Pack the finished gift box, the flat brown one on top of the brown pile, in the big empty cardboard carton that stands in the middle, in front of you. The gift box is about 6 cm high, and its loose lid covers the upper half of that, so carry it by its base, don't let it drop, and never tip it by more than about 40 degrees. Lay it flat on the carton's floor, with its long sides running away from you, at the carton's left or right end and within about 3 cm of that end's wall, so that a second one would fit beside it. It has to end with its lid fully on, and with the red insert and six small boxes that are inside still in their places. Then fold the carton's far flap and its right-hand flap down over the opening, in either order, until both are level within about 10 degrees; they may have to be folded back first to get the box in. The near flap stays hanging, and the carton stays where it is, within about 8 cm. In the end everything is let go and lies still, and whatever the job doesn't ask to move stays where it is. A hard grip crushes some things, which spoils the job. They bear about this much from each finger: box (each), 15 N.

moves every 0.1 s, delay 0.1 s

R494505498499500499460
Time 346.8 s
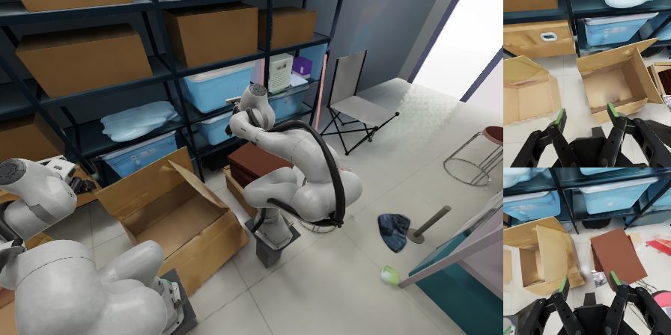C546 R480667469470587539581502558087e558626340 L334667366472587541582500557087e436624253

R488510496498499498460
R474521491496498496460
R465527489494498495460
R455535485493498494460
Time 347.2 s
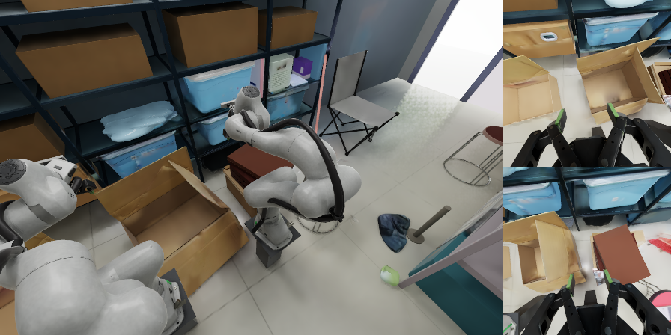C546 R473673466473590535580501560061e556622344 L334667366472587541582500557087e436624253

R451537485492498494460
R449538484492497493460
R449538484492497493462
R449538484492498493471
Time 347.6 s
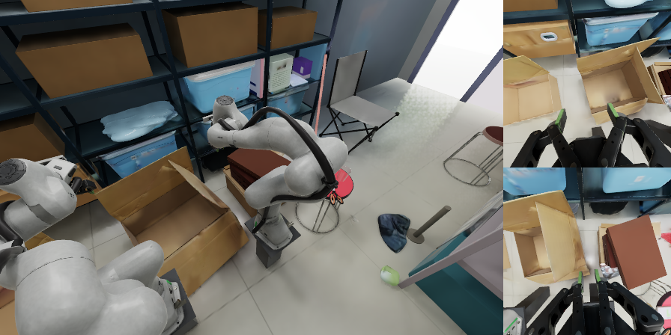C546 R456687460480595524578500563029e549611356 L334667366472587541582500557087e436624253

R450538484491497493480
R450538484491497493490
R449537485492498493500
R454534485493498494500
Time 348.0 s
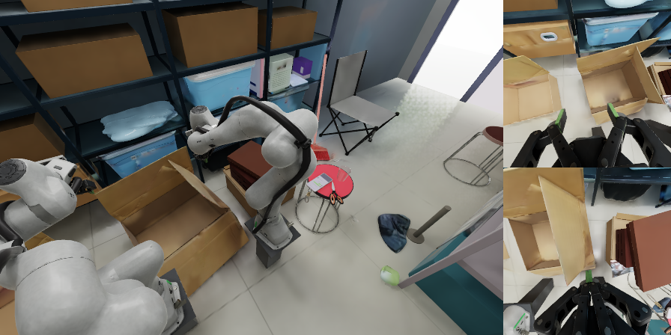C546 R433705452491599510575500567000e529600377 L334667366472587541582500557087e436624253

R459531487494498494500
R471529492495498495500
R477531494496499496500
R487534497
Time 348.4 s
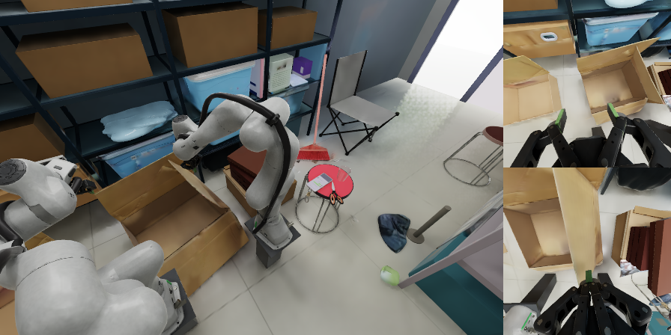C546 R418719447499600501572500569000e511599392 L334667366472587541582500557087e436624253

R491538499500499499500
R497537499
R498534500
R496525497
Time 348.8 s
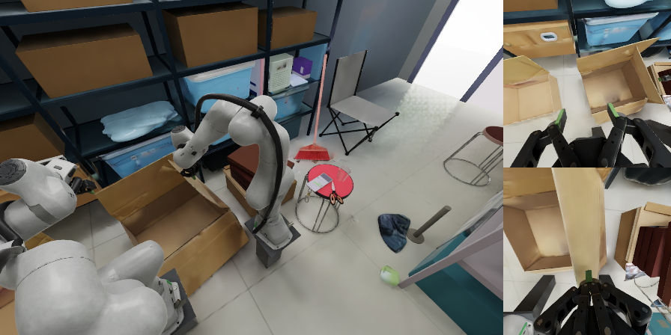C546 R415734446500600500572500570000e502601401 L334667366472587541582500557087e436624253

R493518494
R486514488
R482513484
R472523475
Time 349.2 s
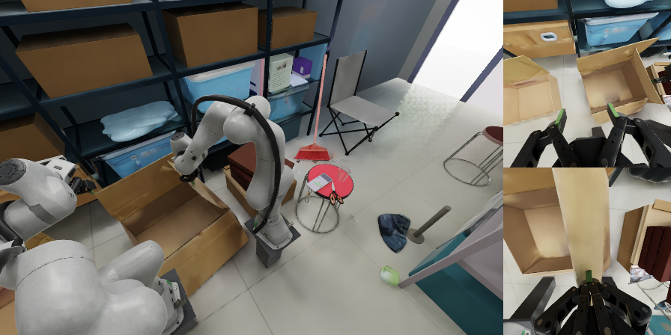C546 R412741442500600500572500570000e496604405 L334667366472587541582500557087e436624253

R466531469
R464541467
R466544471
R473541479
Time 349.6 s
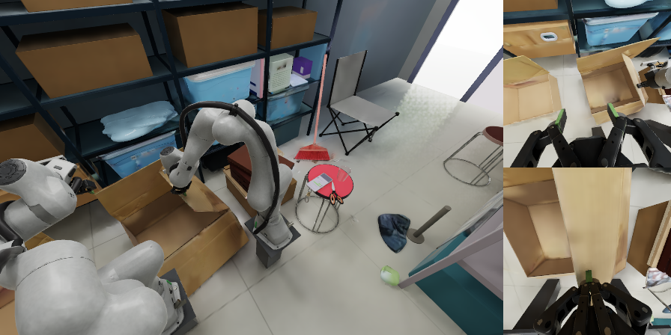C546 R399754429500600500572500570000e484610410 L334667366472587541582500557087e436624253

R478537483
R484531488
R486529490
R489523493
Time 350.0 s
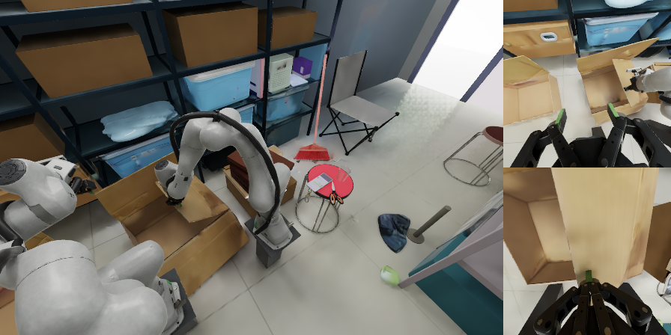C546 R391769422500600500572500570000e471620413 L334667366472587541582500557087e436624253

R491517495
R500499502
R508486507
R519472514
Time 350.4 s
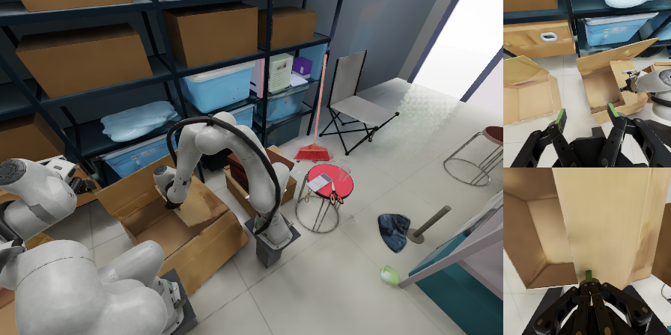C546 R389773421500600500572500569000e468623414 L334667366472587541582500557087e436624253

R525467515
R531471520498500501500
R534478523
R545482532498499502500
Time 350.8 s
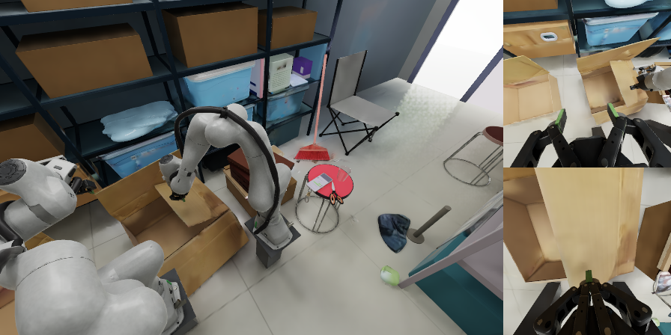C546 R397762427500600500572500569000e478614413 L334667366472587541582500557087e436624253

R551480537498498502500
R561477543497498503500
R563476546497498503500
R564475546497498503500
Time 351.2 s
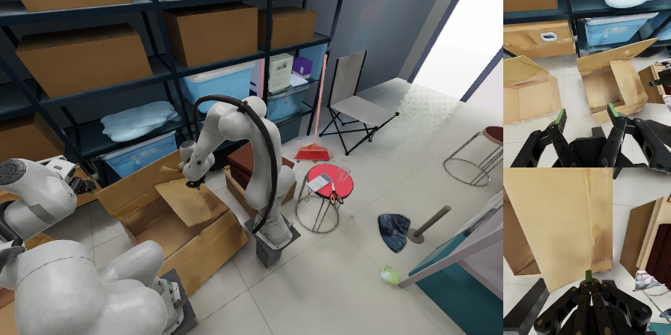C546 R421753446497600497571505571000e495605411 L334667366472587541582500557087e436624253

R563475545497498502500
R563477546497498502500
R564480548497498503500
R564484548497498503500
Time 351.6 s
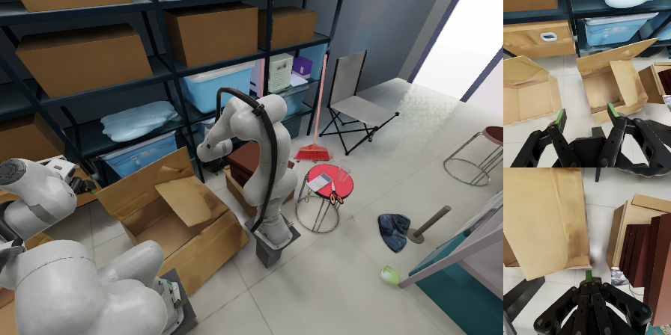C546 R448743466493600493569509572000e508600404 L334667366472587541582500557087e436624253

R564486548497498503500
R563489549497498502500
R564491551497498502500
R564496552496498502500
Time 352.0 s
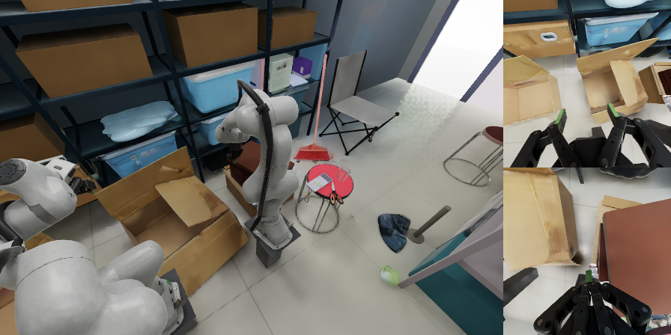C546 R475737487490599490567514573000e515600406 L334667366472587541582500557087e436624253

R564499552496498503500
R563502552497498503500
R562504552497498503500
R561507551497498503500
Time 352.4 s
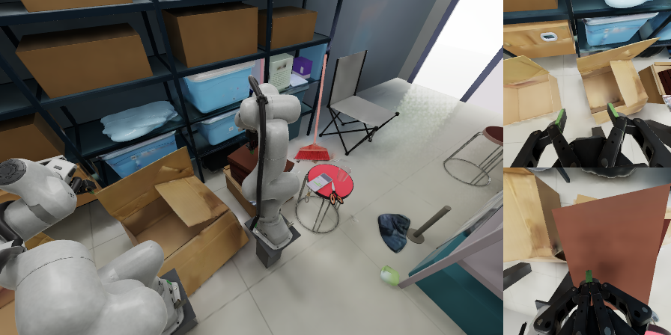C546 R503737508486598486565520574000e518604420 L334667366472587541582500557087e436624253

R561509553496498503500
R555510548497498503500
R548509543497498502500
R538507534498499502500
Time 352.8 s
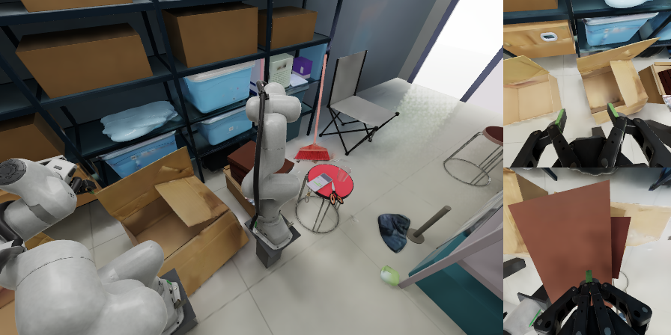C546 R528741528484597482562525574000e523614438 L334667366472587541582500557087e436624253

R532506528498499502500
R522504519
R515503513
R505501506
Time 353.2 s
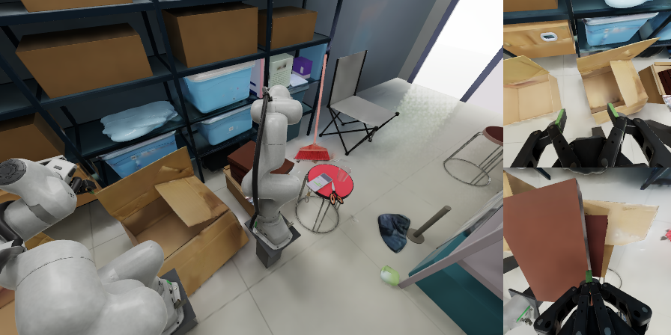C546 R540743538482596480561527574000e527622448 L334667366472587541582500557087e436624253

R501500502
hold
hold
R500509499499499501500 L503504505498501499500
R502518499498499501500 L506508510497501497500
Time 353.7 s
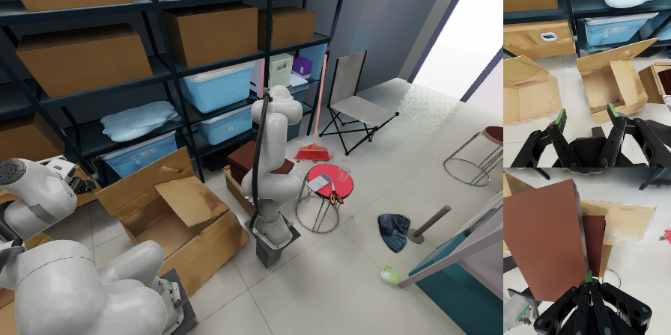C546 R541743539482596480561527575000e528624450 L334667366472587541582500557087e435624254

R504532500498500502500 L512516522494502494500
R505538502498500502500 L515521529492503493500
R504534500498500502500 L520527538489505491500
R502526500 L522530542488505489500
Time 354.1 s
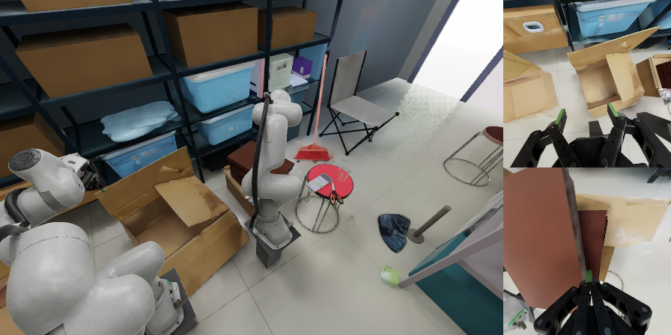C546 R543756538480595476560531574000e529630454 L340675375480592533585499553087e428616260

R496513496 L525531543489505488500
R492507491500500501500 L525530543490505488500
R486501483 L528530541492504488500
R483498479 L529530541493504487500
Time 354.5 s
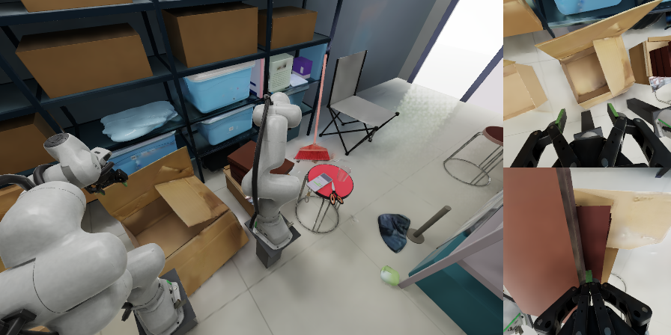C546 R541762536479594475559533574000e529632456 L351688392499598519588492547087e412603278

R480496474 L532531541495504486500
R476497470 L532530540496504486500
R475498470 L534530539498504485500
R476498470 L536530539499504485500
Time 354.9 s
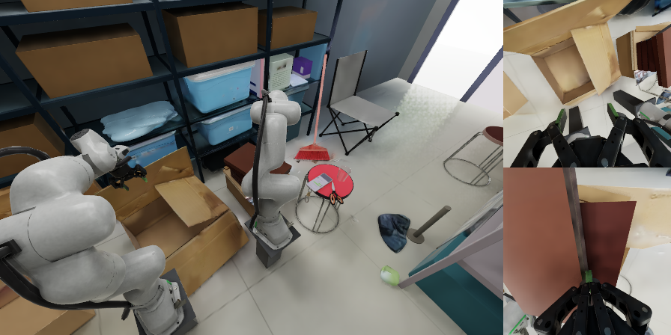C546 R534761527479595475559532574000e526625450 L365702408519598511588478543087e400598298

R479498473 L537530537502503485500
R481498475 L537529537503502485500
R489493487 L539528534505501484500
R495489494 L540527534506501483500
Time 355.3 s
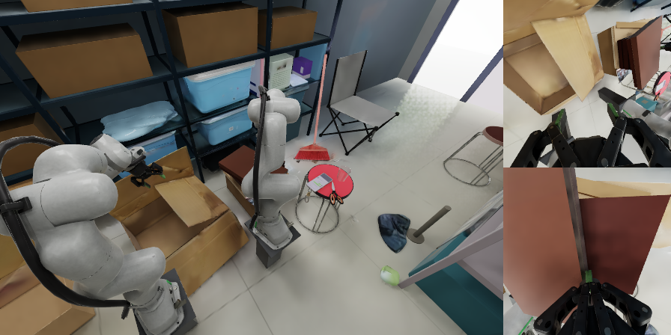C546 R526760518479595476559532574000e524619445 L381714423540591511582459539087e393600316

R502478503 L541527532508500484500
R505470505 L541526531508500484500
R502468501502502499500 L541525529509499484500
R497471494505504499500 L542524529510498484500
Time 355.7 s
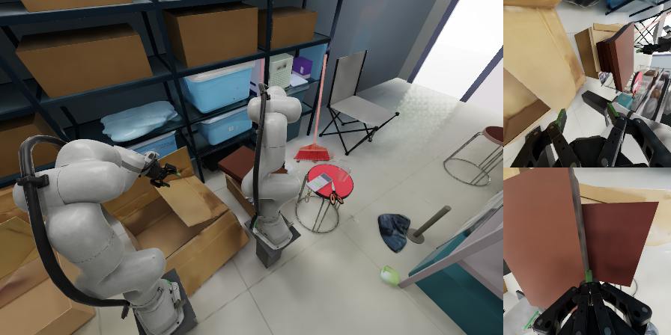C546 R527750519478595476560532574000e524615439 L398725435560577520570437533087e390604331

R490467485509506499500 L543525527510496485500
R486459482512508499500 L545524526510496485500
R482450478514510499500 L546523525511495486500
R481449476514510498500 L546523524511493486500
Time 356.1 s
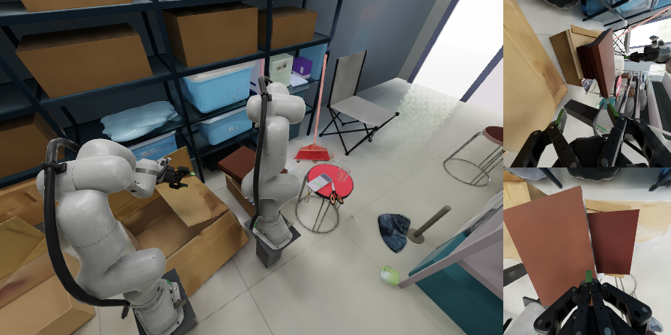C546 R522735514478597491567521571000e523605421 L417735445575558532552419526087e387612344

R482451476514510498500 L548522521510492487500
R483452478513510498500 L549522520510491488500
R487461482511508498500 L549520519510490489500
R489468485509506498500 L550520517509489489500
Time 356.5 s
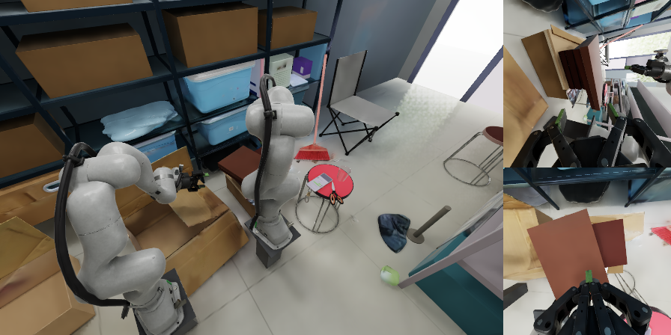C546 R515713506480597514577507563000e524598392 L438744453579538547533408519087e386622356

R493480490506505499500 L551519514509488490500
R496486493504503499500 L551519514509487491500
R500494496 L550517511508487492500
L547515510507487492500
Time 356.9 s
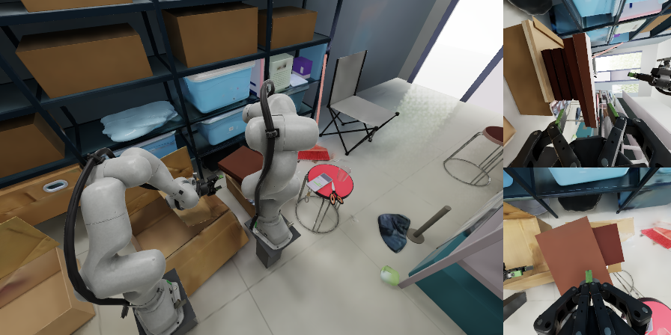C546 R512705502482596522580501559000e524599377 L460752458574520564516402511087e388634367

L537512508506488494500
L531511505504490496500
L520506504503493497500
L514503503502495498500
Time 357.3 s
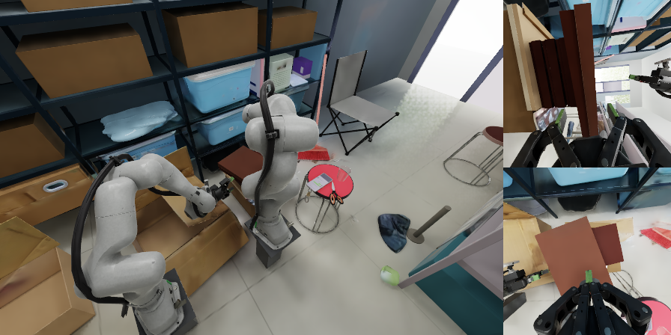C546 R512705502483596523581501559000e524599377 L474756460566510575507400507087e393644374

L505502502501497499500
L501501502
hold
hold
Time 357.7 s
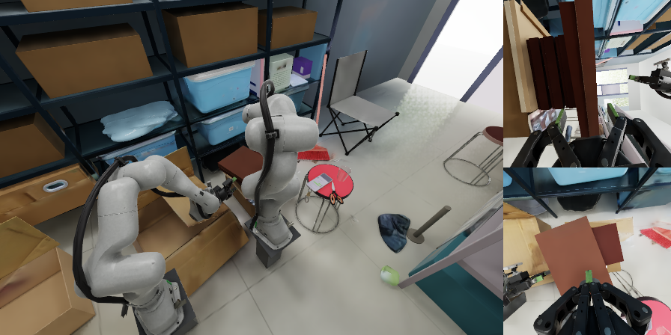C546 R512705502483596523581500559000e524599377 L478757461563507578505400505087e395647375

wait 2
L504501506
L509501511
L516502518
L519503521
L519503523
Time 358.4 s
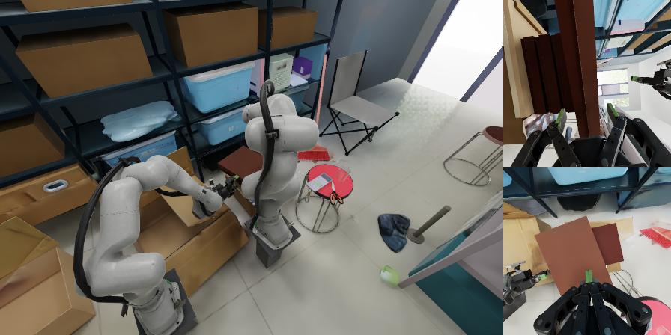C546 R512705502483596523581500559000e524599377 L482757466562507578505400505087e397649376

L518504523e504519507
L514503518500501501500e500516506
L510502514
L504500506
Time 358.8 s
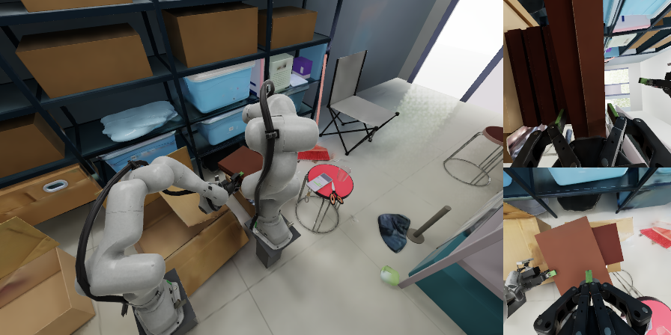C546 R512705502483596523581500559000e524599377 L488759474563507578506400505087e399655379

L503500501
hold
hold
hold
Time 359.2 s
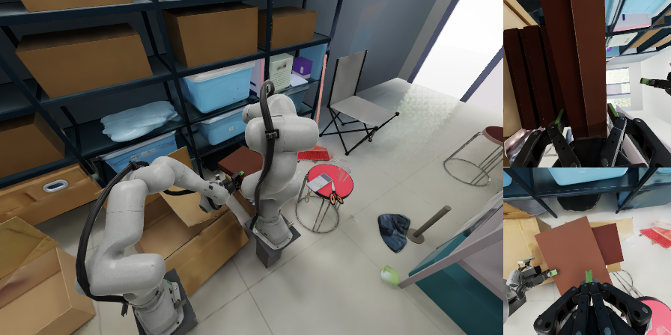C546 R512705502483596523581500559000e524599377 L489759475563508577506400505087e400656379

hold
L500499500500500500460
L500499500500500500460
L500499500500500500460
L500499500500500500460
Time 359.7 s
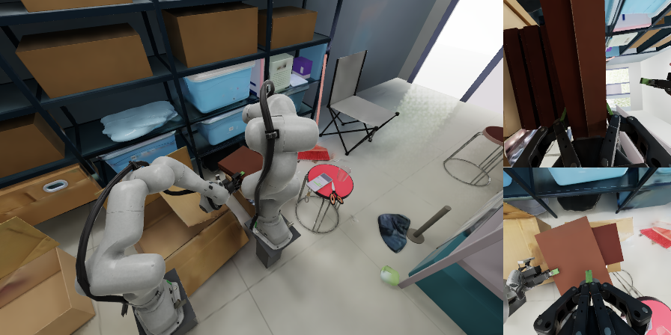C546 R512705502483596523581500559000e524599377 L489759475563508577506400505075e400656379

L500499500500500500460e492504501
L500500500500500500460e491505501
L500499500500500500460
L500499500500500500460
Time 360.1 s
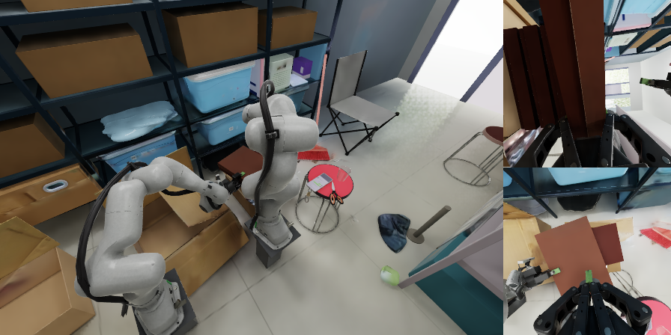C546 R512705502483596523581500559000e524599377 L489758475563508577506400505059e398657379

L500498500
L500497500
L500490499e491497499
L500483499e489492497
L497473498
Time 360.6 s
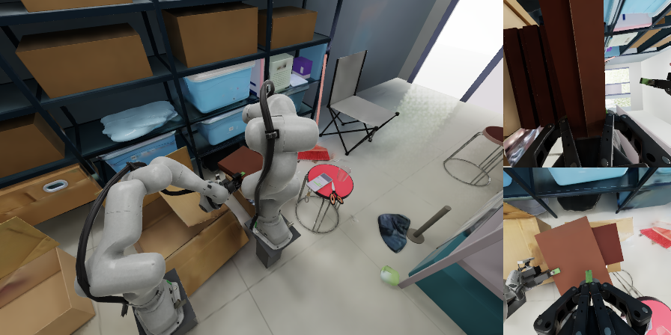C546 R512705502483596523581500559000e524599377 L489758475563508577506400505059e397657379

L496465498
L494467496
L490474493
L481483491
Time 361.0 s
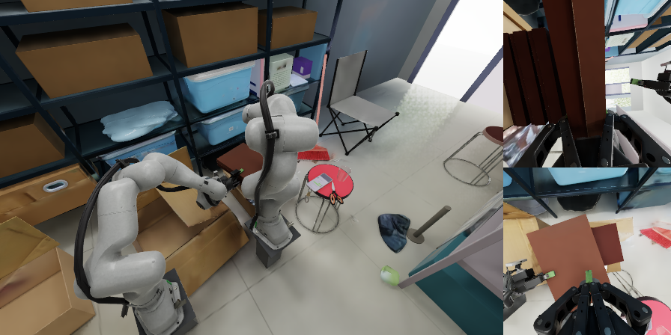C546 R512705502483596523581500559000e524599377 L486749473563509577507400506059e393649376

L476485488503500498490
L467485482503501497490
L459486478503502497490
R492504499 L446486471502502497490
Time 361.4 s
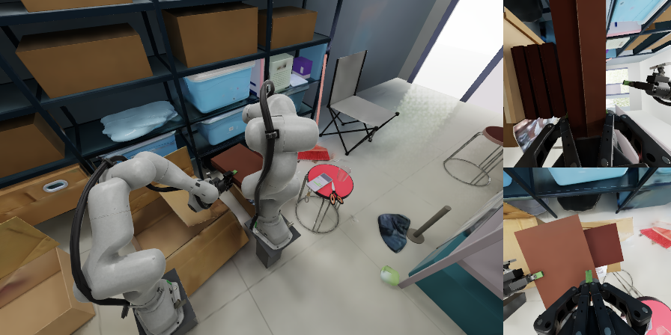C546 R512705502483596523581500559000e524599377 L477747468563508577507400506059e387644373

R485508498499500499500 L439485468503502497490
R469516496498500498500 L436485464503502497490
R460521496496501497500 L436485464503502497490
R448527495495501497500 L438486464503502497490
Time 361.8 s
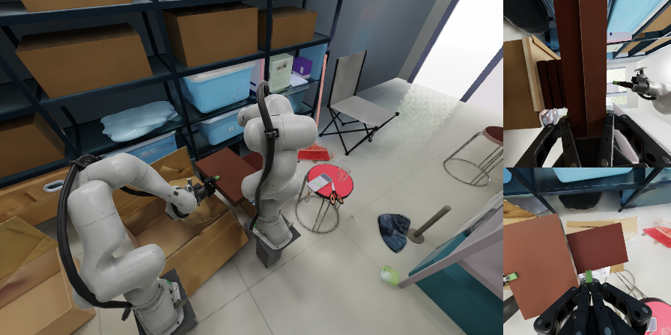C546 R504709500485597520581500559000e522599379 L448745453565507576505400504059e374633363

R443529495495500496500 L438487463503502497490
R441529494495500496500 L438488461502502497490
R441529492495500496500 L439489460502502497490
R442528488496500496500 L440489459503502497490
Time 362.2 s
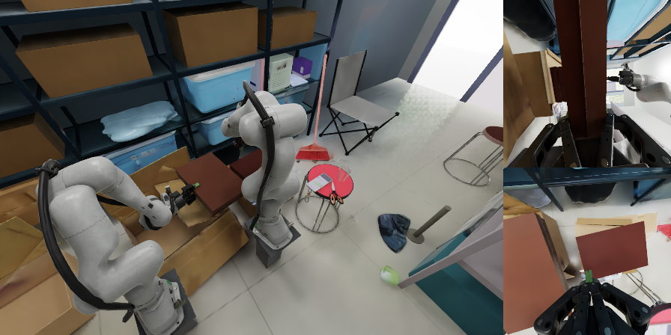C546 R480721496490599513581500559000e517598391 L421743438566506575504400504059e363627352

R442528484496500496500 L441491458503502497490
R443527478497500495500 L441493456503502498490
R444526476497500495500 L442493455503502498490
R446524471498499495500 L444493454503502497490
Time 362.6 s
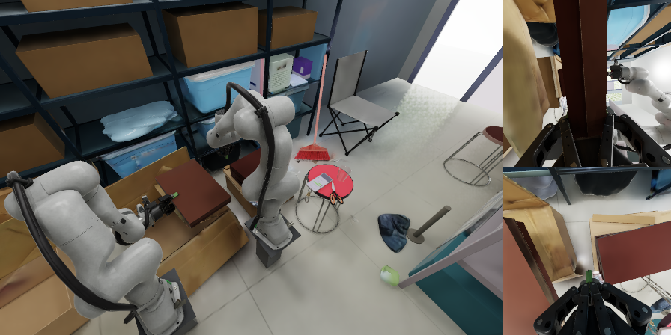C546 R459731489496600508580499559000e512599401 L398743422567504574503400503059e355624343

R447523467499499496500 L444496453503502497490
R451520462500499495500 L444497452503502498490
R452518459500499495500 L444498452503501498490
R456516455501499494500 L445498452503501497490
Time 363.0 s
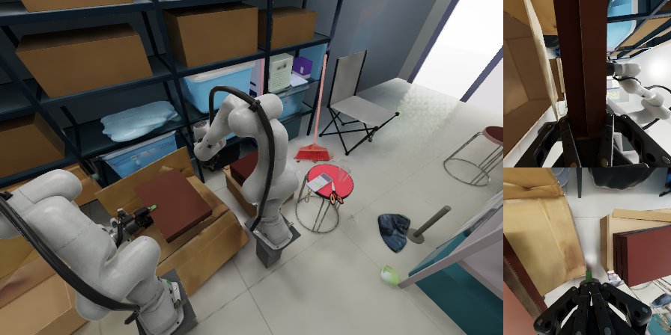C546 R434741472503600507579494561000e504603411 L370744400568503573502400502059e345626332

R458515453502499495500 L445498453503502497490
R462513448503498495500 L444499453503502497490
R465512447503498495500 L443499453503501498490
R468510446503498494500 L444500452503501498490
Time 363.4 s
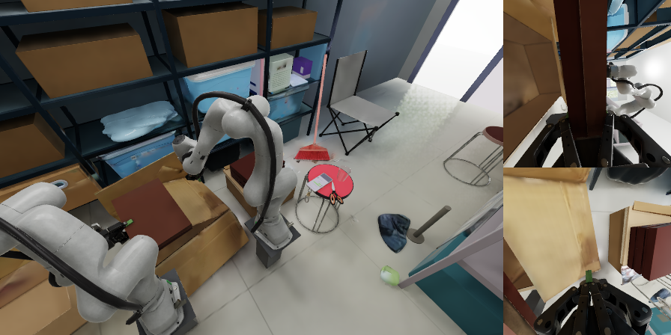C546 R418747451510599510576486563000e495606413 L346746379568502573501400501059e336632323

R468509444503498495500 L445502452502502498490
R469508444504499495500 L447502455503502498490
R469508444504498495500 L449502458503501498490
R469508444504498494500 L456501464503500498490
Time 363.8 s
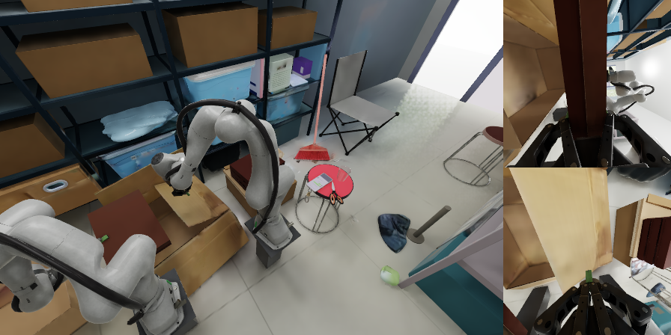C546 R405750427516598515573478565000e485610411 L323750360569501573501400501059e327642315

R469509445504498495500 L461501468502500498490e485526474
R473508453504499495500 L470499476502501498490e489522477
R476508458503499496500 L475498479503501498490
R481511471502499497500 L483496487503501498490
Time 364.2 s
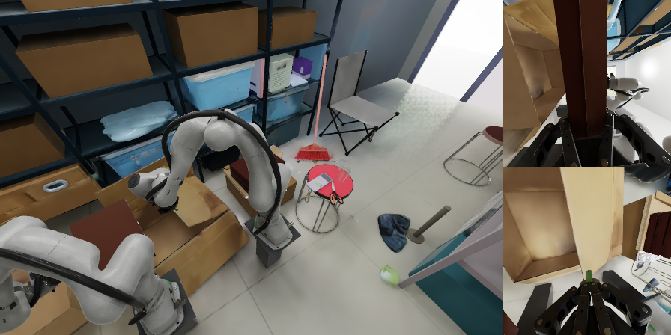C546 R393753404522595521569470566000e472617408 L308752347569502573501400501059e322652307

R483516476502499498500 L489496492503501498490
R488524485 L495495497
R488528488501500498500 L499494498
R493525495 L501494499
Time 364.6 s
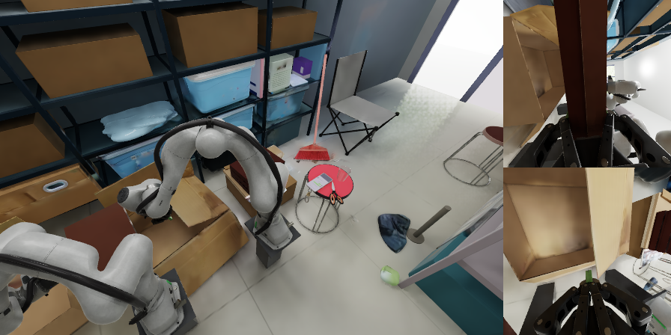C546 R387760395524594523568467566000e464624406 L304753344569501572500400500059e320656304

R494519498 L501494500
R498508501 L501494501
R498504501 L501494501
R499502500 L500496500
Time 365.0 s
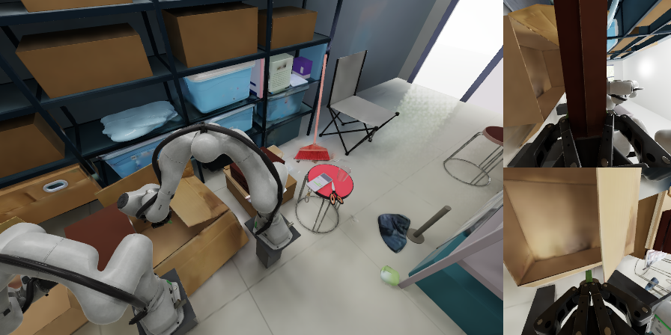C546 R386766394524594523568466566000e459629406 L304752344569500572500400500059e320656304

L499498500
hold
R500502501
hold
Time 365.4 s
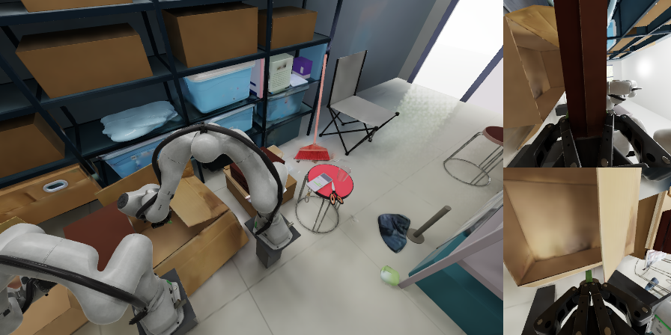C546 R385766394524594523568466566000e459629406 L304751344569498572499400498059e320656303

hold
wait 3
R503508502
R505516505
R508529509
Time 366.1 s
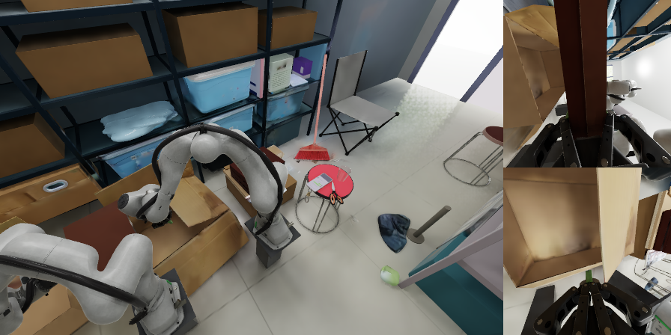C546 R386768394525594524567466566000e458631406 L304751344569498572499400498059e320656303

R509534512
R510530511
R508523509
R508508508
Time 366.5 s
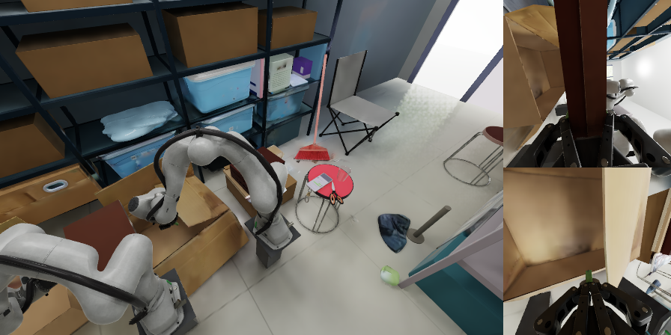C546 R390781399525594523567466566000e456635408 L304751344569498572499400498059e320656303

R509500509
R511488510
R512480512499500502500
R516466513497500503500
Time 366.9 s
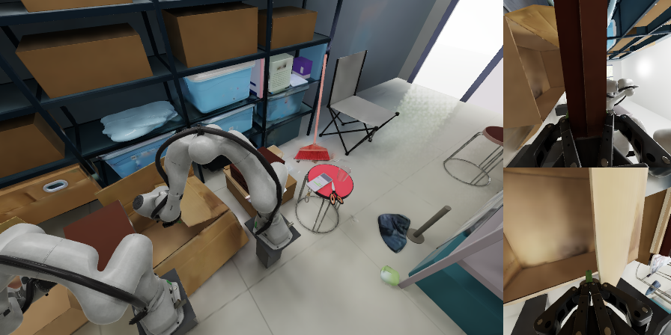C546 R393781402525594524567465565000e457634409 L304751344569498572499400498059e320656303

R520457516495500504500
R526450522495500504500 L505500504499499501490
R529452524495500504500 L509500509
R532457526495500504500 L519500519497499502490
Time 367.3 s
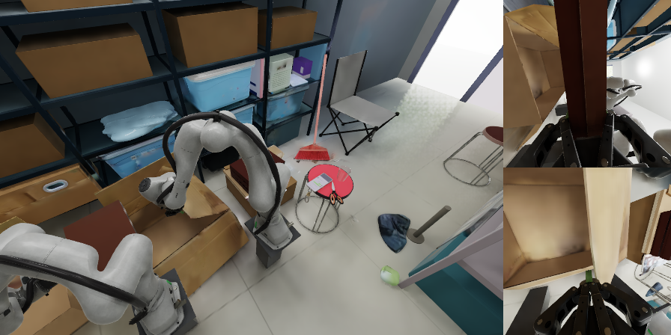C546 R400762410519597518569474567000e473617410 L305752344569499572499400499059e321655304

R534460528495500504500 L524500526497499503490
R537464530496500504500 L534500535495499504490
R538466531496501504500 L539500539495498504490
R539470532495500504500 L546500545494498505490
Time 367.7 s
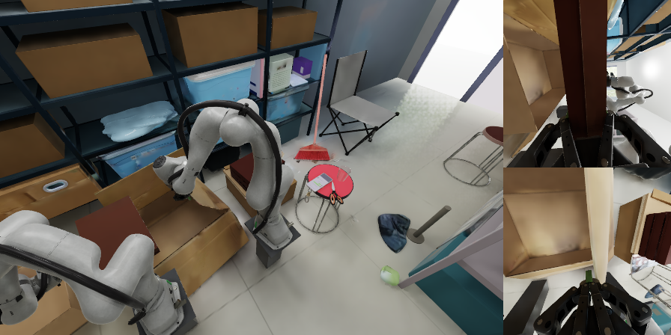C546 R413746422513598513571482568000e493604403 L315752356568504573502400504059e325645311

R540473533495500505500 L548501547494498506490
R541478535495500505500 L549500548493498506490
R542482535496500504500 L547500547493498505490
R541487536495500504500 L546500546493497505490
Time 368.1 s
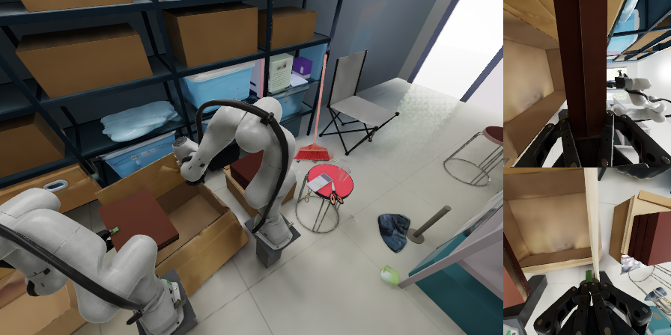C546 R428735437506600506572491569000e509599391 L334752375566515573509401513059e336631321

R540490535496500504500 L546501546493498506490
R533495528496500503500 L546501547493498507490
R526497521498500502500 L546501547493499507490e532478514
R514496511 L544502547493499507490e531482513
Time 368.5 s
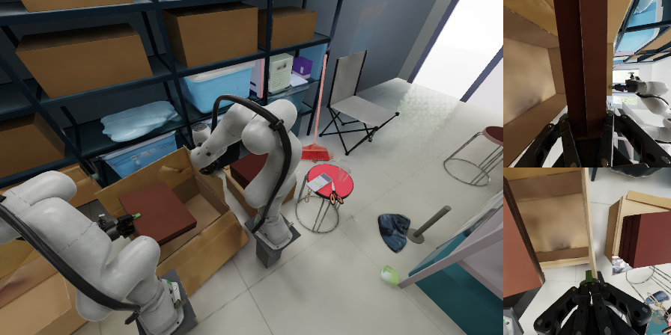C546 R442731450501600501572498570000e516598387 L354752395563527573516404522059e349621329

R510493507499500501500 L543502546492499507490
R502481499 L539502544493499507490
R498470496 L537502542493499507490
R493461495501500502500 L530503535494499507490
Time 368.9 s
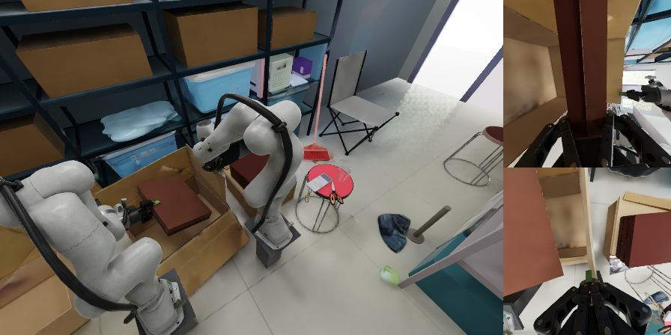C546 R445726453500600500572500570000e519598385 L372752414560539570524408531059e361616335

R492461497501501503500 L526503531495500506490
R489465505502501506500 L521507527496500505490
R484466510502501508500 L519513526496500505490
R479462514504501512500 L514519522496499504490
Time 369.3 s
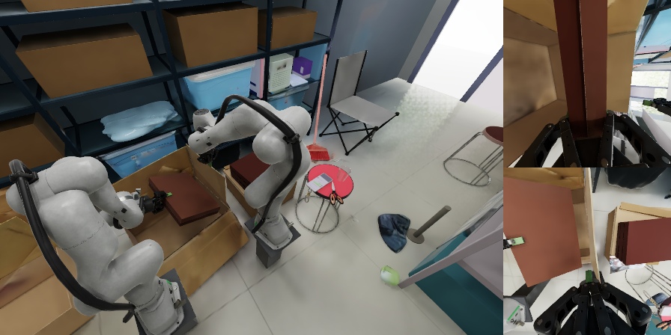C546 R440710454494600503572503569000e525599377 L383754427557547567530412536059e368615341

R476458516505501514500 L512519520497500504490
R479462514505501513500 L506515512498500503490
R483471511503500510500 L503512508499500503490
R489482508502500506500 L501506502
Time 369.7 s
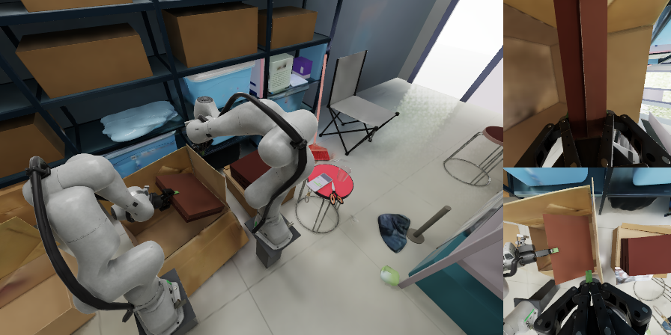C546 R430694460476597510572511569000e529600374 L388760435555551565533414540059e368620347

R492487505502501505500 L499503500
R497495502 L498501498
R500499500 L499500498
R502501499 L499501498
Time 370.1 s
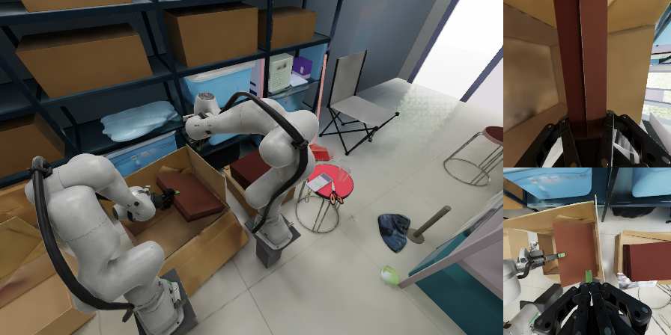C546 R427689462471595512571513569000e530600374 L388761436555551566533414539059e368621348

L499501498
hold
hold
hold
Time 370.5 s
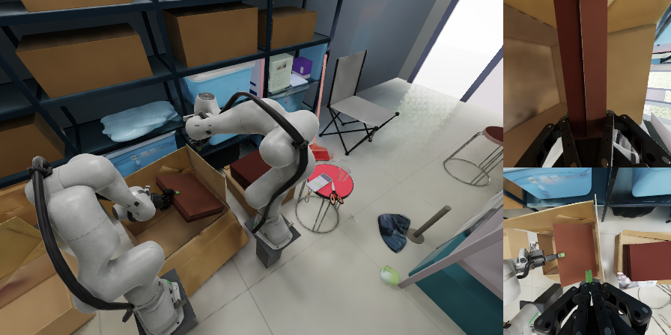C546 R427689462471595512571513569000e530600374 L388762435555552565534415540059e368621348

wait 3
L499505504
L497509508
L496515513501499499490
L496517514
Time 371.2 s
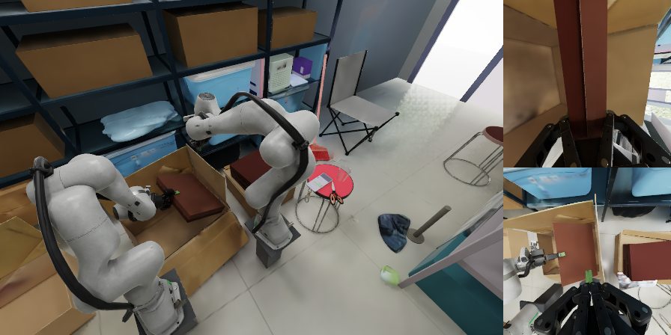C546 R428689462471595512571513569000e530600374 L387763437555552566534415540059e367623350

L497521511
L499523508
L500527505
L501529503
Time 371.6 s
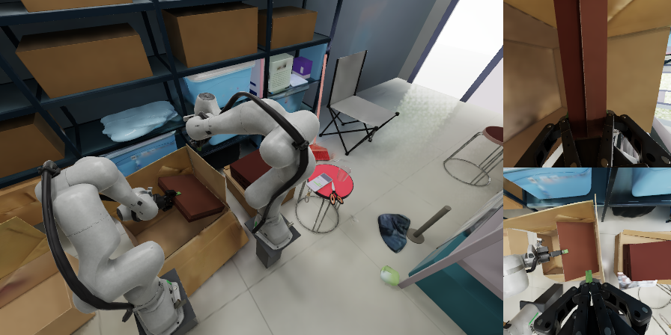C546 R428689462471595512571513569000e530600374 L387772441554551566533414539059e363630355

L501536502
L501543502
L501550502
L500551502
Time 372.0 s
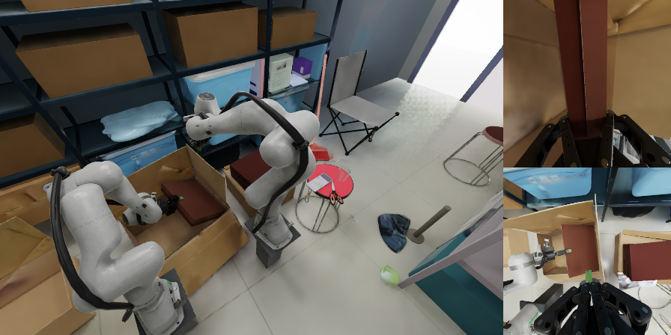C546 R428689462471595512571513569000e530600374 L387787441554551566533414539059e359642362

L501550502
L501550502
L502549502
L501548501
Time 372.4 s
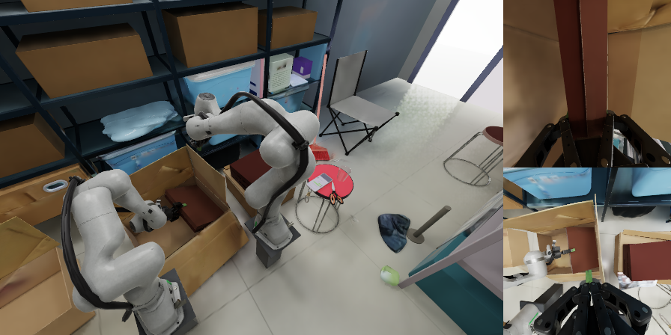C546 R428689462471595512571513569000e530600374 L387805442554551566533414539059e356658367

L502538501
L502530500
L502520500
L501518499
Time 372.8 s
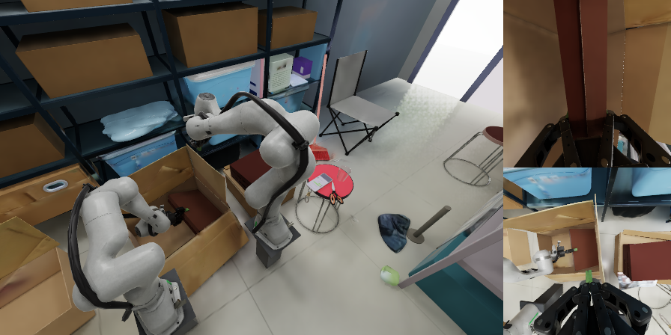C546 R428689462471595512571513569000e530600374 L388821443554551567533414539059e357674371

L501517498
L502516498
L502510498
L502504498
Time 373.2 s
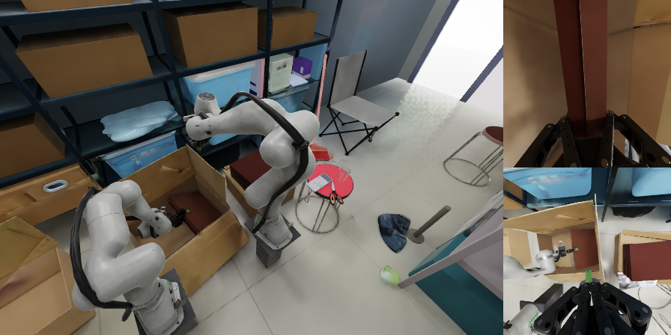C546 R428689462471595512571513569000e530600374 L388827443554551567533414539059e357679371

L502502497
L502502496
L502502496
L501502497
L501502497
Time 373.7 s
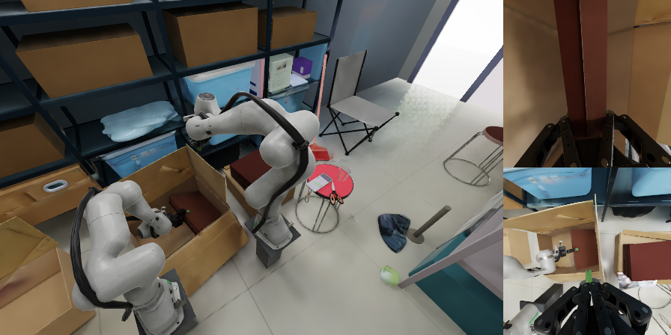C546 R428689462471595512571513569000e530600374 L388827443554551567533414539059e357680371

L501502498
L501502498
L501502499
L501502499
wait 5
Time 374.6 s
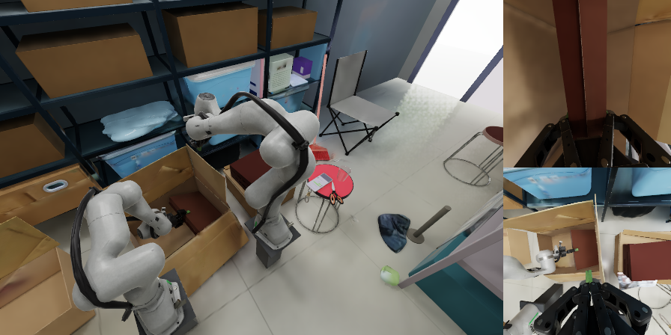C546 R428689462471595512571513569000e530600374 L388827442555551566533414539059e357680371

hold
R500500500500500500540 L500500501500501500529
R500500500500500500540 L500500501500501500529
R500500500500500500540 L500500501500503500529
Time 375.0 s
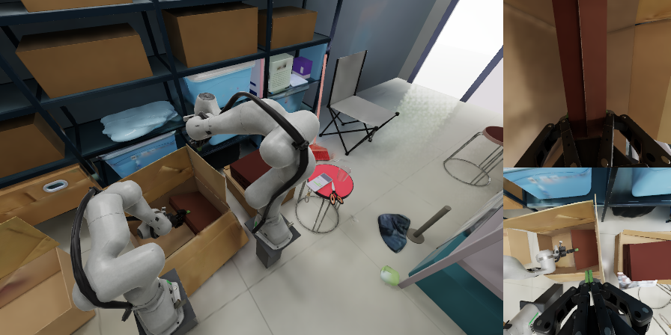C546 R428689462471595512571513569007e530600374 L388827442555551566534414539062e357680371

R500500500500500500540 L499500500500503500521
R500500500500500500540 L498499500500505499512
R500500500500500500540 L498500501500505499500
R500500500500500500540 L498504501500505499500
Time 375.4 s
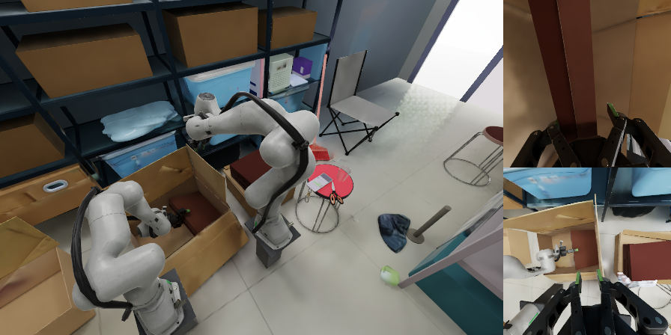C546 R428689462471595512571513569042e530600374 L389828442559551563536414537087e358681372

R500500500500500500540 L497509502500504500500
R500500500500500500532 L498518501
R500500500500500500524 L498526501499501500500
R500500500500500500515 L499530501499500501500
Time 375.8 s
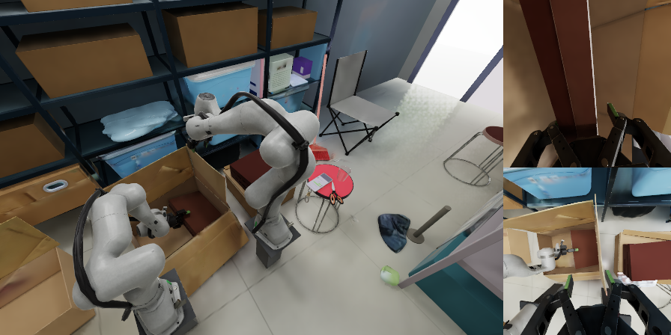C546 R428689462471595512571513569072e530600374 L388832442561552559538415536087e359685372

R500500500500500500506 L499529502498500502500
L498525503497500503500
L498522502497500503500
L498517502496500504500
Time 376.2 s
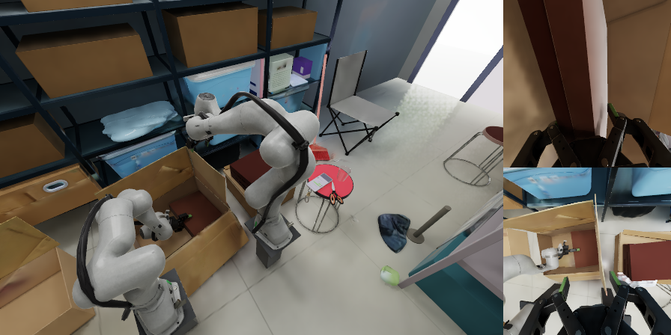C546 R428689462471595512571513569087e530600374 L388845441560556557541417539087e363696372

L498514500496499504500
L497507501496499505500
L496504500496500505500
L495501499496500505500
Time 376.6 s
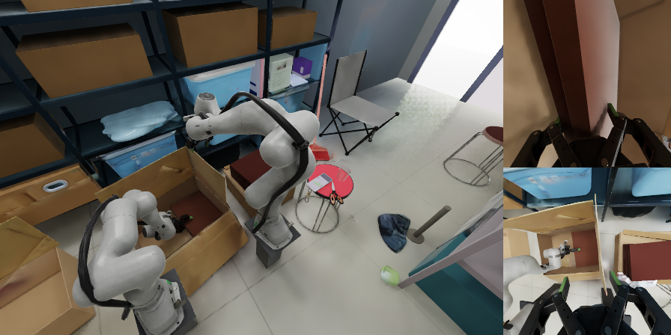C546 R428689462471595512571513569087e530600374 L388851441556563554546423544087e366699373

L494499498496499504500
L490498494497499503500
L487499490497500503500e503491503
L487496490498500502500e501490503
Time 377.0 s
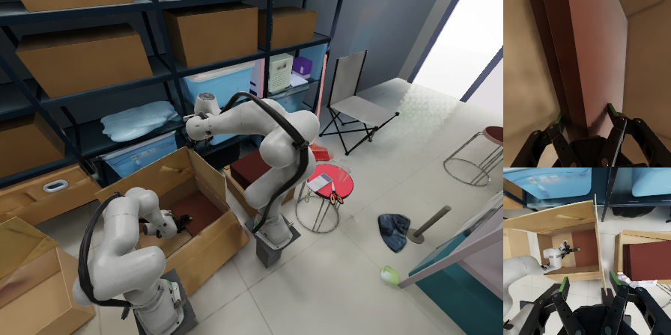C546 R428689462471595512571513569087e530600374 L385852439552569550550428548087e368697374

L489493491
L489483490496499503500
L488476489495500505500
L490463491493500507500
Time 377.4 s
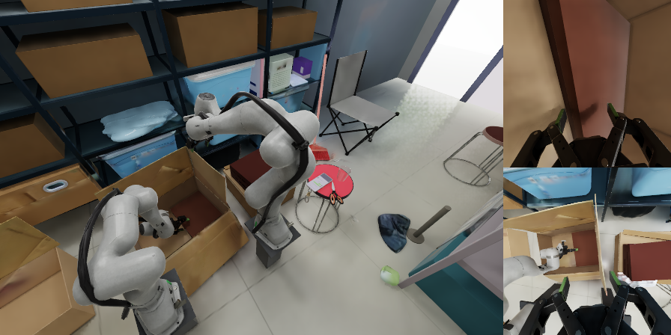C546 R428689462471595512571513569087e530600374 L381848435549573547553432550087e369690376

L491458491492500508500
L489450491490499509500
L488442494490499510500
L489436495489500510500
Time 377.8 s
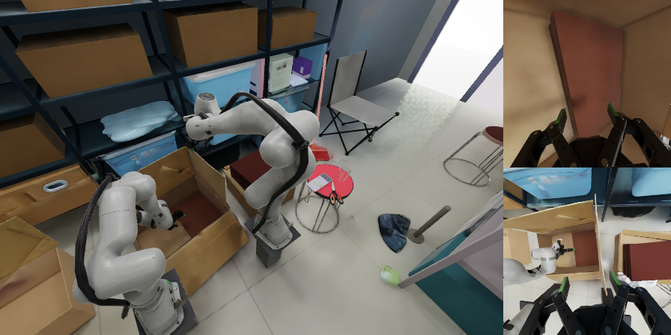C546 R428689462471595512571513569087e530600374 L377833433541582540559443557087e372672378

L490436495489500510500
L492435496490500509500
L495434497491500509500
L499433499492500507500
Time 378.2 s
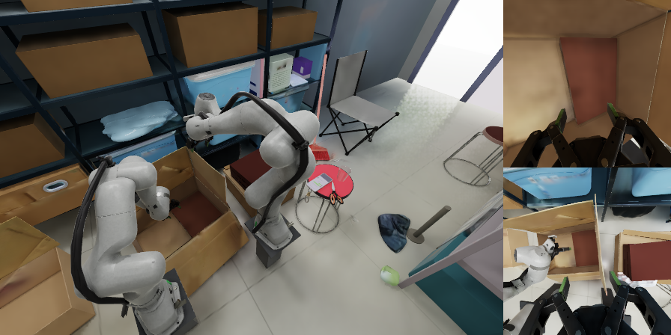C546 R428689462471595512571513569087e530600374 L373806434528592528567460563087e383647374

L501432501492500506500
L503432502493500505500
L504432503493499505500
L506432503493499506500
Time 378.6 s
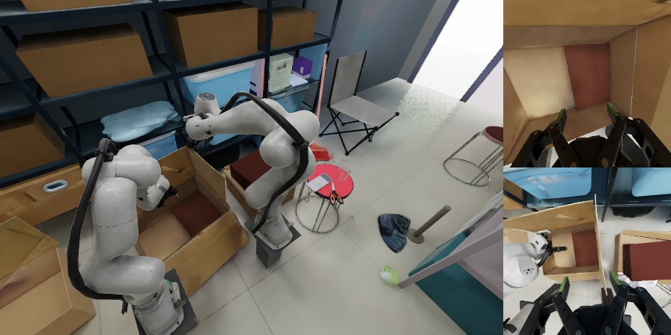C546 R428689462471595512571513569087e530600374 L375774436518597519570474566087e397624360

L505432504493500506500
L505431504494499505500e503470459
L503432503494499505500e495474461
L498438502494499506500
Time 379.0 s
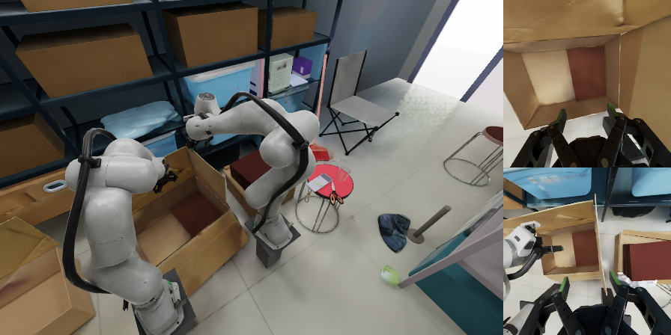C546 R428689462471595512571513569087e530600374 L379749440512599512572483568087e404612346

L496445503495499506500
L489458503498499506500
L482465500499499506500
L472474497501499506500
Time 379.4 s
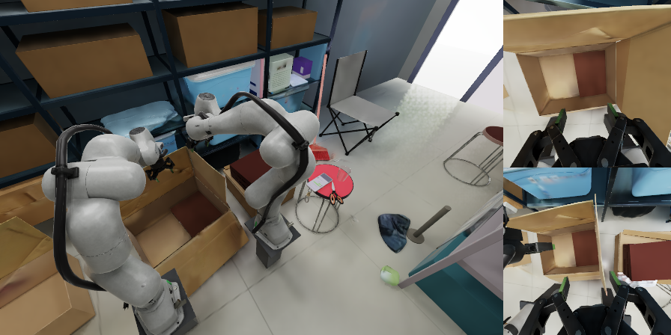C546 R428689462471595512571513569087e530600374 L377724442503600508572493569087e401605334

L468477498502500506500
L457486496504499507500
L448492495505499508500
R502506506499499498500 L438498493507499510500
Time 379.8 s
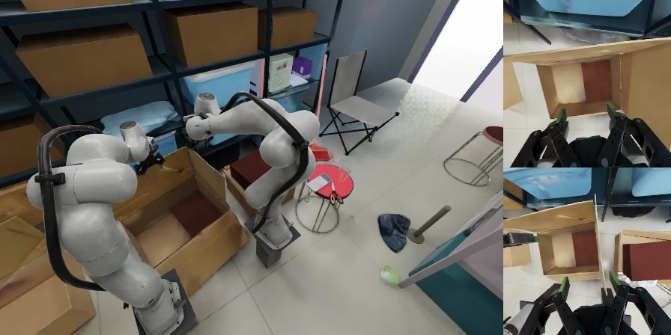C546 R428689462471595512571513569087e530600374 L362716442493599512572497569087e397603330

R504511512498499496500 L435500493509500510500
R507523528497500492500 L433501492509500510500
R509529538496500490500 L433501491509500509500
R511536545495499487500 L435501493508500509500
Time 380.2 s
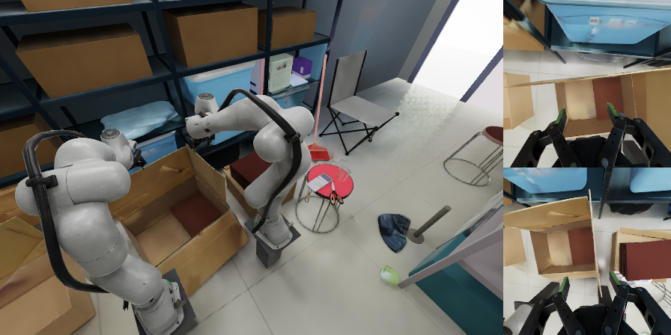C546 R430696469478597509572510569087e525599381 L335715440479595524573498569087e393603329

R512537546495499487500 L437502494508500509500
R510531540496499488500 L448502495506500507500
R508526534496499490500 L457501496505499506500
R505516522498500493500 L472501498504500504500
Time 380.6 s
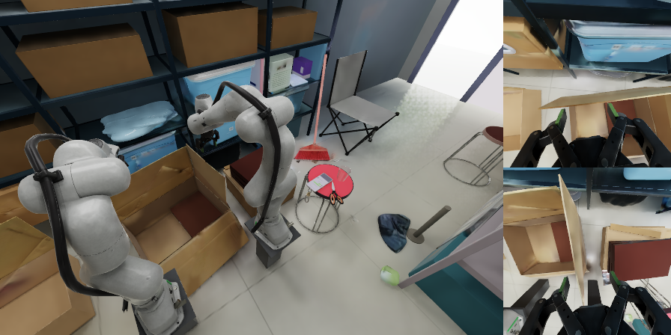C546 R435711486494600502572503569087e512599400 L312715438468589534573500569087e391605333

R504511517498500495500 L478501498503500503500e491503504
R503505507 L490501498
R501501503 L495500498
hold
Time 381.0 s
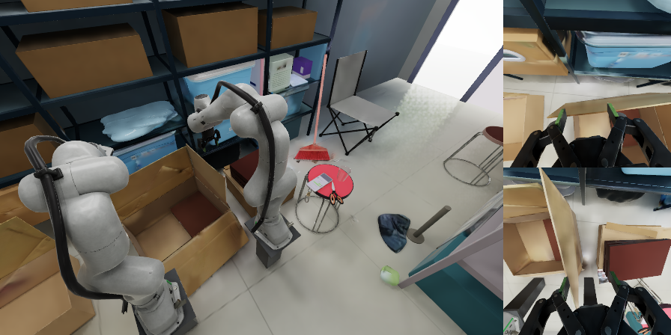C546 R437715491500600499572501569087e508601407 L305715438465586537573500569087e388606335

L499501498
L498500497
L498500497
L499500498
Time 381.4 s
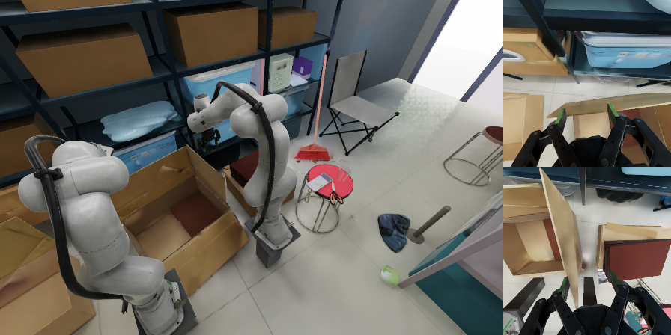C546 R437715491500600499572500570087e508601407 L305715438465586537573500569087e388606335

hold
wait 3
L497508502
L493516505
L488528510
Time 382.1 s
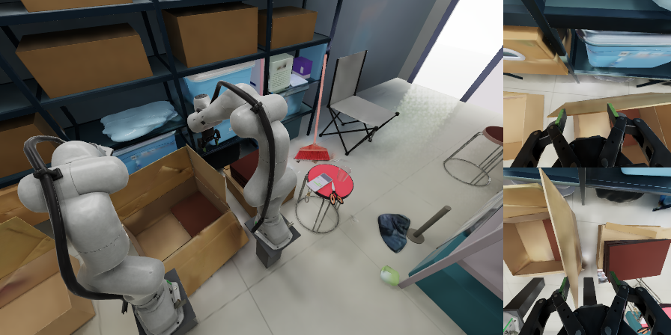C546 R437714491500600499572500570087e508601407 L304717437465587536572500569087e388607336

L485534514
L487531512
L490524509
L499514502
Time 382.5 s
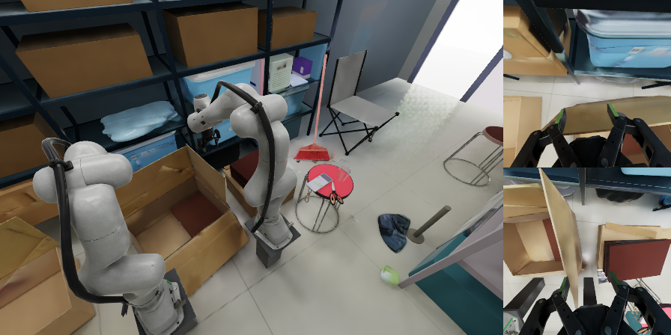C546 R437715491500600499572500570087e507601407 L299729441465587536572500569087e384613346

L505510496
L511505489
L514501486
L518500482500499499500
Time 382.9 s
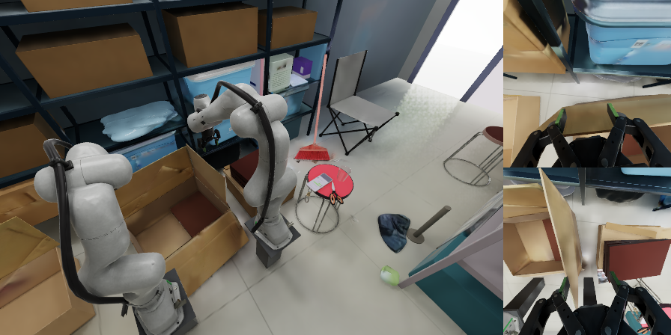C546 R437715491500600499572500570087e507601407 L302733439465587536572500569087e383614346

L519501481499499499500
L527506472497500497500
L535508464495500496500
L541515457494500495500
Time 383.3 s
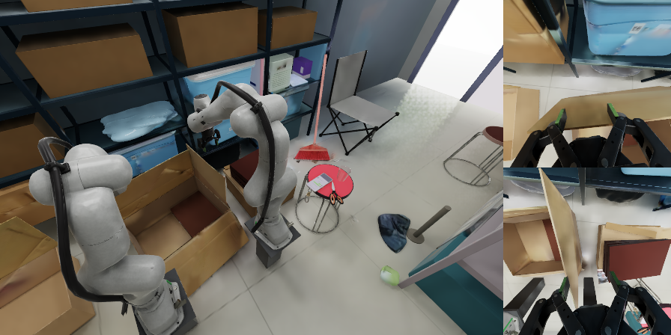C546 R437715491500600499572500570087e507601407 L311734429468589534572500569087e387609341

L542519456494500495500
L540527458495500495500
L539530459495500495500
L536536462495500495500
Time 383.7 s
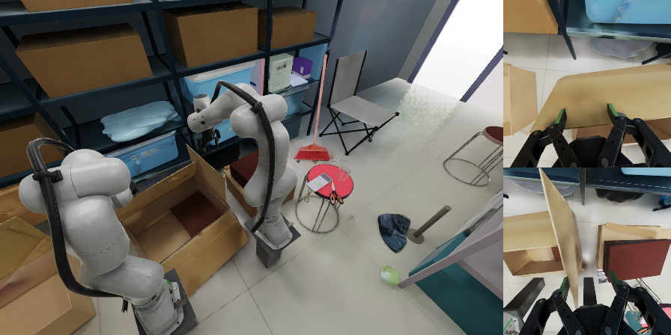C546 R437715491500600499572500570087e507601407 L326742414475593526572500569087e391605333

L534539465495499495500
R500509500 L530544469495500495500
R499518501 L528549471495500495500
R499532501 L524554475495500495500
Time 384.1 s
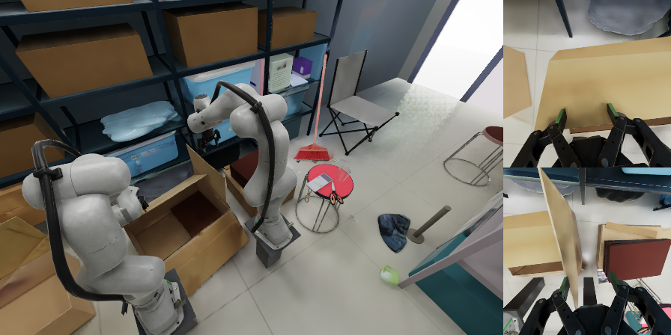C546 R437715491500600499572500570087e507601408 L341758398482597519572500569087e390606335

R499539501 L521555478495500495500
R500536501 L517558483495500495500
R499529501 L514558487495500494500
R495515496 L509552492496500495500
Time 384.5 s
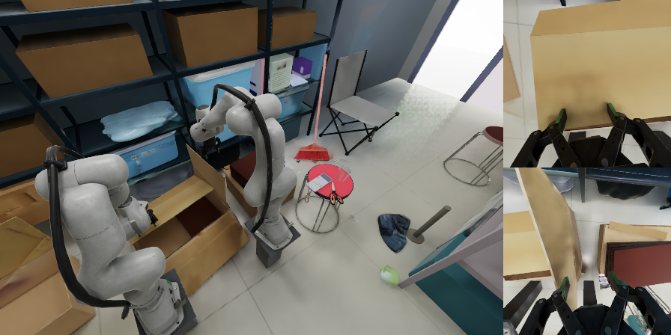C546 R436731491501600499572500570087e503604414 L352783387491599509572500569087e377619350

R491508491 L506545496497499496500
R483502483 L503537498497499497500
R478502479 L503534499497500497500
R466505467 L501528500
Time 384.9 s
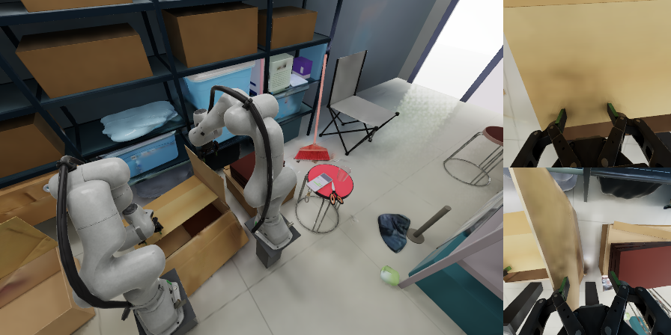C546 R432734487501600499572500570087e500605415 L354801384497600504572500569087e368633361

R458508460 L501524500498500498500
R453516455 L498508499
R454521457 L496493499
R457530460 L491469495
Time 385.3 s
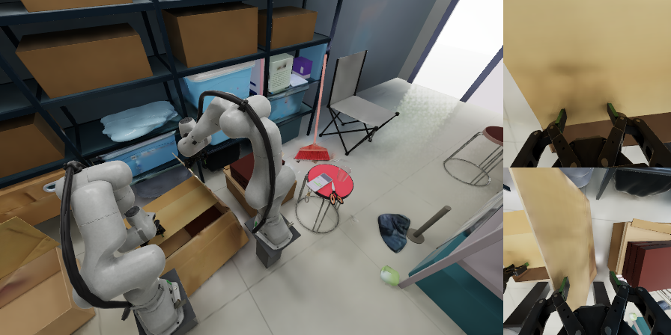C546 R415739470501600499572500570087e494607415 L354807384499600501572500570087e366638363

R458534462 L488456491
R461540465 L479444488
R463543466 L473440487
R466548470 L468439485
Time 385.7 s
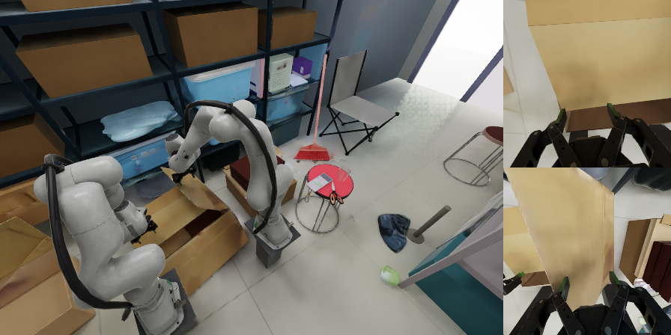C546 R398754453501600499572500570087e481615418 L347789381498600502572500570087e369623350

R469552473 L467440485
R473556478 L467443485
R476558481 L467446486499500499500
R482552488 L473455489
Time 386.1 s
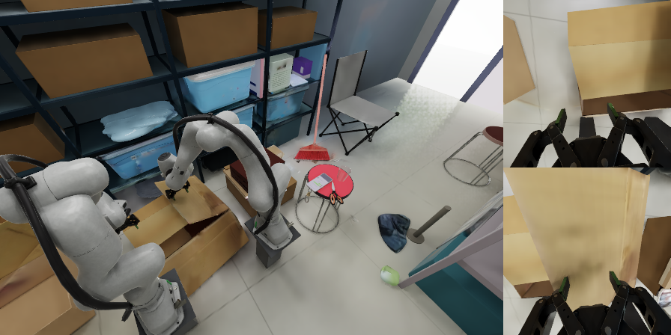C546 R386776442501600499572500570087e466628421 L333764376499600502572500570087e377606329

R486546491 L478464491
R490537496 L486477495499501499500
R493534496 L490484496
R494527498 L495493499
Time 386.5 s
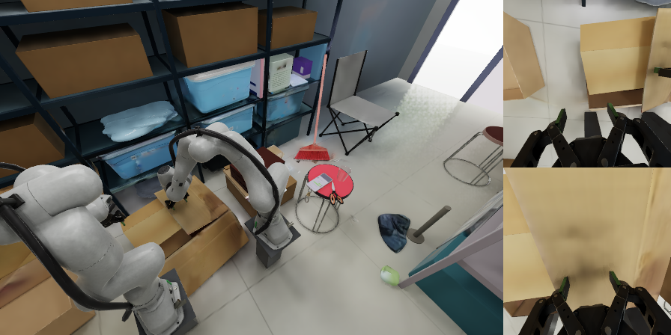C546 R382795438501600499572500570087e456643421 L325750372500600501572500570087e383601317

R495521499 L498499500
R497501500
R500485501
R503460503
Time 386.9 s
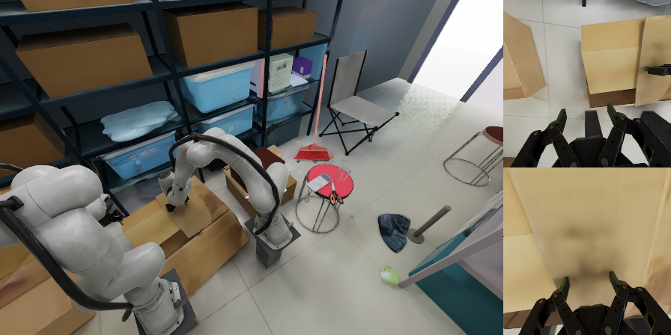C546 R380801437501600500572500570087e454647421 L325749372500600500572500569087e383601315

R507446504
R507435504
R508433503
R507443502
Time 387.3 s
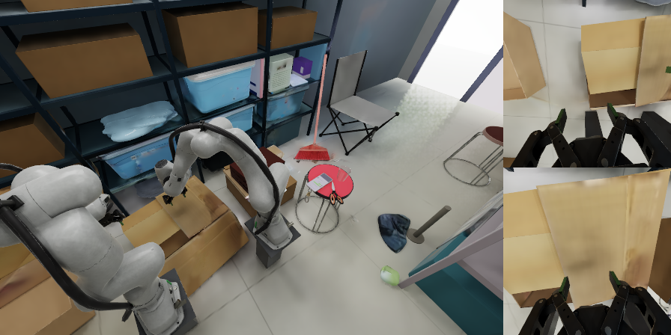C546 R382779440500600500572500569087e462633419 L324749372500600500572500569087e383601316

R507453501
R505470501
R503479500
R502490499
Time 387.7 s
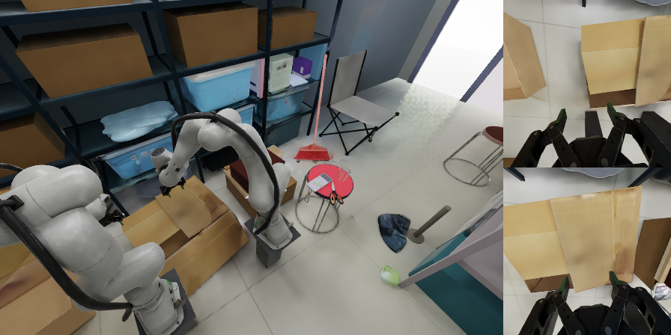C546 R383761441501600500572500569087e470622416 L324749372500600500572500569087e383601316

R501497498
R501500498
hold
hold
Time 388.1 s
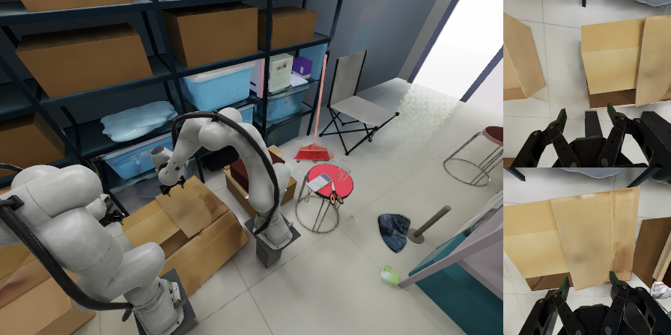C546 R384760441501600500572500569087e471621416 L324749372500600500572500569087e383601316

hold
hold
hold
hold
hold
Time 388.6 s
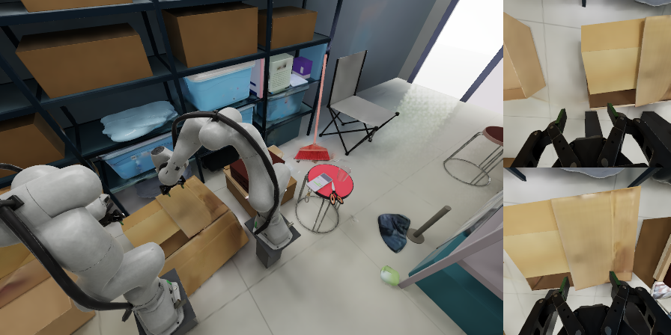C546 R384760440500600499572500570087e471621416 L324749372500600500572500569087e383601316

hold
hold
hold
hold
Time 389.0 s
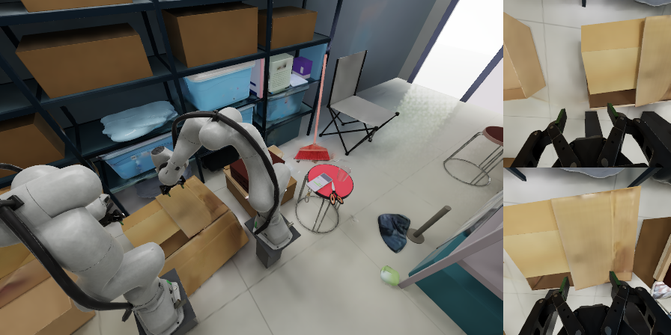C546 R384760440500600499572500570087e472620416 L324749372500600500572500569087e383601316

hold
hold
hold
hold
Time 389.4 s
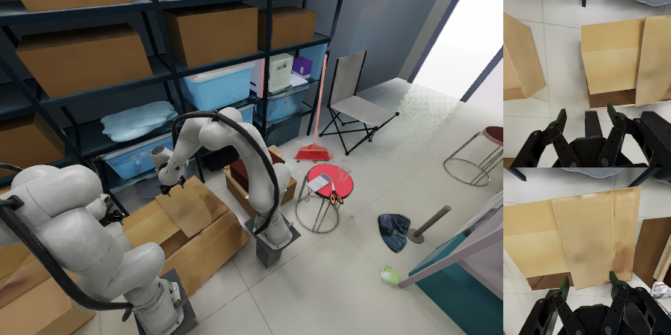C546 R384760440500600499572500570087e472620416 L324749372500600500572500569087e383601316

done
